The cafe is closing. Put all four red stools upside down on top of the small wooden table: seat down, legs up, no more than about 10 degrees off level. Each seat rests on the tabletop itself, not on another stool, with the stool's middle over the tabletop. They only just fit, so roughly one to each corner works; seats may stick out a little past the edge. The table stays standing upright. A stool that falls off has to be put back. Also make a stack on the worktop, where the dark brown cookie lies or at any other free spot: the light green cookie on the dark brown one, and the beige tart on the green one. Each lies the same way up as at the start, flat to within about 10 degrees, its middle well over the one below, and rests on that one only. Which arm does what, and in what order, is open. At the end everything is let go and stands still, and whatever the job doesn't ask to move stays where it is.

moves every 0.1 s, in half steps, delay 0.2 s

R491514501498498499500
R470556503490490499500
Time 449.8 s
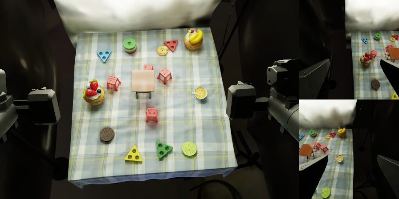C567 R556617308496565576600499506086 L431616304496566575600501504086

R441610500480482498500
R421654490471476497500
R410682467466472495500
R410692440464468493500
R424682417466470489500
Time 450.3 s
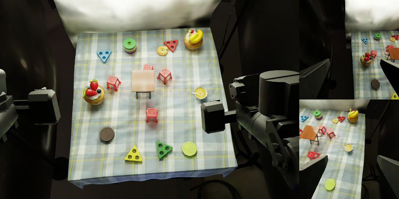C567 R543640306488576564598499520086 L431616304496566575600501504086

R444656411472472489500
R465620420478478491500
R483574446485486493500
R493528477494496498500
R499504497
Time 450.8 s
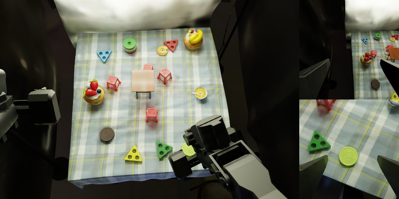C567 R529678286482590539591500542086 L431616304496566575600501504086

hold
hold
hold
R499504504500500500495
R497508510500500500495
R494512511500500500490
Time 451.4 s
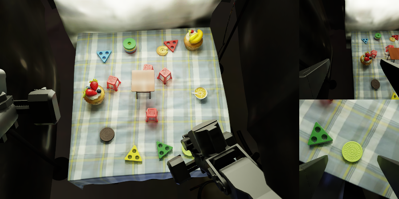C567 R528680284482591537590500543085 L431616304496566575600501504086

R497514510502500501490
R495514509502500501495
R498516508501498498493
R496514507500500500490
R496514505500500500492
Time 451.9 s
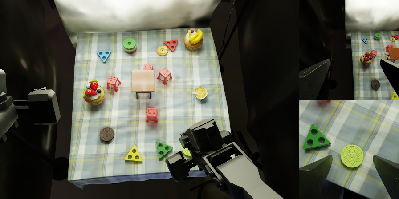C567 R528683286482591538590500543067 L431616304496566575600501504086

R499510504500500500505
R499508504500500500495
R499504502500500500505
hold
R501500498500500500495
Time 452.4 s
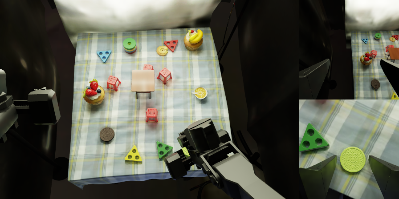C567 R527686287482591538590500543055 L431616304496566575600501504086

R500500500500500500495
R500500500500500500490
R499498502500500500490
R500500500500500500490
R499498502500500500490
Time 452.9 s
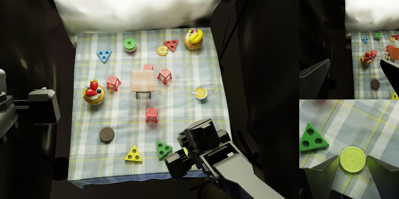C567 R527686287482591538590500543046 L431616304496566575600501504086

R500500500500500500495
R499498502500500500495
R501496496500500500495
R502490494500500500505
R502482492
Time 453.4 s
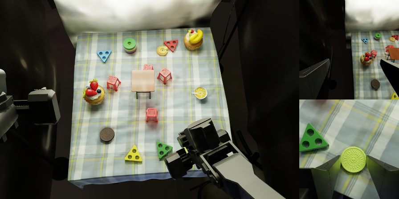C567 R527686287482591537590500543041 L431616304496566575600501504086

R505480491
R506476489
R505472491
R504482493
R501494498
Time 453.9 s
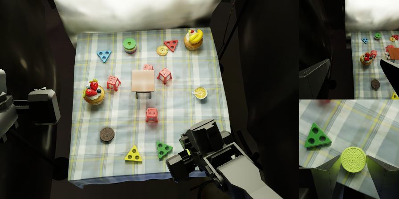C567 R528682285482591537590500543041 L431616304496566575600501504086

hold
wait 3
R492496504
R472490516500494500500
R440484529500486500500
R410478539502478501500
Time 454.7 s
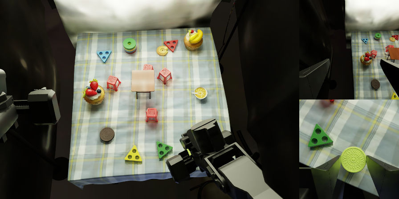C567 R527680285482591537590500544041 L431616304496566575600501504086

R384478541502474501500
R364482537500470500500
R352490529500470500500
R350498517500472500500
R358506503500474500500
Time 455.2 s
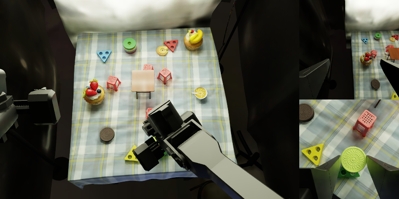C567 R501676295475591533579500561041 L431616304496566575600501504086

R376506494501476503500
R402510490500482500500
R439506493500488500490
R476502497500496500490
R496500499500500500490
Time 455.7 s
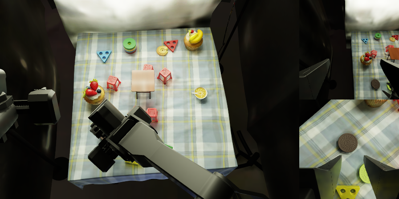C567 R471678295469591528565500576031 L431616304496566575600501504086

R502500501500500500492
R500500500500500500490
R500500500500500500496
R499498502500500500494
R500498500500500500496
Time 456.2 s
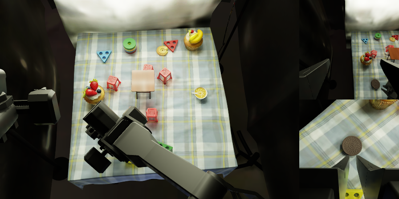C567 R469678295469591527565500576007 L431616304496566575600501504086

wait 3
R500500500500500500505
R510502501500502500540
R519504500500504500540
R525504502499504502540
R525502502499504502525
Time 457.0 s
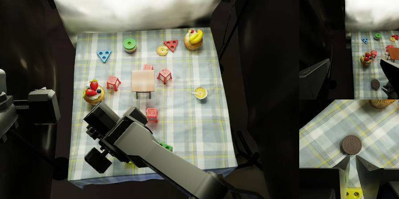C567 R471679295469591527565500576021 L431616304496566575600501504086

R525502500500504500509
R523502501500504500505
R515502500
R515502500
R516502501500502500500
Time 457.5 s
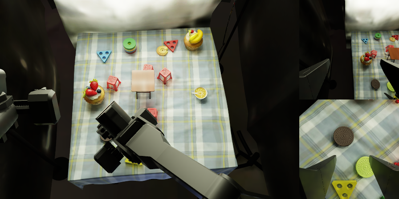C567 R477679295470591528568500573057 L431616304496566575600501504086

R515500500
R515500500500504500500
R513500500
R513502500
R510502501
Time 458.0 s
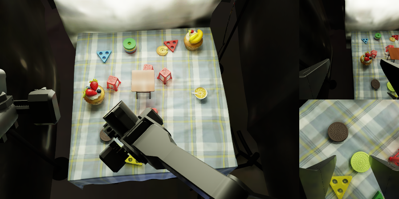C567 R480680295470591529569500572057 L431616304496566575600501504086

R510500501502502501500
R511500499
R510502501
R508502501500502500500
R508502501
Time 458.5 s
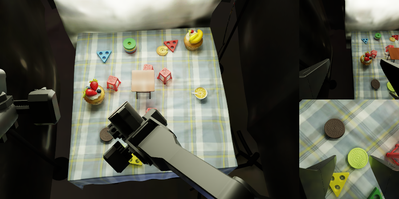C567 R483680295470591529570500571057 L431616304496566575600501504086

R506500500
R508500501
R510502501500502500500
R508502501
R508500501
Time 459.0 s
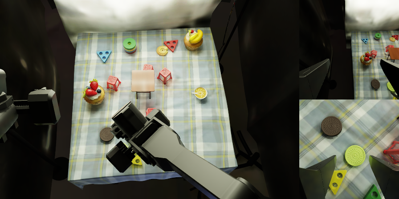C567 R485680295471591530571500570057 L431616304496566575600501504086

R509500499
R506500500500502500500
R504500501
hold
hold
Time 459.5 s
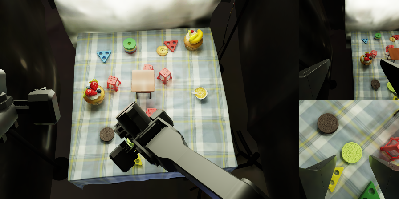C567 R487680295471591530572500569057 L431616304496566575600501504086

hold
R497508503
R494518506
R494516505
R495516503
R494516505
R494514505
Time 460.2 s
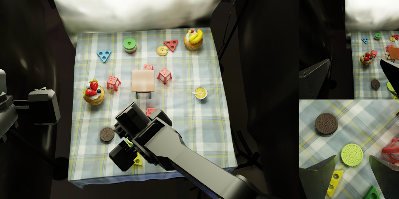C567 R486682296471591530572500569057 L431616304496566575600501504086

R496512505
R496512505
R496508505
R497508503
R497504501
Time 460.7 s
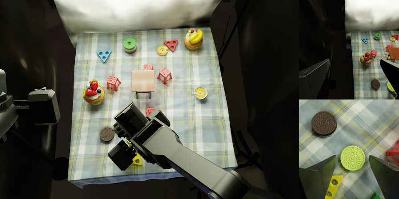C567 R485686297471591530572500569057 L431616304496566575600501504086

hold
R498500499500500500495
R500502500500500500495
R501502498500500500490
R501500498500500500490
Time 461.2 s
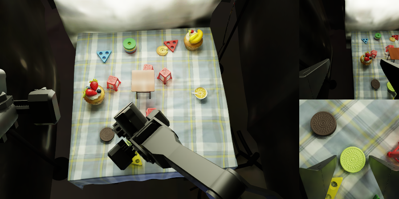C567 R485686297471591530572500569051 L431616304496566575600501504086

R500502500498500499490
R500502500498500499490
R500500500500498500495
R500500500500498500490
R498502499500500500495
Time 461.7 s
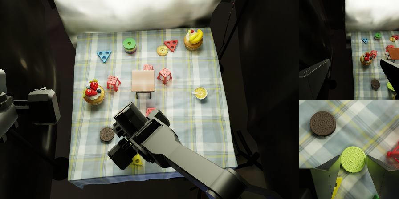C567 R485686297471591530572500569041 L431616304496566575600501504086

R498502499500500500495
R503496499500500500495
R504490495500500500505
R506484494
R507480492
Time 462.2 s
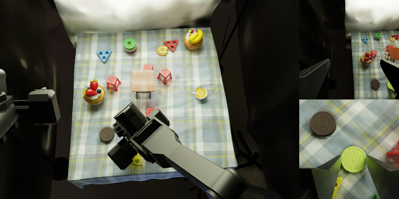C567 R485686297471591530572500569041 L431616304496566575600501504086

R509478490
R509474490
R506484494
R501496496
hold
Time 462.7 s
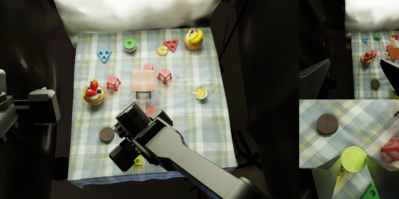C567 R487680295471591530572500569041 L431616304496566575600501504086

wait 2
R479498502501496498500
R430488501500488500500
R392484497500482500500
R406488493500482500500
R456496494500492500500
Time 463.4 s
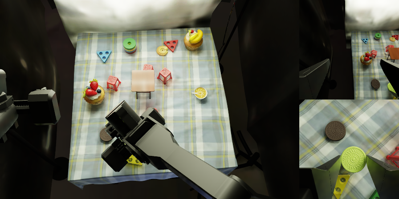C567 R478679295470591529569499573041 L431616304496566575600501504086

R492500499
hold
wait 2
R492504506
R483506514
R481510515
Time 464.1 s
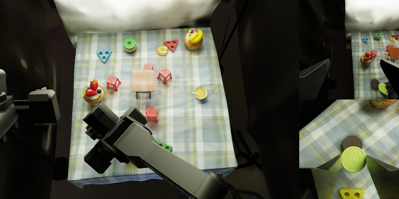C567 R469678295468591527565500576041 L431616304496566575600501504086

R482512515
R483512514
R484514512
R489516507
R494516505
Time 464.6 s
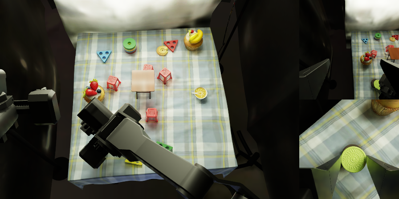C567 R465681298468591527565500576041 L431616304496566575600501504086

R499512502
R500510500
R498504499
hold
R500500500500498500517
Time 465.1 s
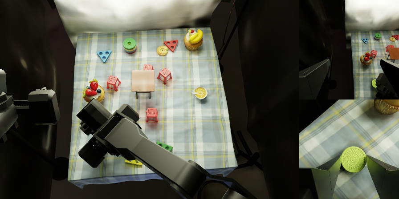C567 R464684299468591527565500576041 L431616304496566575600501504086

R500498500500500500517
R501500498500500500511
hold
hold
hold
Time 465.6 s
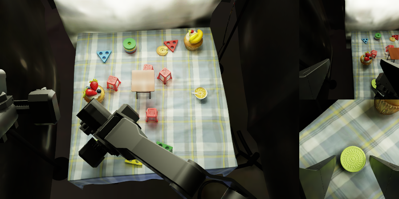C567 R464684299469591527565500576057 L431616304496566575600501504086

hold
R500492500
R498488499
R499478502
R502472501
R502480501
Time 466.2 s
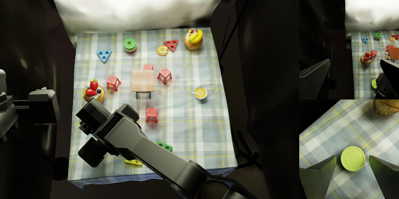C567 R464683299468591527565500576057 L431616304496566575600501504086

R500480500
R500478500
R500478500
R500478500
R502474501
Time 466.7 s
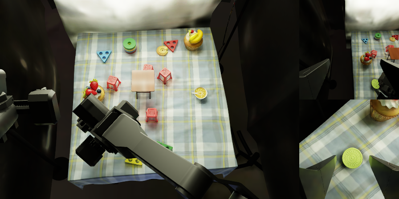C567 R464677299468591527565500576057 L431616304496566575600501504086

R501476498
R502488501
hold
hold
hold
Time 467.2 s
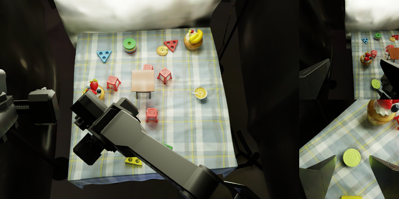C567 R464673299468591527565500576057 L431616304496566575600501504086

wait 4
R502498513502504501500
R509490551506516502500
R520476601511532506500
R539462647518548510500
R562456673522558511500
R587450687525564514500
R611444686527568515500
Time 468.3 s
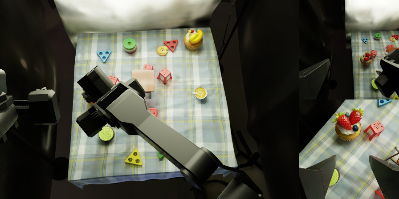C567 R469668321473587542581496558057 L431616304496566575600501504086

R629446675529568515500
R633448649527564513500
R624454619524554512500
R599466584518542510500
R564478550513526506500
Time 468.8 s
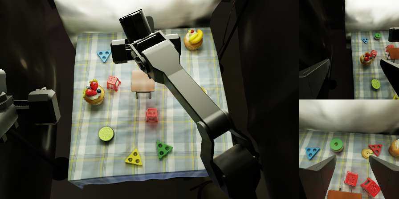C567 R498656363498571570600499505057 L431616304496566575600501504086

R526492519506510502500
hold
hold
hold
hold
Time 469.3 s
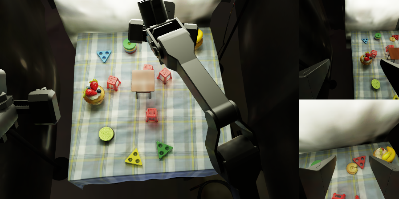C567 R509653372507566575599502489057 L431616304496566575600501504086

R500510500
R500520500
R500526500498500499500
R500528500
R500526500498500499500
R500528500
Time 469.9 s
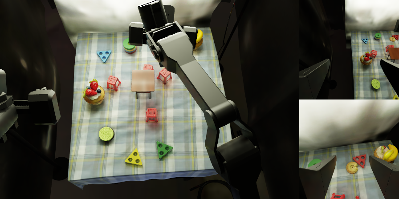C567 R509657372507566574599502489057 L431616304496566575600501504086

R500526500498500499500
R500528500
R500526500497500501500
R500530500
R500528500496500499500
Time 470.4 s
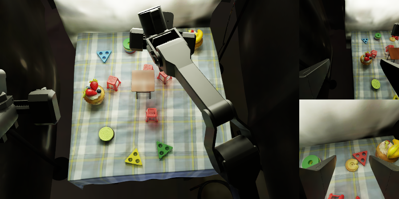C567 R509663372507567573599501489057 L431616304496566575600501504086

R500528500
R500528500
R501528498
R500520500
R500516500498500499500
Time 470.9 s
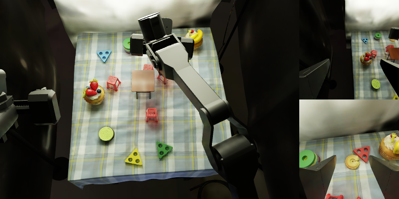C567 R509670371507569572599500490057 L431616304496566575600501504086

R500516500
R502516501
R503518499498500499500
R500518500
R500516500
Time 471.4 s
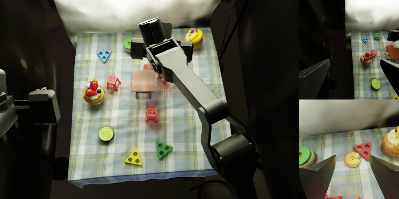C567 R509674371507569572599500490057 L431616304496566575600501504086

R498512499
R498514499498500499500
R500510500
R500510500
R500510500
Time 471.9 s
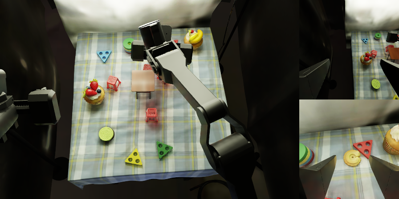C567 R509677371508570571599500490057 L431616304496566575600501504086

R500512500
R500510500
R501510498498500499500
R501510498
R500510500
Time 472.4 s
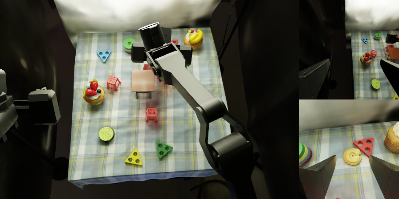C567 R509679371508570571599499490057 L431616304496566575600501504086

R500510500
R500510500
R500510500
R500506500
hold
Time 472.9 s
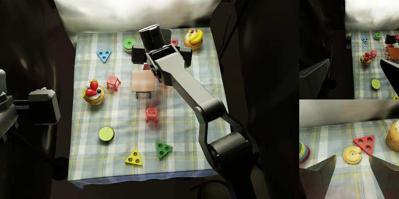C567 R509681371508571570599499490057 L431616304496566575600501504086

hold
hold
R502508507
R501512515
R502516520
R501514517
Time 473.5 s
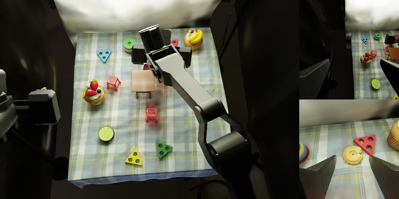C567 R509683372508571570599499490057 L431616304496566575600501504086

R502512513
R501510511
R499506508
R501504504
R501504503
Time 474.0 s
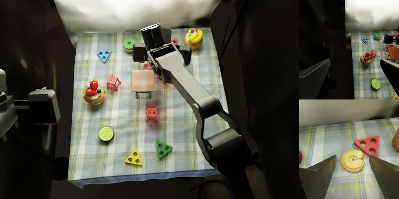C567 R510686375508571570599500489057 L431616304496566575600501504086

hold
R500502500498500499495
R500502500498500499495
R500502500500500500490
R498500499500500500490
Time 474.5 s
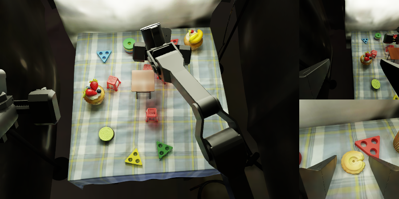C567 R510686376508571570599500489051 L431616304496566575600501504086

R499502497500500500495
R501502498500500500490
R501504498498500499490
R500502500498500499490
R500500500500500500490
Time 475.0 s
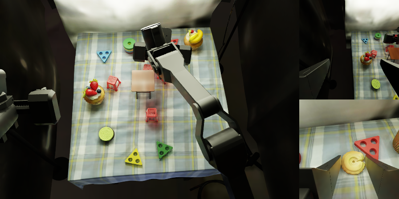C567 R510686376508571570599500489039 L431616304496566575600501504086

R500502500500500500495
R500504500500500500495
R499496496500500500495
R500492487498500499505
R497486482
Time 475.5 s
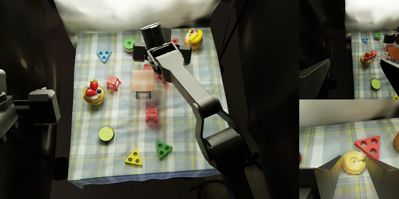C567 R510686376508571570599499489038 L431616304496566575600501504086

R498480480
R499484485
R499482489
R499476489
R499476491
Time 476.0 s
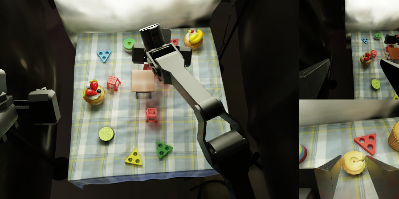C567 R509683372508572569599499490038 L431616304496566575600501504086

R499476496
R499474497
R499474497
R500470500
R500470500
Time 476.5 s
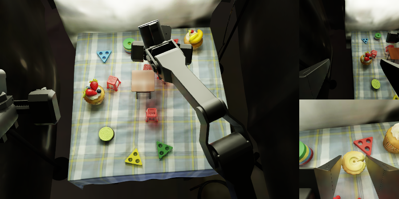C567 R509677371508572569599499490038 L431616304496566575600501504086

R500472500
R500472500
R501472498
R501474498
R500486500
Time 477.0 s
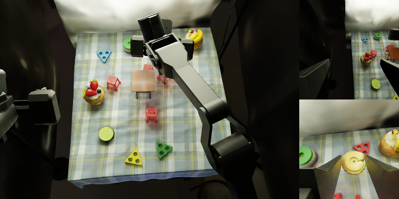C567 R509670371508572569599499490038 L431616304496566575600501504086

R500494500
hold
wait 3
R489500494500498500500
R463494478500486500500
R423490450500472500500
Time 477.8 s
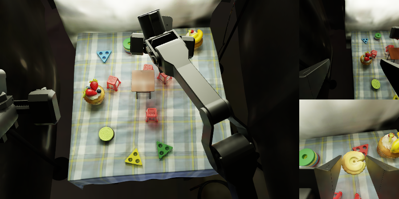C567 R509668370508572569599499490038 L431616304496566575600501504086

R391488421498458499500
R372486394498448499500
R365484369498440499500
R371488350501436498500
R382488336503434499500
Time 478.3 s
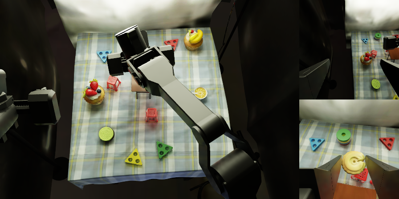C567 R487665353486572568598499520038 L431616304496566575600501504086

R402494332502438501500
R425498342502444501500
R448498362502452501500
R465502392502462501500
R481500433502478501500
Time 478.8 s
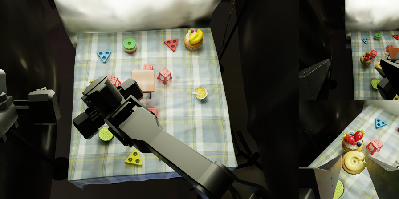C567 R462663314454572552574500567038 L431616304496566575600501504086

R492500472502492501500
R499500496
hold
hold
hold
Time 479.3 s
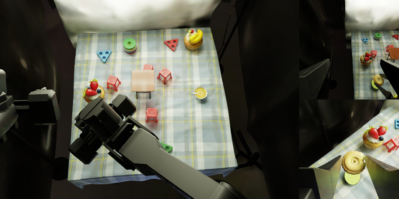C567 R458663303446571546565499576038 L431616304496566575600501504086

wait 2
R501510496
R508522496
R508526496
R505524497
R507524498
R508526496
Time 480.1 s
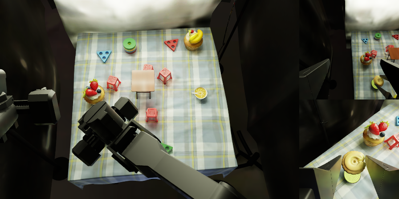C567 R460666302446571546565500576038 L431616304496566575600501504086

R506526494
R508526496
R508528496
R506528495
R505526497
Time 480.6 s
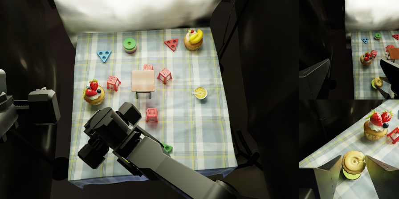C567 R462672301447571546565500576038 L431616304496566575600501504086

R504526499
R503526499
R501528498
R500516500
R500510500
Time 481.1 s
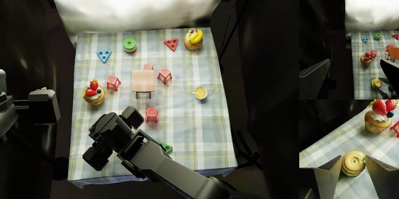C567 R463679301447571546565500576038 L431616304496566575600501504086

R499510502
R500514500
R501510498
hold
hold
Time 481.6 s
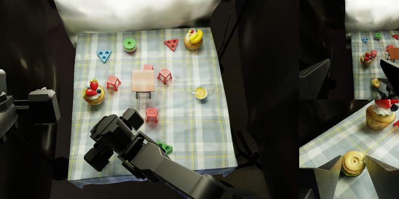C567 R463682301447571546565500576038 L431616304496566575600501504086

R498502499498498499519
R498500499498498499519
R499500502500500500512
hold
hold
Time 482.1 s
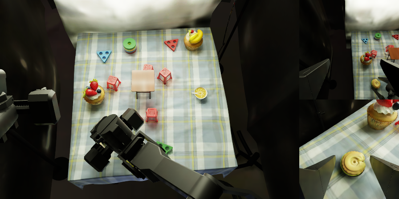C567 R463682300446571545565500576058 L431616304496566575600501504086

hold
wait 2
R501492503
R500486500
R501478498
R498470499
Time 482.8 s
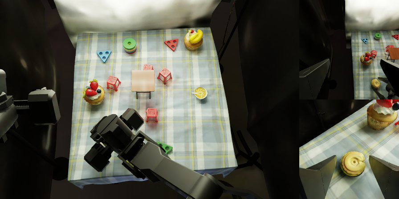C567 R463681300446571545565500576056 L431616304496566575600501504086

R500478500
R500478500
R500476500
R500476500
R500488500
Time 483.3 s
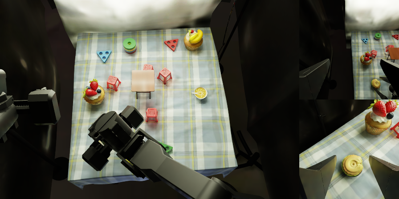C567 R463676300446571545565500576056 L431616304496566575600501504086

hold
hold
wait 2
R501498504500502500500
R502492520497508501500
R504488539493514502500
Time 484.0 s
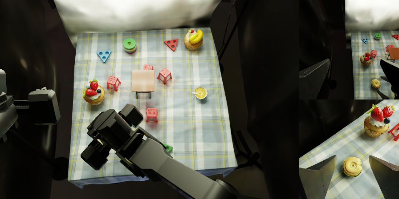C567 R463674300446571545565500576056 L431616304496566575600501504086

R510482562488522505500
R516478576486530506500
R526474588483536507500
R534470597485538508500
R543468602482542509500
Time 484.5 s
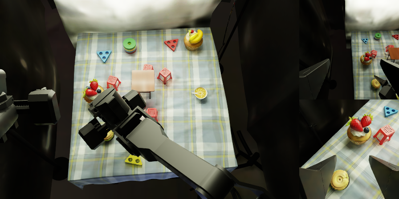C567 R465669314452573549577508563056 L431616304496566575600501504086

R552468601482544509500
R563466598482546511500
R570466591484546512500
R573470582486544512500
R576472570486542510500
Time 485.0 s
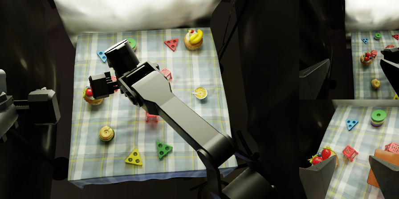C567 R477661338466577554594521528056 L431616304496566575600501504086

R574476559486538510500
R566478548489534509500
R557482537493528508500
R543490524494520505500
R525496514497512503500
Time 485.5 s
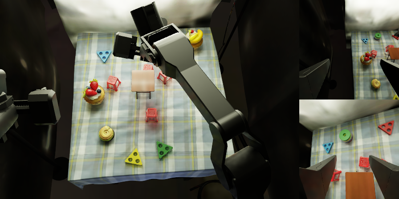C567 R494654354479581555595530493056 L431616304496566575600501504086

R509500505
hold
hold
hold
hold
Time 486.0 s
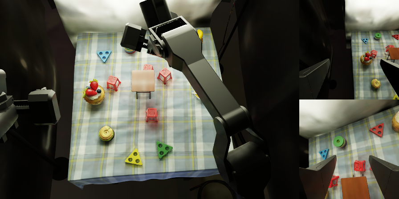C567 R499653356481581555594531485056 L431616304496566575600501504086

R498540499490498497500
R498612499475496494500
R499634496471496493500
R500586494482498496500
R501518498
R497494501
R497498501
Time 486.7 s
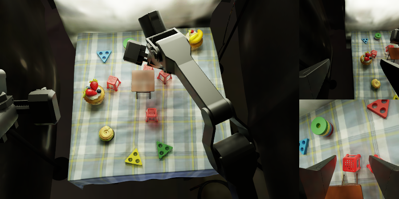C567 R499673355484589542595526482056 L431616304496566575600501504086

R500502500
hold
hold
hold
hold
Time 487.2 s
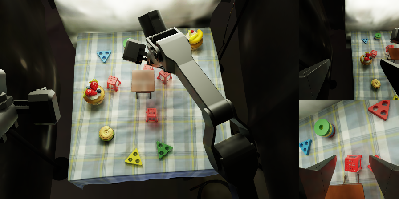C567 R499672355483589543595526482056 L431616304496566575600501504086

R497508501498500499495 L510500507505498491495
R495518503498502499495 L520500515510494480495
R496516501498502499491 L517502512508494482490
R494518500 L518502510508496482490
R495518503 L521502513509494480490
R496516501498500499505 L520502510508496482490
R497512501 L518500508508496482490
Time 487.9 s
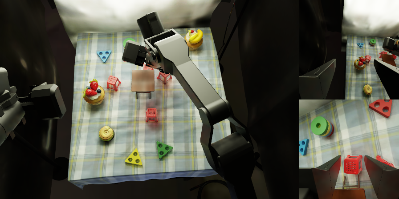C567 R498676355484589542595526482042 L435616307502561579599488507067

R497512501 L522500511510496476496
R496508499 L520500510506496481494
R498508499 L520500509507496479500
R498508499 L525500508508496475505
L521502507506498481500
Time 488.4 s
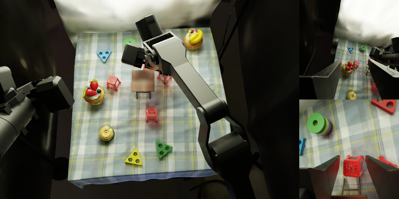C567 R497679355484590541595525482044 L440616309508554583595470510049

L522500505507498479500
L525500506508498475500
L520500504505498478500
R500500500498500499495 L522498505505498478500
R500500500499500497495 L526498504506500475500
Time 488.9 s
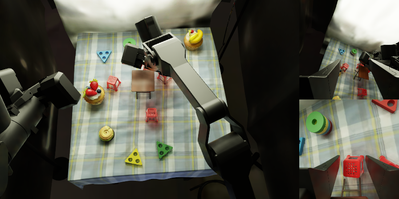C567 R497679355484590541595525482044 L446617311515547587587452511049

R499498502501500498490 L520500502505500478500
R500494500500500500490 L523498501505500478500
R503488499500500500490 L527498500506500475500
R503488499502500501490 L521500500505500477500
R504484499502500501495 L519500500503500476500
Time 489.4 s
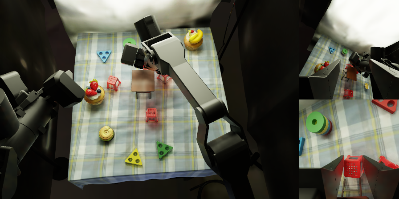C567 R497679355485590541595524481030 L452617312523540589576436509049

R507476498502500501490 L526500498504502474500
R504478499502500501495 L522498497503502478500
R506478500502500501495 L522498497503502478500
R506474500504500501495 L523498495502502475500
R504474499503500503505 L523500495502502475500
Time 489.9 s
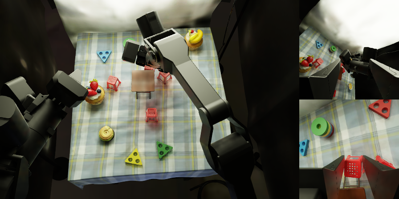C567 R498675355485590542595525481028 L457616312530531590561421507049

R504474499503500503500 L521498494501504477500
R503472499506500502500 L523498493502504473500
R502476501 L521500492501504477500
R500474500506500502500 L519498492501504477500
R498470499506498502500 L522500490500506475500
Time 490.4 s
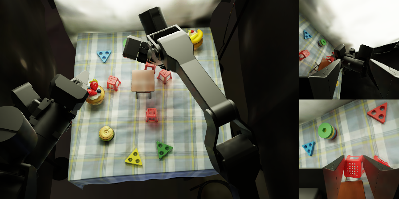C567 R499668355483588545594527482028 L463616311538523590543410505049

R499476497504498501500 L520500490499506477500
R502474501506500502500 L521498488499506477500
R502472501505500504500 L521498486500506475500
R500476500505500504500 L518500489498506479500
R498472499506500502500 L519498487498506479500
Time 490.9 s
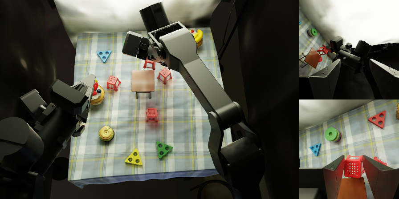C567 R499663355482586548594529484028 L468615308545515588524403504049

R498472499506500502500 L520498483499508477500
R500474500 L519500485498508479500
R502474501506500502500 L517500486497508478500
R500472500505500504500 L518498483497510476500
R498474499505500504500 L514500483496508480500
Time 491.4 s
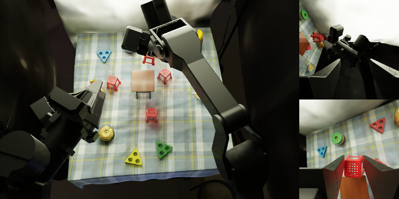C567 R499656355480583552594532485028 L473615305552507585505400505049

R500472500506500502500 L516498484496508480500
R501470498506500502500 L516500482497508478500
R500474500 L514500483498508480500
R502488501 L514498481498508480500
R502496501 L516498476495512477500
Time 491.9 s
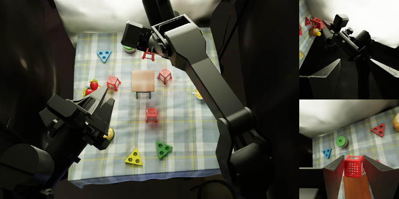C567 R499651356478581555593534486028 L477614301557499582488401508049

L512500481495510482500
L512500481495510484500
L514498477495510482500
L512500481495510484500
L510500482495510484500
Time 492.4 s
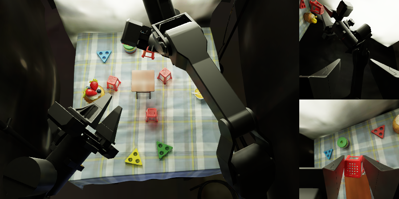C567 R499649356478580556593535487028 L481614296563492577472405513049

L510500480497510484500
L510500480495510484500
L509498480496510486500
L508500482496510486500
L507498483496508486500
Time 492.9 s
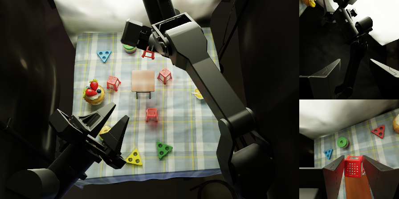C567 R499649356478580556593535487028 L484613291568485572460411520049

L507500485495508488500
L504502487497506491500
L504500487498506493500
L504498489498506493500
L504500489496506492500
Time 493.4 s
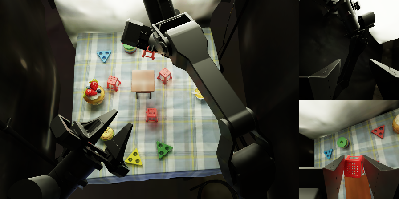C567 R499649356478580556593535487028 L485613287570480568452416525049

L503500490496504492500
L503500490498504493500
L502500494
L502500492499504496500
L501502492497504495500
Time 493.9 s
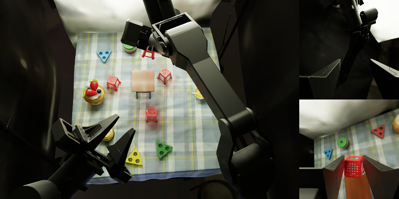C567 R499649356478580556593535487028 L486613285572478566448419529049

L503500490497506495500
L503500490497506495500
L503500490497506495500
L501500490497504495500
L501500490498504493500
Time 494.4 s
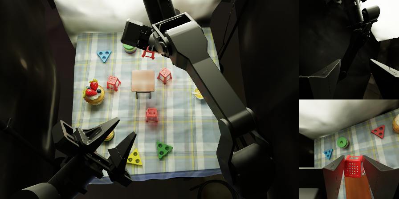C567 R499649356478580556593535487028 L487613283573476564446422532049

L502500492497504495500
hold
hold
hold
hold
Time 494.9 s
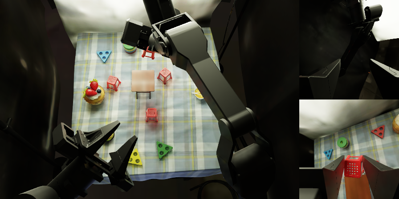C567 R499649356478580556593535487028 L487613281574475562444425535049

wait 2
R499494496501500503500
R495478484501502509500
R489456467500504519500
R487436450500506527500
R486422433500506534500
R487418416498506539500
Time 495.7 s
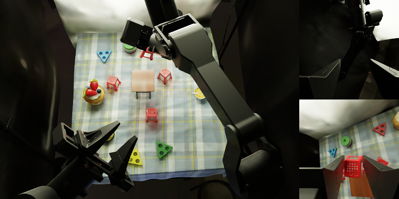C567 R498643351473578557589542484028 L487613281574474562444425535049

R488416400497504543500
R492420386494504544500
R498430382492504546500
R502440377490502545500
R505456380489498543500
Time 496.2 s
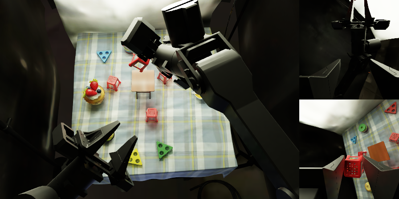C567 R495623328452566557569569478028 L487613281574474562444425535049

R509466387490498539500
R507480399490496532500
R506486414492496527500
R505494437493496521500
R504496461496498513500
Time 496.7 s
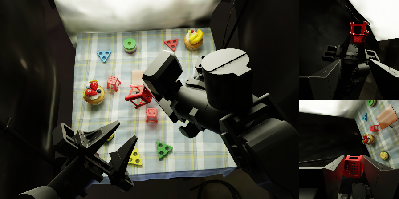C567 R496612301432552553542586470028 L487613281574474562444425535049

R500500485
hold
hold
hold
hold
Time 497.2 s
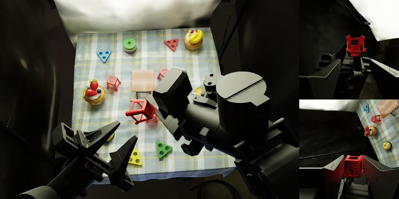C567 R496611294428547551535588469028 L487613281574474562444425535049

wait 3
L506500508
L512500516
L514498523
L513496525
L513498525
L514496523
L514498523
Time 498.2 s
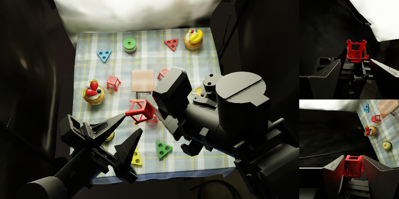C567 R496611294428547551535588469028 L490613285574475562445425536049

L514500523
L508498519
L507498517
L505498512
L504500508
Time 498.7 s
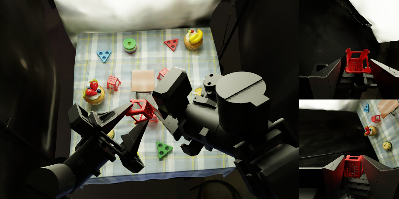C567 R496611294428547551535588469028 L493613291574475562445425536049

L503498505
L501498503
L499498502502498501495
L500500500502498501495
L499500502500500500490
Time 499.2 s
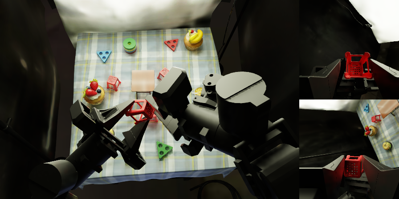C567 R496611294428547551535588469028 L493613292574475562445425535048

L500500500500500500490
L499500502500500500495
L502502501500500500490
L500502500498500499495
L500500500500500500490
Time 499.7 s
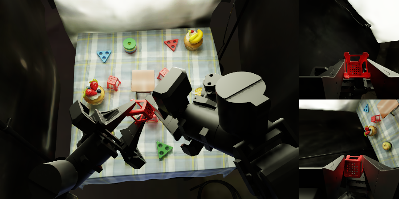C567 R496612294428547551536588468028 L493612292574474562445424534034

L500500500500500500490
L500500500500500500495
L499500502500500500490
L500500500500500500495
L499500502500500500495
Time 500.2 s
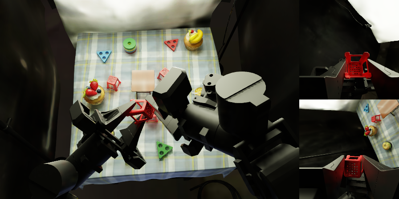C567 R496612294428547551536588469028 L493613292574474562445424534032

R500500500501500498515 L500500500500500500495
R501500498500500500515 L500500500498500499505
R500498500500500500510
hold
hold
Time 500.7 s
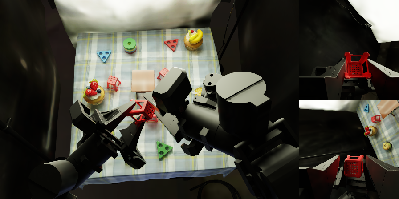C567 R496611294428547551536588469044 L493613292574475562445424535032

hold
hold
R504498495500500500509
R506494489500500500509
R508490482500500500505
R509490480
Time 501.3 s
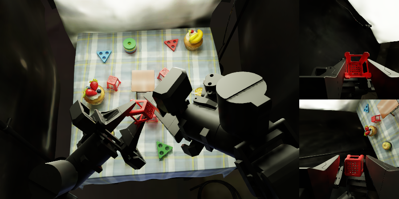C567 R497611293428547551536588469048 L493613292574475562445424535032

R507492485
R509494486
R509496484
R509498484
R507498485
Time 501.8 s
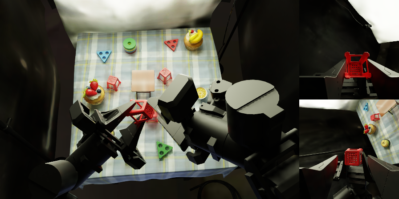C567 R498609289428547551536588469051 L493613292574475562445424535032

R507500485
R506500487
R506500489
R505500491
R507500492
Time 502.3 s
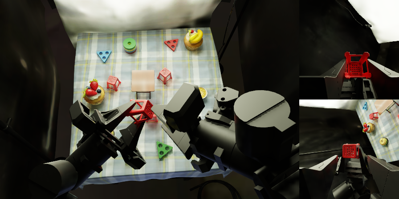C567 R500609286428547550536588469051 L493613292574475562445424535032

R505500491
R505500491
R505502491
R504500493
R504500493
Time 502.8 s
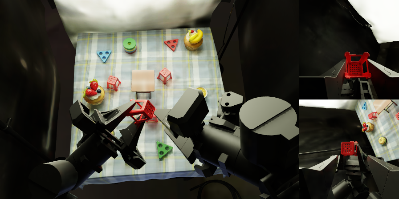C567 R501608284428547551536588469051 L493613292574475562445424535032

R504500493
R504502493
R505502491
R505500491
R504500493
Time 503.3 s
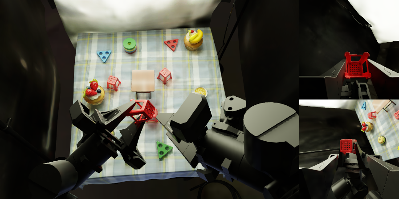C567 R502608282428547551536588469051 L493613292574475562445424535032

R503500497
hold
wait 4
L501502503
L503502509503498505500
L506504521503494509500
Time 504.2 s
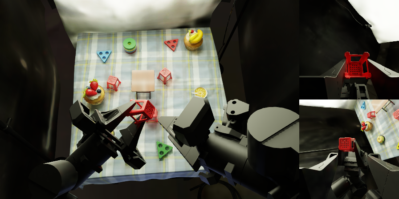C567 R503608281428547551536588469051 L493613292574475562445424535032

L509508530503490516500
L510512541504486520500
L512516548505484525500
L513518552507482532500
L513522559507480536500
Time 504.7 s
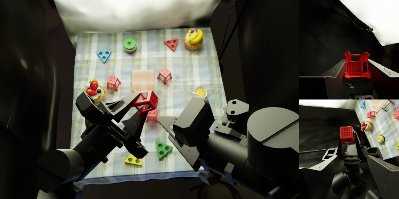C567 R503609281428547551536588469051 L495615299572481567452417529032

L513526563508480540500
L517534566506480546500
L515536566507482551500
L513538563506484554500
L512542562506486559500
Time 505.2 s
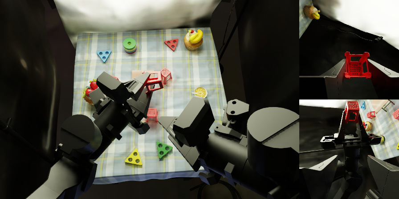C567 R503609281428547551536588469051 L499621314564500577480404517032

L510544560505488563500
L507546557505490564500
L506548552504494566500
L504548547503498568500
L502548540502502568500
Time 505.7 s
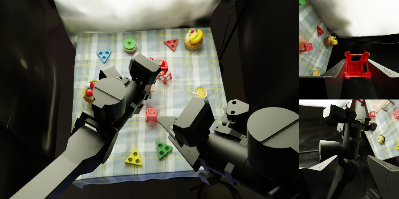C567 R503609281428547551536588469051 L501633328550527583531406512032

L499548535500504567500
L499544531498506566500
L496540526498508565500
L494538519497510562500
L493536517494512557500
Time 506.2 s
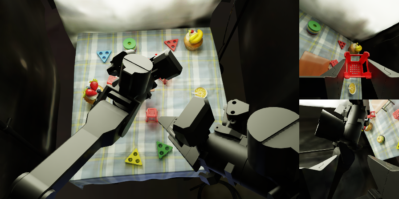C567 R503609281428547551536588469051 L501644337531550581578438508032

L494530513494512553500
L493526510495512549500
L493526508495512542500
L494522505495512536500
L495516503493510527500
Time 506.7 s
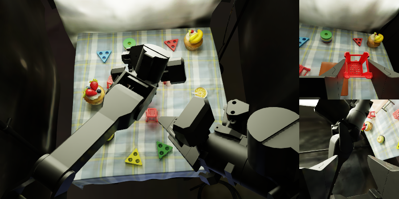C567 R503609281428547551536588469051 L499652340514564576598480499032

L495512503495506522500
L497506501498504512500
hold
hold
hold
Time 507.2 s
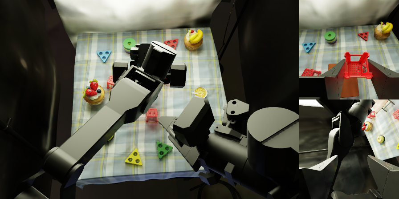C567 R503609281428547551536588469051 L498654341507568573600498493032

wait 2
R494502511500504506500 L500508506
R490500518500506515500 L500514515
R486500523500508519500 L501518517
R488500524502508521500 L503516518
R486500523503508524500 L502520513
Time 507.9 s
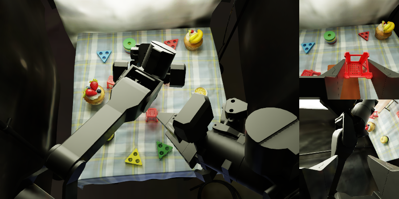C567 R502609283427543553530590468051 L497656342507568573600498493032

R486500523502508526500 L501522509
R489500522500508532500 L501518504
R491500520499508535500 L500516500
R493500515501504536500 L498512499
R494496511503504537500 L502506501
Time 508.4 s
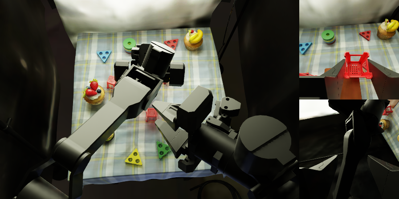C567 R498609289423525559506594468051 L498661345507568573600498493032

R499500504501502536500 L502506501
R501498498501500538500
R505500491499498537500 L500500500500500500514
R509498486499498535500 L501500498500500500514
R510498480500496534500 L499494496500500500510
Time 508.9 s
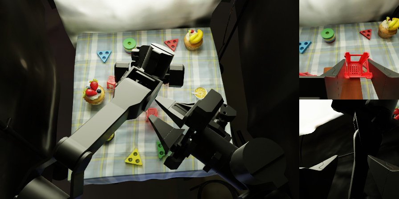C567 R497609291422500562475592469051 L498662345507568573600498493034

R512498476502494532500 L500488494
R514500477502494528500 L501480490
R513500479501494523500 L501476490
R509500486500496515500 L502480492
R508500488500496513500 L502480494
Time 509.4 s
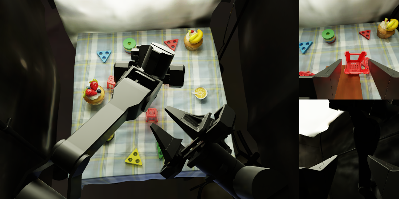C567 R500608286423478559452581468051 L497659343507568573600498492045

R509500484500496513500 L502476494
R509500484500496513500 L499476496
R502500492500498506500 L501474498
L501474498
L501474498
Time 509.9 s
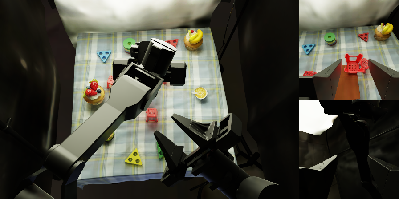C567 R502607282424469557444576466051 L498654342507568573600498492045

L500478500
L500480500
L500480500
L500482500
L500482500
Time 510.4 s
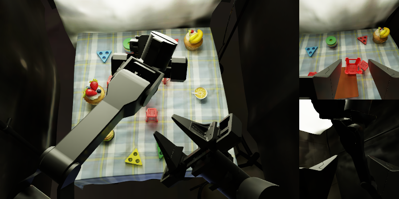C567 R501607282424469557444575466051 L498648342507568573600498492045

L500486500
L500486500
L500488500
L500488500
L500490500
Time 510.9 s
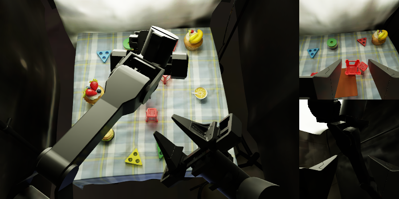C567 R501607282424469557444575466051 L498644342507568573600498492045

L500492500
L500490500
L500490500
L500488500
L500490500
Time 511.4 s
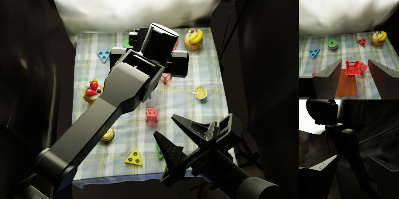C567 R501607282424469557444575466051 L498642342507568573600498492045

L500490500
L500492500
L500490500
L500490500
L500494500
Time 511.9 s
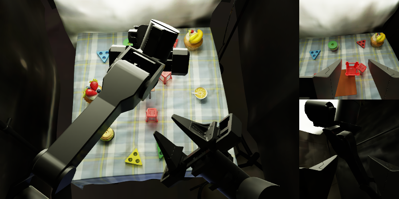C567 R501607282424469557444575466051 L498640342507568573600498492045

hold
hold
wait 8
L492510504494502505500
L470534514484508512500
L443564522469516519500
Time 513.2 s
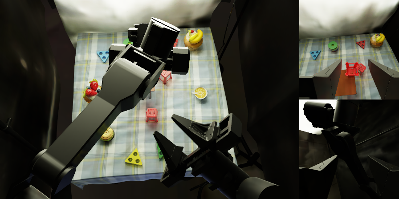C567 R501607282424469557444576466051 L498639342507568573600498492045

L417588524457522522500
L403598515452526520500
L400596504450526513500
L408582492452524506500
L424560488463520499500
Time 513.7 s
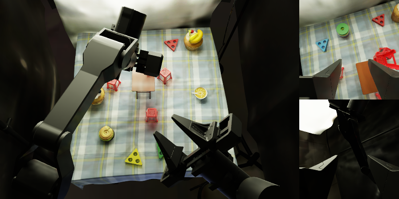C567 R501607282424469557444576466051 L480657346505588547597508476045

L455536490478512497500
L483514495490506499500
hold
hold
hold
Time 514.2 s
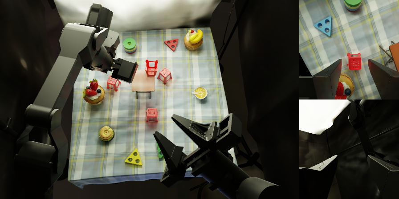C567 R501607282424469557444576466051 L466667344509597524593501464045

hold
R500492500499498504500 L501512496497500501500
R502482501498496508500 L502520492495498503500
R503478499496496511500 L502526492493498502500
R501476498494496511500 L500526494495498503500
R500486500496496505500 L501526496
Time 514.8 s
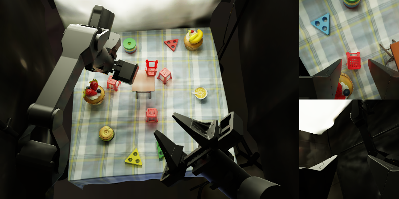C567 R502605282424467557442573465051 L467669343508597522593501464045

R500496500 L501526498497500501500
L500524500
L500524500
L500516500498500499500
L500510500
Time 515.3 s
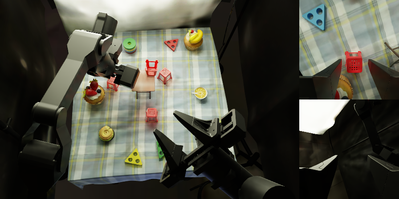C567 R502603282424466556440570462051 L467676343507598520593501464045

L502508501
L502510501
L501510498
L498506499
L500502500
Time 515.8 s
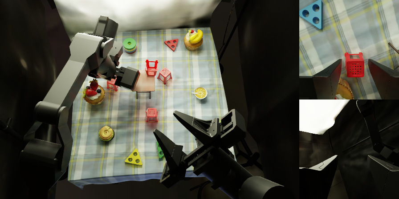C567 R502603282424466556440570462051 L467679343506598519593501464045

L500498500498500499495
L500498500498500499495
L503498499500500500490
L501502498500500500490
L500502500500498500495
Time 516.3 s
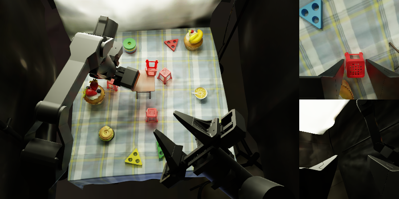C567 R502603282424466556440570462051 L466679343507598518593500464036

L500500500500500500490
L502498501500500500495
L502498501500500500490
L502498501500500500490
L500500500500500500495
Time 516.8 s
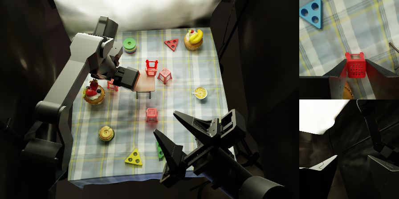C567 R502603282424466556440570462051 L467679343507598518593500464027

L500500500500500500490
L500500500500500500495
L501500498500500500495
L500494500500500500495
L500488500500500500505
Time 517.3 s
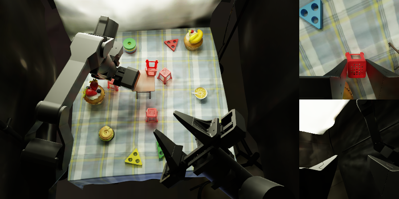C567 R502603282424466556440570462051 L467679343507598518593500464026

L500488500
L500490500
L501490498
L500486500503500499500
L498488499
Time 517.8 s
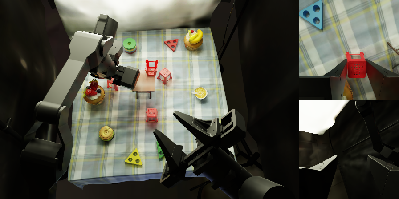C567 R502603282424466556440570462051 L467677343506598518593500464026

L500490500
L500490500
L498490499
L501492498
L500490500
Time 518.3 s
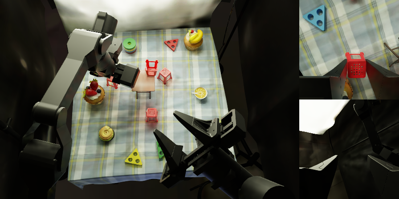C567 R502603282424466556440570462051 L467674343507598519593501464026

L500488500
L502490501503500499500
L500490500
L500490500
L500490500
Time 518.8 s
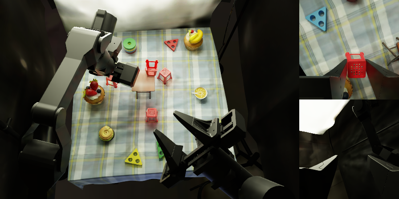C567 R502603282424466556440570462051 L467673342507598520593501464026

L500494500
L503496499
hold
hold
L503494499501498498500
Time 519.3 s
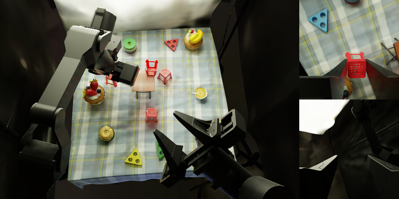C567 R502603282424466556440570462051 L467671343507598520593501464026

L511480493502494494500
L521458486504486489500
L534436477505480483500
L541418469505476477500
L546406460505472472500
L551394451502468467500
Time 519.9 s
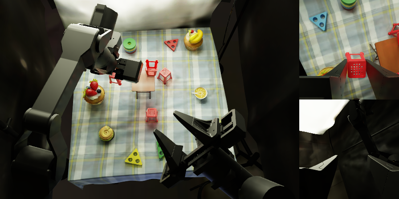C567 R502603282424466556440570462051 L471662339513596524596494474026

L551388439501468465500
L550386428498468461500
L546386420496468459500
L542390413492470460500
L535396408490472459500
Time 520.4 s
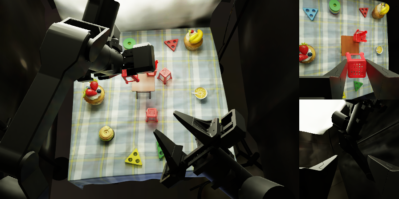C567 R502603282424466556440570462051 L484635325531590532594467501026

L529404409489474461500
L525416409487478462500
L519424414488482467500
L512436422486484470500
L508452435489488475500
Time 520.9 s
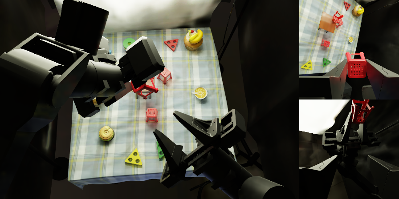C567 R502603282424466556440570462051 L492610303551579534576440526026

L505466451491492482500
L503480471495496490500
L500492487
L499498497
hold
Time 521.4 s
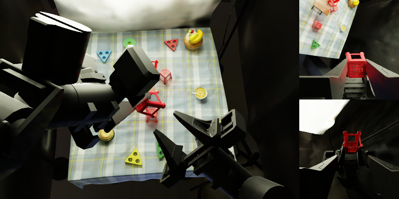C567 R502603282424466556440570462051 L494601291560573533563432537026

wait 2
R494498511
R488496517
R485498520
R487498521
R486500523502502501500
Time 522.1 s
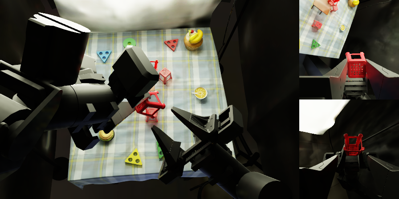C567 R501602284424466556440570462051 L494601291560573533563431537026

R486500523
R487500521
R487500521
R491500516
R493502515
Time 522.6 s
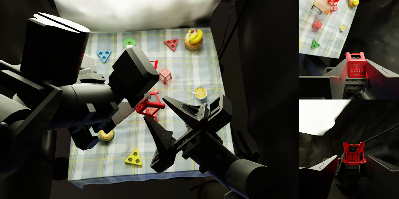C567 R497602289425465556440570463051 L494601291560573533563431537026

R495500509
R496500507
R499500504
hold
R499502502500500500495
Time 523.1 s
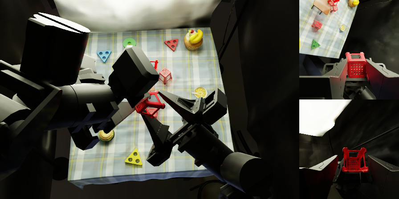C567 R495602292425465556440570463051 L494601291560573533563431537026

R499502502499500502495
R500502500498500499490
R500502500498500499490
R500502500500500500490
R501500503500500500490
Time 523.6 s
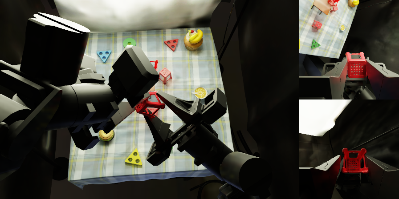C567 R495603292425465556440570463039 L494601291560573533563431537026

R500500500500500500495
R500500500500500500490
R500500500500500500495
R500500500500500500495
R500502500500500500495 L500500500500500500515
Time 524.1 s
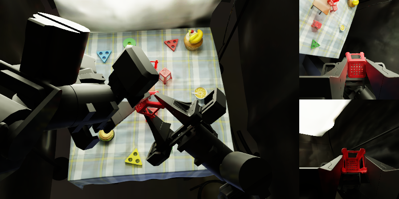C567 R495603292424465555440571462033 L494601291560573533563431537026

R500500500500500500505 L500500500500500500515
L500500500500500500510
hold
hold
hold
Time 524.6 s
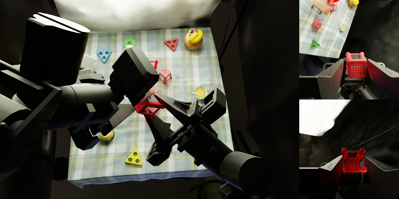C567 R495603292424465555440571462033 L494601291560573533563431537040

hold
L500496494500500500511
L499492489500500500511
L499490485500498500506
L499490483
L499490485
L497490484
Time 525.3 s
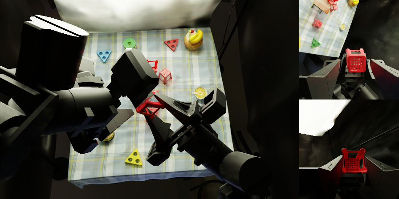C567 R495603292424465555440571462033 L493599289560573534563431537051

L496494486
L497494489
L497496489
L498498493
L496498492
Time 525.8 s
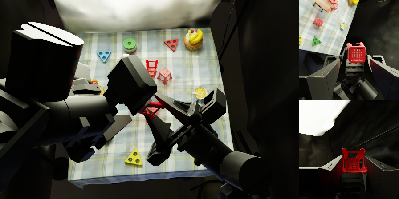C567 R495603292424465555440571462033 L493598286560573534563431537051

L496500492
L497500491
L497500491
L497502491
L497500495
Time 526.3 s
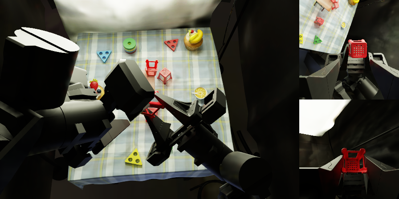C567 R495603292424465555440571462033 L492597283560573534563431537051

L497500495
L496500492
L497500491
L496500492
L496502492
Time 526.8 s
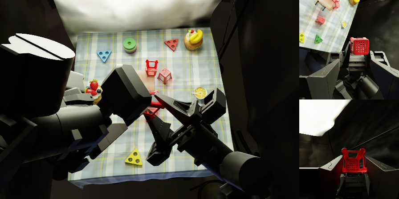C567 R495603292424465555440571462033 L491597282560573534563431537051

L498500493
hold
hold
hold
hold
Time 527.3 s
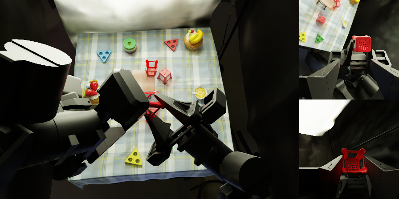C567 R495603292424465555440571462033 L490597280560573534563431537051

hold
R499502502
R497502510501504496500
R493506521501508492500
R490508530502512486500
R487514540504516482500
R484516545505518477500
R479524552505520472500
R480528557505522466500
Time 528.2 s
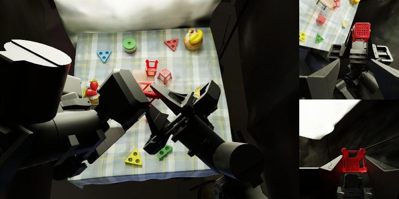C567 R493605299426472561445577469033 L490597280560573534563431537051

R479530560506522462500
R478536562506522456500
R476540564507522452500
R476546564507522446500
R479552560506518441500
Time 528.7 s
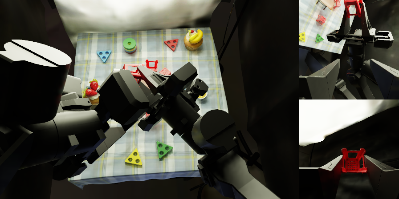C567 R488613313432492573469593482033 L490597280560573534563431537051

R482554557507516437500
R483560553507512433500
R483558547505508432500
R486558544505506430500
R490560539503502430500
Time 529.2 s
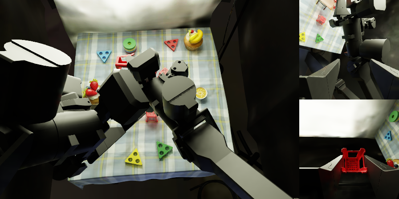C567 R484627327444520581520597489033 L490597280560573534563431537051

R494558532503498430500
R496558526502496429500
R497554522501494431500
R498550518498490432500
R502546513497488436500
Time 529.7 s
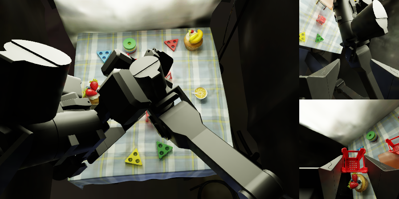C567 R483641335463546580572569494033 L490597280560573534563431537051

R505540510498488441500
R505536506497486444500
R505534504496486448500
R506530502496488455500
R504522501497488463500
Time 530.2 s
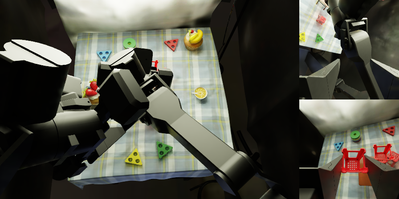C567 R485652338482563576597523504033 L490597280560573534563431537051

R504516501496490472500
R504512501496494480500
R500508500497496489500
R502504501
hold
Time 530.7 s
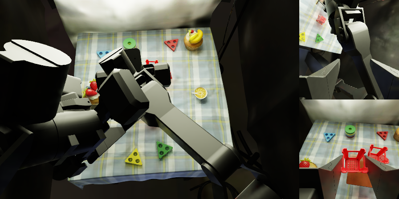C567 R486656338492568573599499512033 L490597280560573534563431537051

hold
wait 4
R498506506
R499510516
R500514521
R500514521
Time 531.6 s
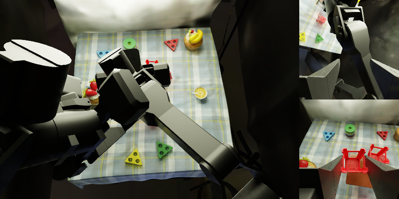C567 R486657339493569572599497513033 L490597280560573534563431537051

R499518516
R496516511
R498516506
R497514501
R498510499
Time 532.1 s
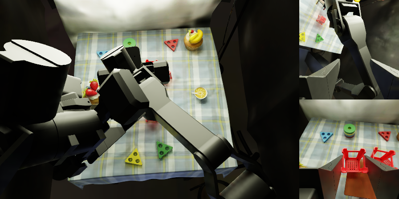C567 R486661343493569572599497513033 L490597280560573534563431537051

R500510500
hold
hold
R500500500500500500514
R500502500500500500512
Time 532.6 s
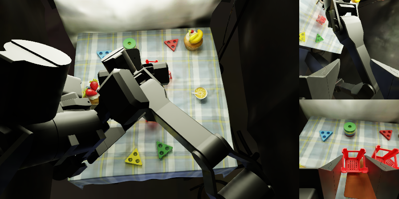C567 R486663343493569572599497513033 L490597280560573534563431537051

R500500500500500500508
hold
hold
hold
hold
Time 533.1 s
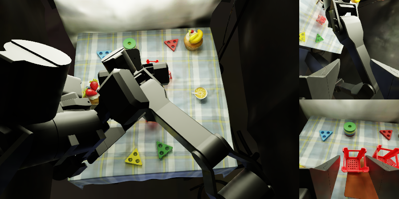C567 R486663343493569572599497513043 L490597280560573534563431537051

R501492498
R500484494
R501478490
R502472488
R503478490
R502476494
R501472496
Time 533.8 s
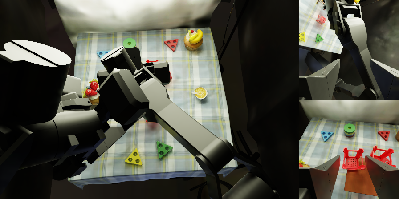C567 R486659341493569572599497513043 L490597280560573534563431537051

R499474496
R499484497
R501496498
hold
hold
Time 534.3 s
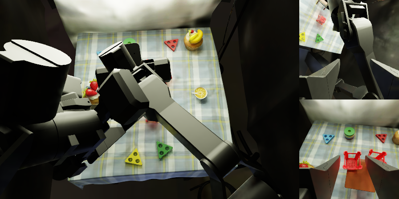C567 R486654340493569572599497513043 L490597280560573534563431537051

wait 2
R502500501500498500500
R514502509497492497500
R527500515491482495500
R540498519489472494500
R549496518489464496500
R554492515490458497500
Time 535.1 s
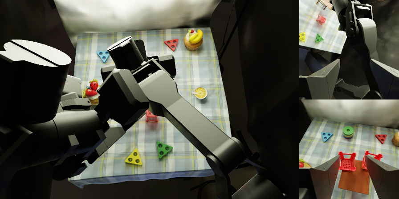C567 R490654342488572569598496521043 L490597280560573534563431537051

R557488512494456498500
R560482509497456501500
R558478504501456503500
R554472501505460506500
R544474499506466506500
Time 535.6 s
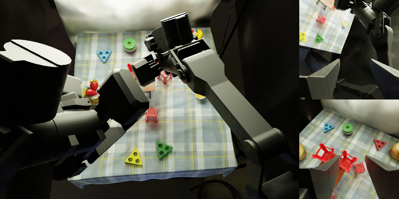C567 R504651346466576556585499553043 L490597280560573534563431537051

R534476498509476505500
R520486498506486502500
R507496498502494501500
hold
hold
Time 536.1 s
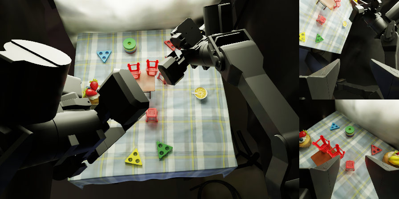C567 R513646346451571550571500570043 L490597280560573534563431537051

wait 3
R497514501
R498546508
R497588510
R498614508
R498620499
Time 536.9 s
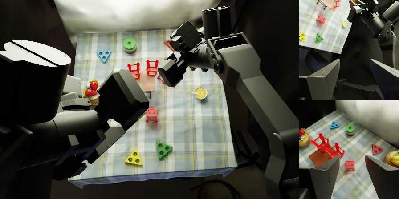C567 R513651347450571550571500571043 L490597280560573534563431537051

R502602494
R502566492
R501526496
R500506500
hold
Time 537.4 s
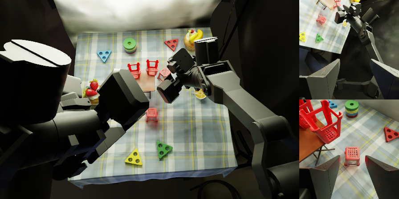C567 R513675346450571549571500571043 L490597280560573534563431537051

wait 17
R496506505 L503506509503500499500
R492510512 L507508517506498495500
R489512515500498500500 L510512522506496494500
R487514515 L510512522506496494500
R489514513 L510512522506496495500
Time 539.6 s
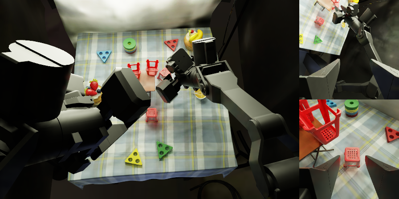C567 R512676347450571549570500571043 L491598282561571536561429536051

R490514512 L510512522508496496500
R491508508 L510514522508496494500
R494508506 L510514522508496494500
R496506505 L510516522506498494500
R497504503 L508516519509496492500
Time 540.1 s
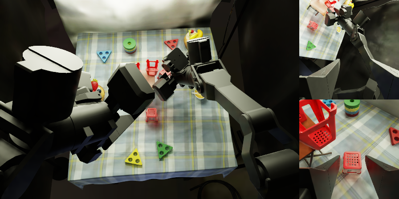C567 R509680349450571549570501571043 L494602288563565542556424533051

L506516521509496492500
L507516519509496492500
R499500502500500500495 L507518519509496492500
R499500502500500500495 L507518519509496492500
R503496497500500500490 L505520516509494492500
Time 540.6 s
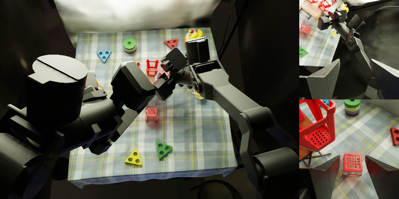C567 R509680350450571549570500571043 L496606293565558549550419529051

R509490492500500500490 L506518514509494490500
R512484487500500500490 L504520514509496490500
R518482485500500500490 L503518511509496490500
R510484488500498500495 L502514507506498494500
R507482490500498500490 L501514504506496494500
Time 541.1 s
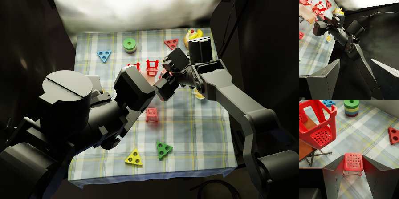C567 R510679349450571549570501571029 L497611297567550556544414525051

R509476490502500501495 L500516506509496492500
R509478490500500500495 L500516506509496492500
R506478495500500500495 L499516504507498492500
R503474497500500500505 L497516501507498492500
R501470498 L497516501509498492500
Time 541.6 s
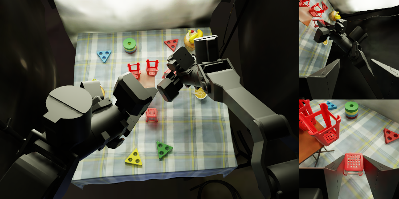C567 R513673346450571549570501571027 L498615298568541561537409520051

R500472500 L498516499509496492500
R500470500 L497518497507496490500
R500472500 L495518496507496492500
R501472498 L493516496507498492500
R500470500 L494516494507498492500
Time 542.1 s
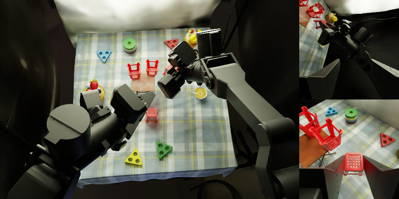C567 R513667346450571549570501571027 L497619298569531566529405515051

R500472500 L494516494507498492500
R500472500 L494514492507498492500
R501472498 L493512489507498492500
R501474498 L492512491506498494500
R500470500 L492512491506496494500
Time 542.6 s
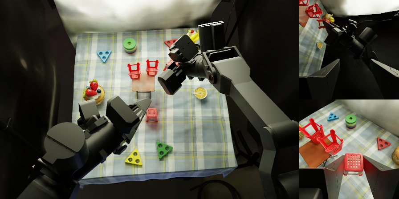C567 R513661346450571549570501571027 L496623297570522568522403509051

R500470500 L491512489507498492500
R500472500 L493512489504498493500
R501474498 L491510489504498493500
R501472498 L492510487506498494500
R500472500 L491510489506498494500
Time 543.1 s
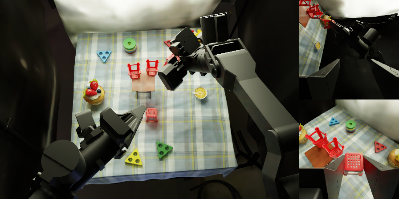C567 R513654346450571549570501571027 L494626294569514571516401504051

R500474500 L491510489504500495500
R500476500 L491506489504500495500
R501476498 L491506489504498495500
R500480500 L494508492
R500490500 L494506492503500497500
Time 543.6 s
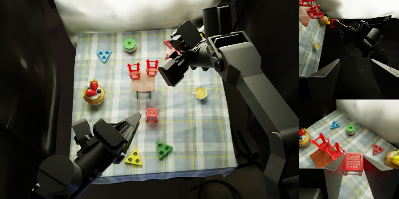C567 R513648347450571549570501571027 L491628292569508572511401500051

L493506489506500495500
L493506489506498495500
L495506490
L494504492501500496500
L494504492501500496500
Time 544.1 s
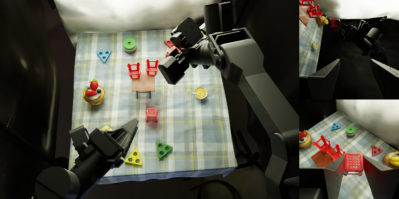C567 R513646347450571549570501571027 L490629289568503573508400497051

L494504492
L494504492503500497500
L494504494
L495502494503500497500
L498504493
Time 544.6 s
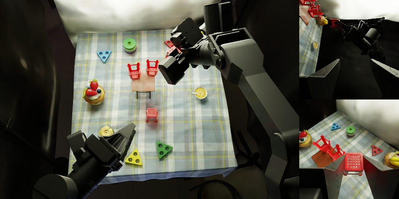C567 R513646347450571549570501571027 L488630287568500573505400495051

L496504492501498498500
L494504494501498498500
L494502494503500497500
L496502492
L496504492501500496500
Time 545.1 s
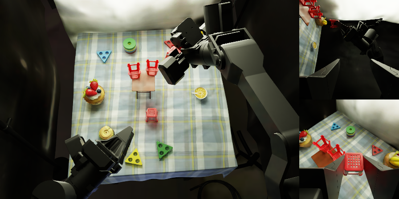C567 R513646347450571549570501571027 L487631286567497574503400493051

L497504495
hold
hold
hold
hold
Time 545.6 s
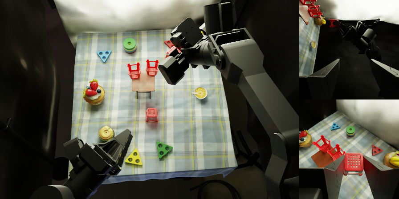C567 R513646347449571549570501571027 L487631285568495574500400493051

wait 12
R496500499499502504500
R490496497500506506500
R487496494501510511500
R483496493500514515500
R482494490498516518500
R477494486497518522500
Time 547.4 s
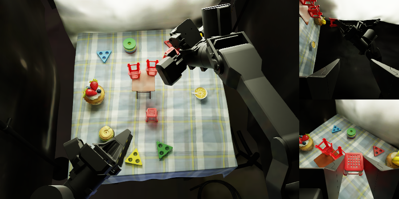C567 R511645346448568552573504568027 L487631285568495574500400493051

R476492484497518524500
R475492479495520528500
R474490475496520532500
R474488471495520536500
R474488469494520538500
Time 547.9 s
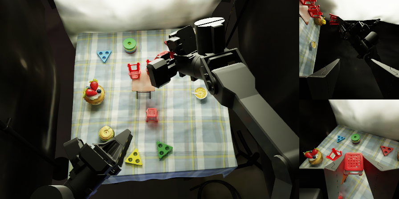C567 R505644342445559559581521554027 L487631285568495574500400493051

R474488462491520541500
R476486457490520543500
R479486453490518545500
R482484450491514548500
R485484447491512549500
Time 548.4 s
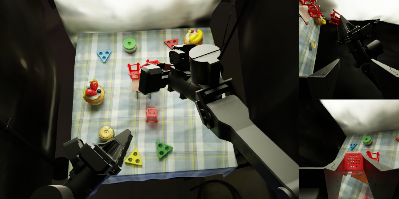C567 R498640332439543567577552537027 L487631285568495574500400493051

R488484444489510549500
R491486443487508548500
R494486441487506546500
R498486441487504546500
R500488441488502544500
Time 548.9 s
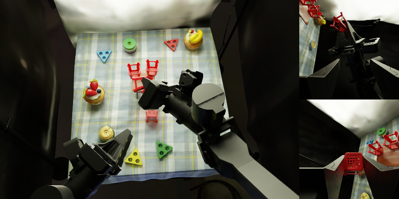C567 R494636319433523571553581524027 L487631285568495574500400493051

R503488444489500543500
R506490447488498538500
R506488449489496534500
R508490456490498530500
R508494463492498527500
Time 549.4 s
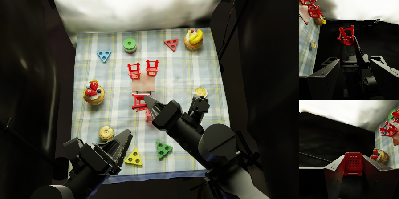C567 R494633305429505571521597513027 L487631285568495574500400493051

R505494470493498521500
R503496478495496515500
R502498486497498510500
R502500494
hold
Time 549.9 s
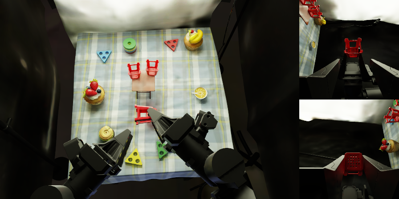C567 R495631297428496570502600508027 L487631285568495574500400493051

hold
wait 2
L507500511
L512500521
L514496523
L513498525502500501500
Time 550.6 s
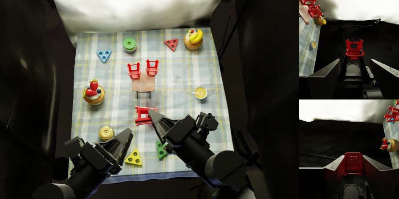C567 R495631297428496570501600507027 L487631286568495574501400493051

L513498525
L513496525
L514498523
L514498523
L510498520
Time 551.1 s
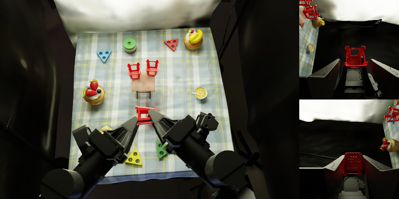C567 R495631297429496570501600507027 L491631292567495574501400492051

L508496515
L505498510
L506498508
L503500505
hold
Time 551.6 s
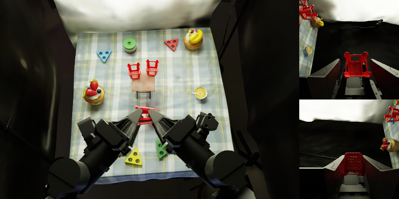C567 R495631297429496570501600507027 L493630296567495574501400492051

L500500500500500500495
L500498500500500500495
L500500500500500500490
L500500500500500500490
L500498500500500500490
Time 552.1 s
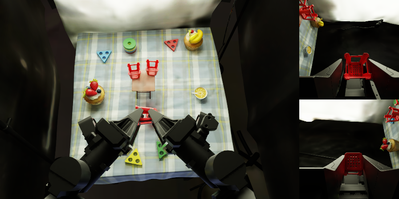C567 R495631297429496570501600507027 L493631296567495574501400493043

L500500500500500500490
L500500500500500500495
L500500500500500500490
L500500500500500500495
L500498500502500501495
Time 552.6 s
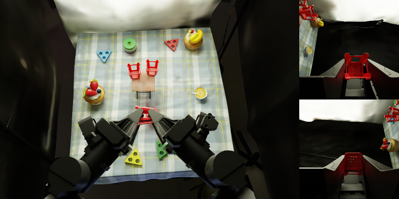C567 R495631297428496570501600507027 L493630296567495574501400492033

R500500500500500500516 L500498500502500501495
R500500500500500500516 L500500500500500500505
R500498500500500500511
hold
hold
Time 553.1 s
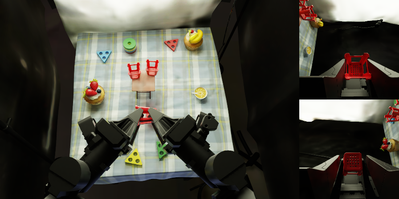C567 R495631297428496570501600508044 L493630296567495574501400492033

hold
hold
R504500495500500500510
R506500487500500500510
R510504482500500500506
R513506479
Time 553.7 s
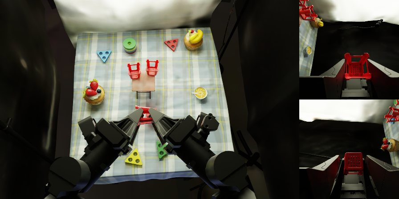C567 R496630296429495570501600508050 L493630296567495574501400492033

R516504478
R516500478
R514494477
R514490477
R515490480
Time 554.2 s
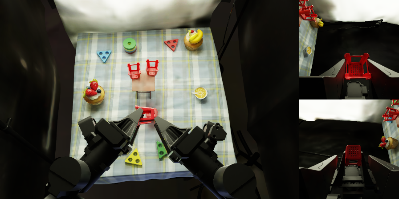C567 R499630291429495570501600508053 L493630296567495574501400492033

R515488480
R509492486
R509494486
R512490481
R509494486
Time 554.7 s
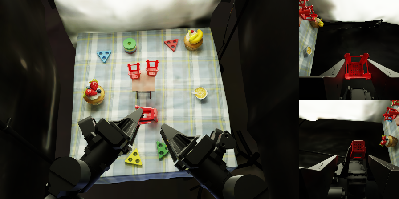C567 R502627286429495570501600508053 L493630296567495574501400492033

R509494486
R512490483
R509494486
R508494488
R509492486
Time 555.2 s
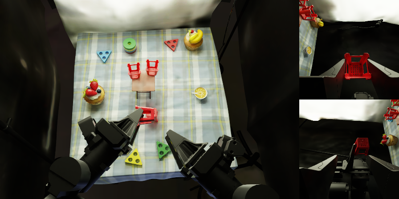C567 R505625282429495570501600508053 L493630296567495574501400492033

R509492486
R509492486
R508492488
R506494487
R506494489
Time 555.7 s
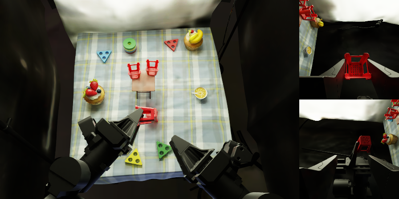C567 R507623279429495570501600508053 L493630296567495574501400492033

R505494491
R507494492
R507496492
R504496493
R504496493
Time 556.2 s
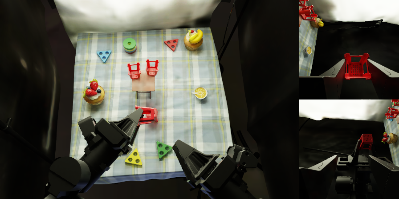C567 R508621276429495570501600508053 L493630296567495574501400492033

R504496493
R503498497
R503498497
R504496495
R504496493
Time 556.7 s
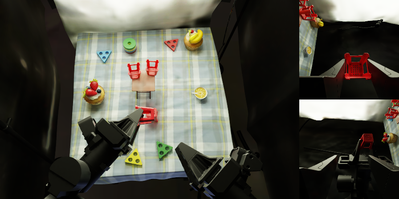C567 R509620275429495570501600508053 L493630296567495574501400492033

R504498493
R504496493
R504496493
R504496493
hold
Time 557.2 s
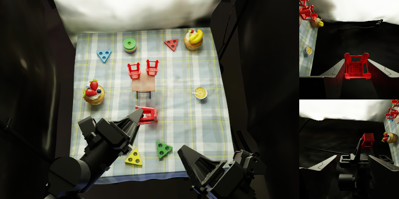C567 R510619274429495570501600508053 L493630296567495574501400492033

hold
hold
hold
L501502503499500502500
L502506513499496508500
L504510527500492515500
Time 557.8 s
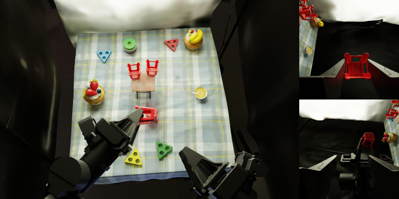C567 R511619273429495570501600508053 L493630296567495574501400492033

L505518537501490523500
L504522547500486532500
L504528554498484539500
L503534558498484546500
L501540557496486551500
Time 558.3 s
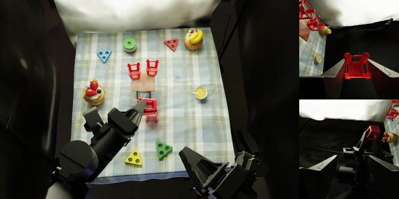C567 R511619273429495570501600508053 L494635304562507578520402493033

L499538556497488556500
L493540554495490561500
L491540548494492565500
L487542542491494567500
L485534535492498565500
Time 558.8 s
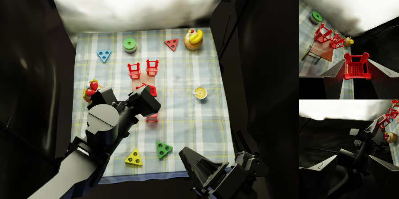C567 R511619273429495570501600508053 L493644317544535583564423499033

L483532528490502564500
L480528523489504562500
L480522517488506557500
L481518513489508553500
L482514509490508545500
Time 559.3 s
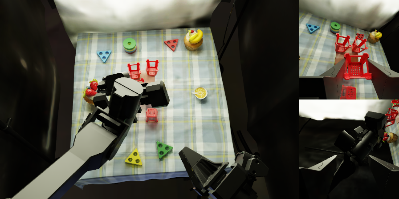C567 R511619273429495570501600508053 L488653325519559578595468502033

L486510506490506537500
L489506503492506527500
L493502502497504516500
L497502501498502506500
hold
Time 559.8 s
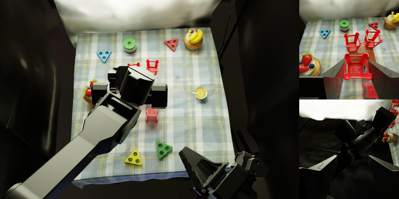C567 R511619273429495570501600508053 L485655326503569573600500496033

hold
hold
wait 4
R496500492496492505500 L501504509
R491500482494484513500 L503510518
R490502478493480517500 L500516521
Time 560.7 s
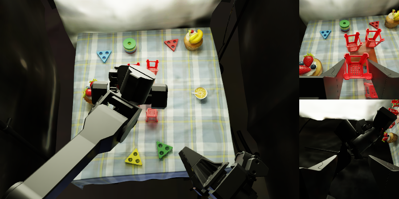C567 R511619273428495570501600508053 L484655326502569572600502496033

R490500478495480517500 L500512521
R495500488497490510500 L501516515
R497500495 L500518513
L500516506
L499516502
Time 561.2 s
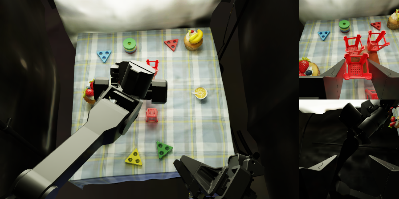C567 R508618268421489560488599502053 L485659331502569572600501496033

L498512499
L498510499
L498506499
L501504498
L501502498500500500514
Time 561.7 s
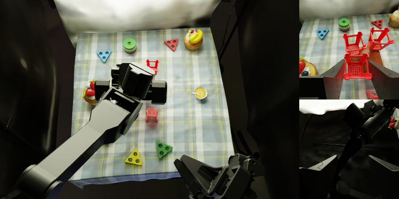C567 R509618269421489561488599502053 L485661331502569572600501496033

L498502499500500500513
L498502499500500500508
hold
hold
hold
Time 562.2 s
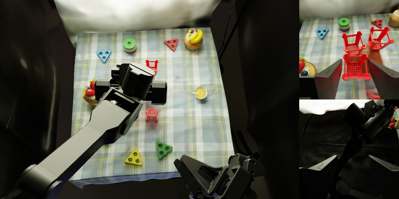C567 R509618269421489561488599502053 L485662331502569572600501496043

hold
L499492496
L500486494
L501480492
L501478490
L501478492
L499480496
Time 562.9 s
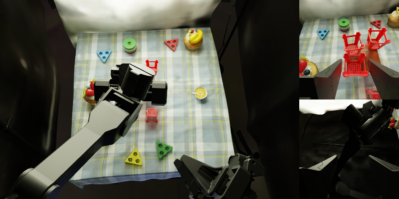C567 R509618269421489561488599502053 L485659330502569572600501495043

L499480497
L501480498
L501482496
L501484498
L500484500
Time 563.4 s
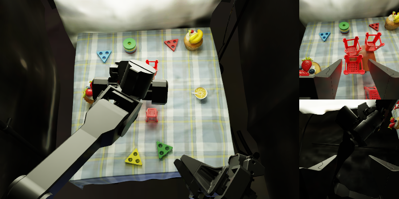C567 R509618269421489561488599502053 L485654329502569572600501495043

L497488501
L497488501
L500488500
L500490500
L500492500
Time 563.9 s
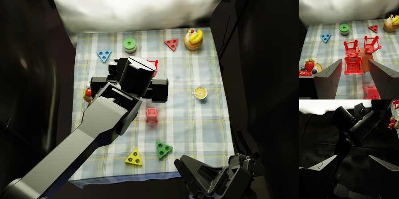C567 R509618269421489561488599502053 L485651329502569572600501496043

L500490500
L500488500
L500490500
L497490501
L500490500
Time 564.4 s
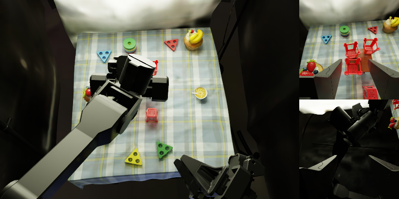C567 R509618269421489561488599502053 L485649329502569572600501495043

L500490500
L500490500
L498490499
L500494500
hold
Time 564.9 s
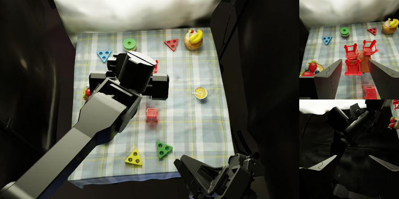C567 R509618269421489561488599502053 L485647329502569572600501495043

hold
hold
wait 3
L521534479490500499500
L560604431469500499500
L583654384452498499500
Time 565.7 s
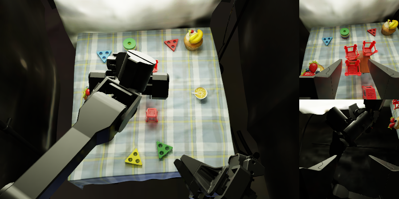C567 R509618269421489561488599502053 L485646328502569572600501496043

L564634392457496503500
L526562445480498502500
L503512490
hold
hold
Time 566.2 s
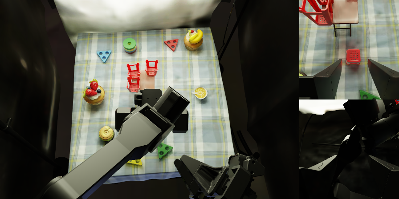C567 R509618269421489561488599502053 L497670309500586552600501498043

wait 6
R498496499499500485500 L502508501
R498494499497500470500 L502518501
R500488500499500462500 L501524504
R500490500499500462500 L500526506
R500492500498500479500 L501524511
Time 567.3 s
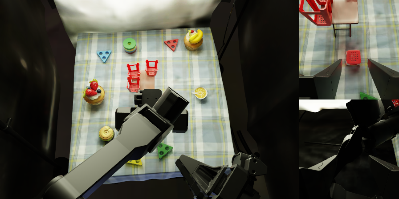C567 R509617268421500561501600502053 L498672310501585552600501497043

R498498499500500494500 L500524513
L500522513
L501520511
L501516509
L500512506
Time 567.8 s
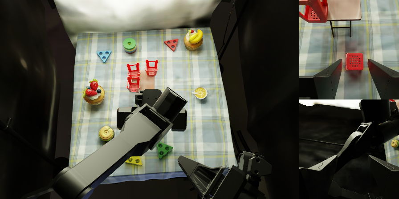C567 R509615268421509560513599503053 L498677312500585552600501498043

L501508504
L501508504
L499506502
hold
L501502498498500499495
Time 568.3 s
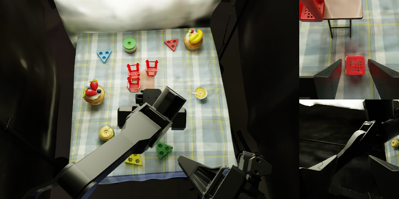C567 R509615268421509560513599503053 L498679314500585552600501498043

L501502498498500499495
L502502501500500500490
L500502500500500500490
L500500500500500500490
L500502500500500500490
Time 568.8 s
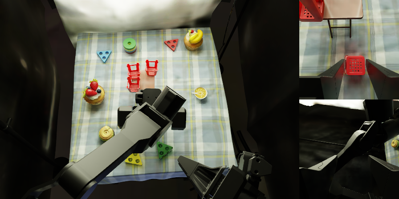C567 R509615268421509560513599503053 L498679314501586552600501497032

L500500500500500500495
L500502500500500500490
L500502500500500500495
L500502500500500500495
L499496496500500500495
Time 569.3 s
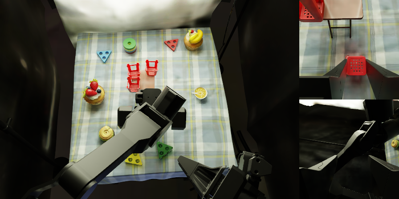C567 R509615268421509560513599503053 L498679314501585552600501498027

L499492491499500502505
L500492494
L500494494
L500492494
L500492494
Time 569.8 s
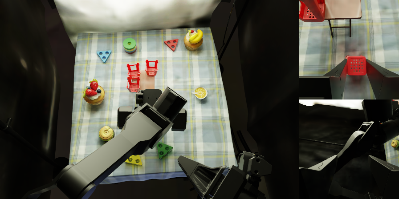C567 R509615268421509560513599503053 L498678313500585552600502497026

L497492495
L499492496
L500492494
L500494494
L499494496
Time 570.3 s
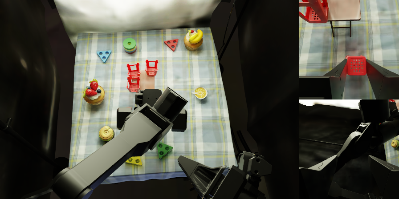C567 R509615268421509560513599503053 L498676312500585552600502497026

L499494496
L500494494
L499494496
L500496494
L499492496
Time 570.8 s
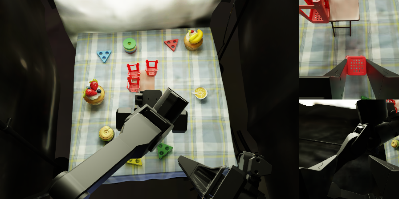C567 R509615268421509560513599503053 L498674310500585552600502497026

L499494496
hold
hold
hold
hold
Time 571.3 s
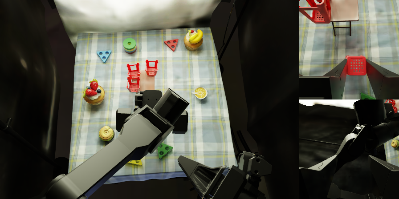C567 R509615268421509560513599503053 L498673309500585552600501497026

L502500501499500497500
L501498503501498492500
L505496506503494484500
L506494506505490478500
L508492507507488473500
L508488509509486465500
L508484509509486459500
L508480509508486454500
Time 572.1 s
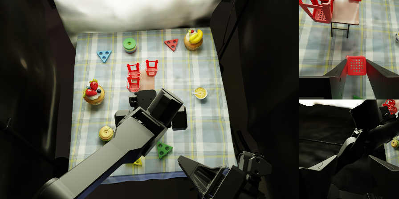C567 R509615268421509560513599503053 L499671311511582556599484504026

L508474507509486452500
L508464507510486449500
L504462501509488446500
L501456498509490444500
L498452493509492444500
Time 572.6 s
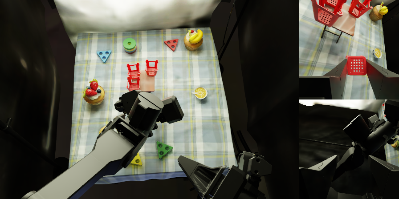C567 R509615268421509560513599503053 L501665313533568565583446514026

L495448488509496444500
L492446481509498444500
L488444473509502446500
L485440468510504449500
L482446463509506452500
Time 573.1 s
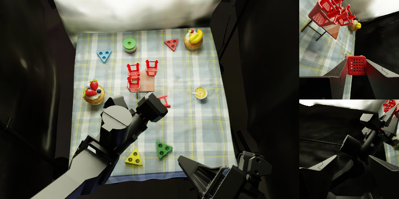C567 R509615268421509560513599503053 L500653311556540572547412513026

L481448460508508456500
L480450458508508461500
L480454456509510465500
L480460456508510469500
L484466457507510473500
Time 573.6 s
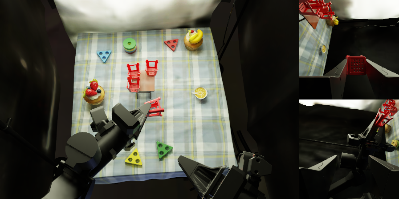C567 R509615268421509560513599503053 L496639302569510571509401505026

L485472462507510479500
L488480467505510485500
L490484478504506489500
L494488486502502492500
L498496493
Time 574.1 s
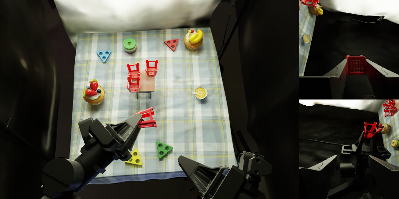C567 R509615268421509560513599503053 L493631293575492566490401499026

hold
hold
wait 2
R499502504
R491508516
R481518532
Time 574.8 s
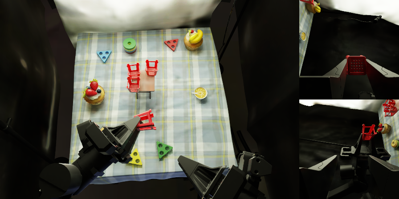C567 R509615268421509561513599503053 L492630291575490565487401499026

R475526545
R474536548
R475540545
R480540538
R485532529
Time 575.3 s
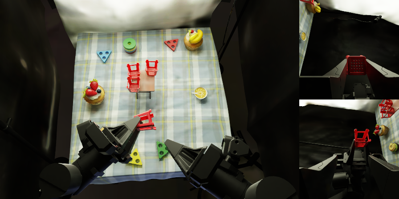C567 R504623277421511560515599500053 L492630291575490565487401499026

R490524518
R496510507
hold
hold
hold
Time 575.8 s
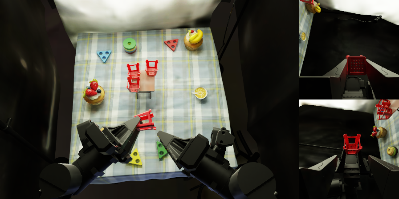C567 R501629282421511560514599501053 L492630291575490565487401499026

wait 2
R495500509
R490500518
R487498521
R486498523
R486498523
R486498523
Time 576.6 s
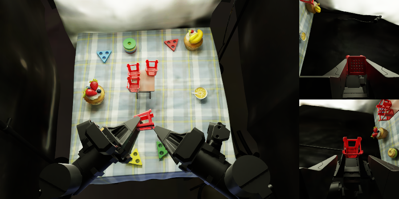C567 R499629285421511560515599500053 L492630291575490565487401499026

R487498521
R486500523
R492500518
R493498515
R494500511
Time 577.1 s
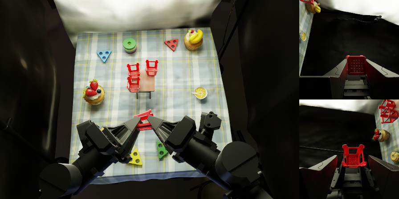C567 R496630291421512560515599500053 L492630291575490565487401499026

R495500509
R497500503
hold
R500498500502500501495
R500498500503500499495
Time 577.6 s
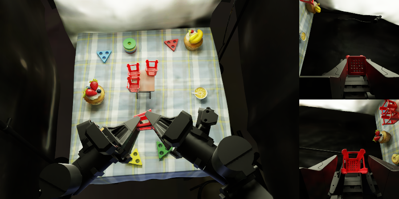C567 R495630293421512560515599500053 L492630291575490565487401499026

R500500500500500500490
R500500500500500500490
R500498500500500500495
R500498500500500500490
R500498500500500500490
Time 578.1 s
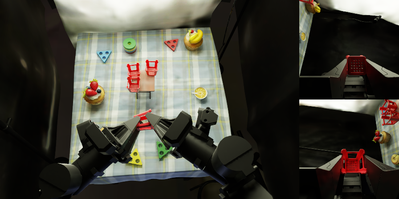C567 R495630293421512560515599501036 L492630291575489565487401499026

R500498500502500501490
R501498498502500501490
R501498498500500500495
R502498501500500500495
R500498500500498500495 L502500501500502500516
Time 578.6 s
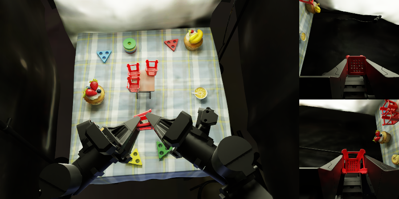C567 R495630293421511561515599501034 L492630291575490565487401499026

R500500500500500500505 L499500502500500500516
L499500502500500500511
hold
hold
hold
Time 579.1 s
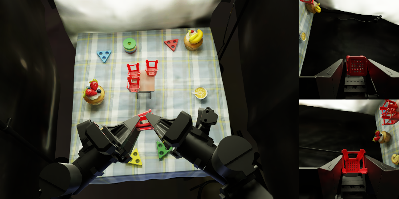C567 R495630293421512560515599501034 L492630291575490565487401499041

hold
L498500493
L494500486
L490502480
L488504477
L493504483
L494502486
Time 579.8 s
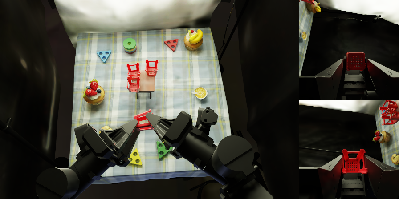C567 R495630293421512560515599501034 L491630289575489565487401499041

L493502483
L492504485
L494502486
L494500486
L494502487
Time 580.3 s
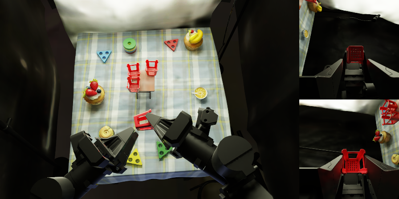C567 R495630293421512560515599501034 L489631285575489565487401499041

L495502488
L495502490
L495502490
L495500490
L497502491
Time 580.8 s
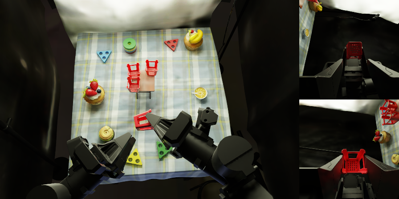C567 R495630293421512560515599501034 L488631282575489565487401498041

L497502491
L496502492
L496500492
L496500492
L497502491
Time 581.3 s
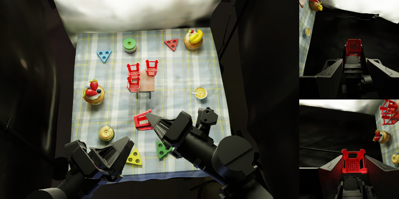C567 R495630293421512560515599501034 L487631280575489565487401498041

L497502491
L495502490
L495502490
L497502495
hold
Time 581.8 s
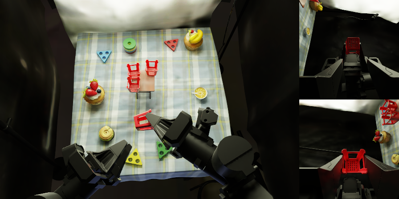C567 R495630293421512560515599501034 L486630278575489565487401498041

hold
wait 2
R498502506504500495500
R498504512506500489500
R498506520509500484500
R497510524511500478500
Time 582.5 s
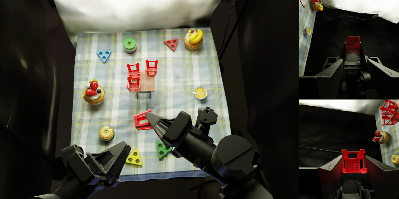C567 R495630294421512560517599502034 L485631278575489565487401498041

R495512530515500473500
R497514535516498469500
R497518537517496466500
R498520539518496462500
R495522541519494460500
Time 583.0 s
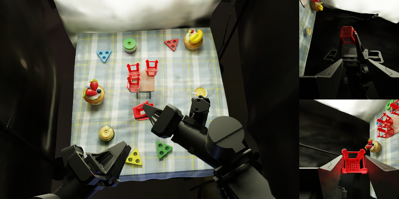C567 R495633301424522561538592513034 L485631278575489565487401498041

R499524542520492458500
R501526544520490456500
R503526543521488454500
R503528543518484455500
R506530542518482455500
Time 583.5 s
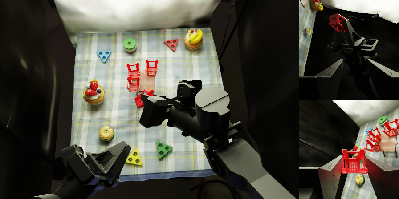C567 R495639311430538560565569532034 L485631278575489565487401498041

R506532540516482457500
R506532535516480457500
R508528534517478459500
R509530530514478462500
R508528528513478466500
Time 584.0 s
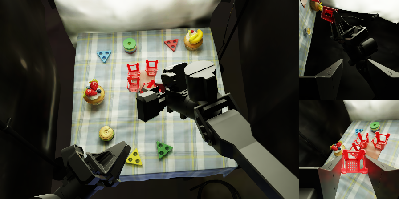C567 R497647321437555555577536553034 L485631278575489565487401498041

R509526524510478468500
R510524522509480471500
R508522519508482475500
R508520515507484479500
R505514512505486485500
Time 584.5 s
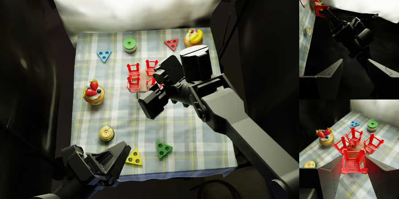C567 R499653326442565549572512569034 L485631278575489565487401498041

R503510509504490489500
R503506505502494494500
hold
hold
hold
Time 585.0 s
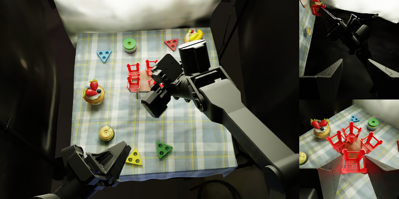C567 R501656329445570546565501576034 L485631278575489565487401498041

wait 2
R494504506
R490510512
R486514512
R484514512
R489516509
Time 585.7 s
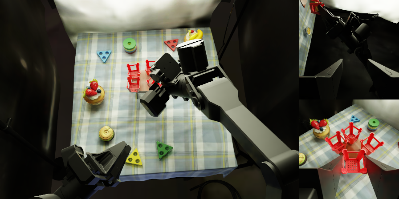C567 R500657330445570545565501576034 L485631278575489565487401498041

R492518506
R497516501
R500514500
R500510500
R502508501
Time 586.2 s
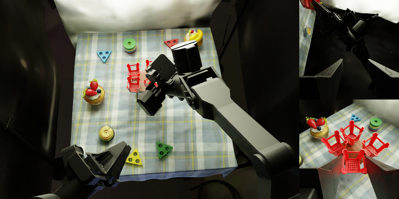C567 R498661332445570545564501576034 L485631278575489565487401498041

R500506500
hold
R500502500500500500514
R500500500500500500512
R500500500500500500508
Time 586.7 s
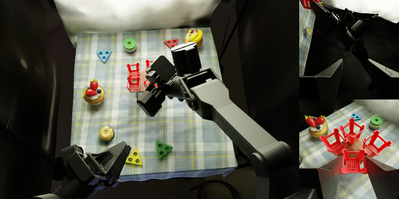C567 R498662332445570545564501576036 L485631278575489565487401498041

hold
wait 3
R503494499
R506488495
R508480494
R508472494
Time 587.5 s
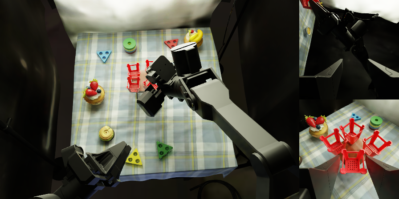C567 R498662332445570545565501576044 L485631278575489565487401498041

R508478496
R505478497
R503474497
R503474497
R501472498
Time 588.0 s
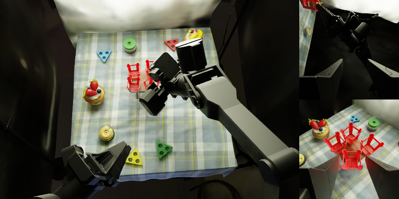C567 R499657331445570545565501576044 L485631278575489565487401498041

R500472500
R498474499
R500474500
R500474500
R500474500
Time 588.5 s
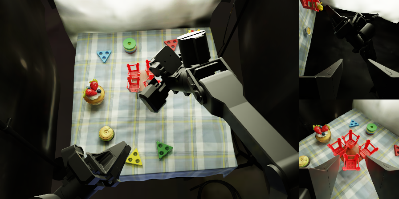C567 R500650331445570545565501576044 L485631278575489565487401498041

R500484500
R500494500
hold
hold
hold
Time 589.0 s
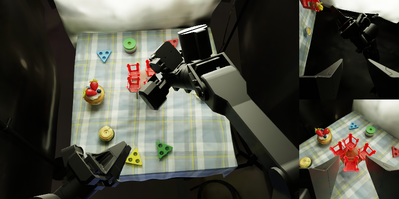C567 R500647331445570545565501576044 L485631278575489565487401498041

hold
hold
hold
hold
hold
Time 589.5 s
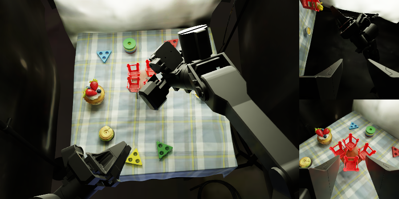C567 R500647331445570545565501576044 L485631278575489565487401499041

hold
hold
hold
hold
hold
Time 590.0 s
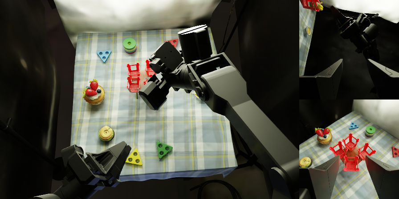C567 R500647331445570545565501576044 L485631278575489565487401499041

done
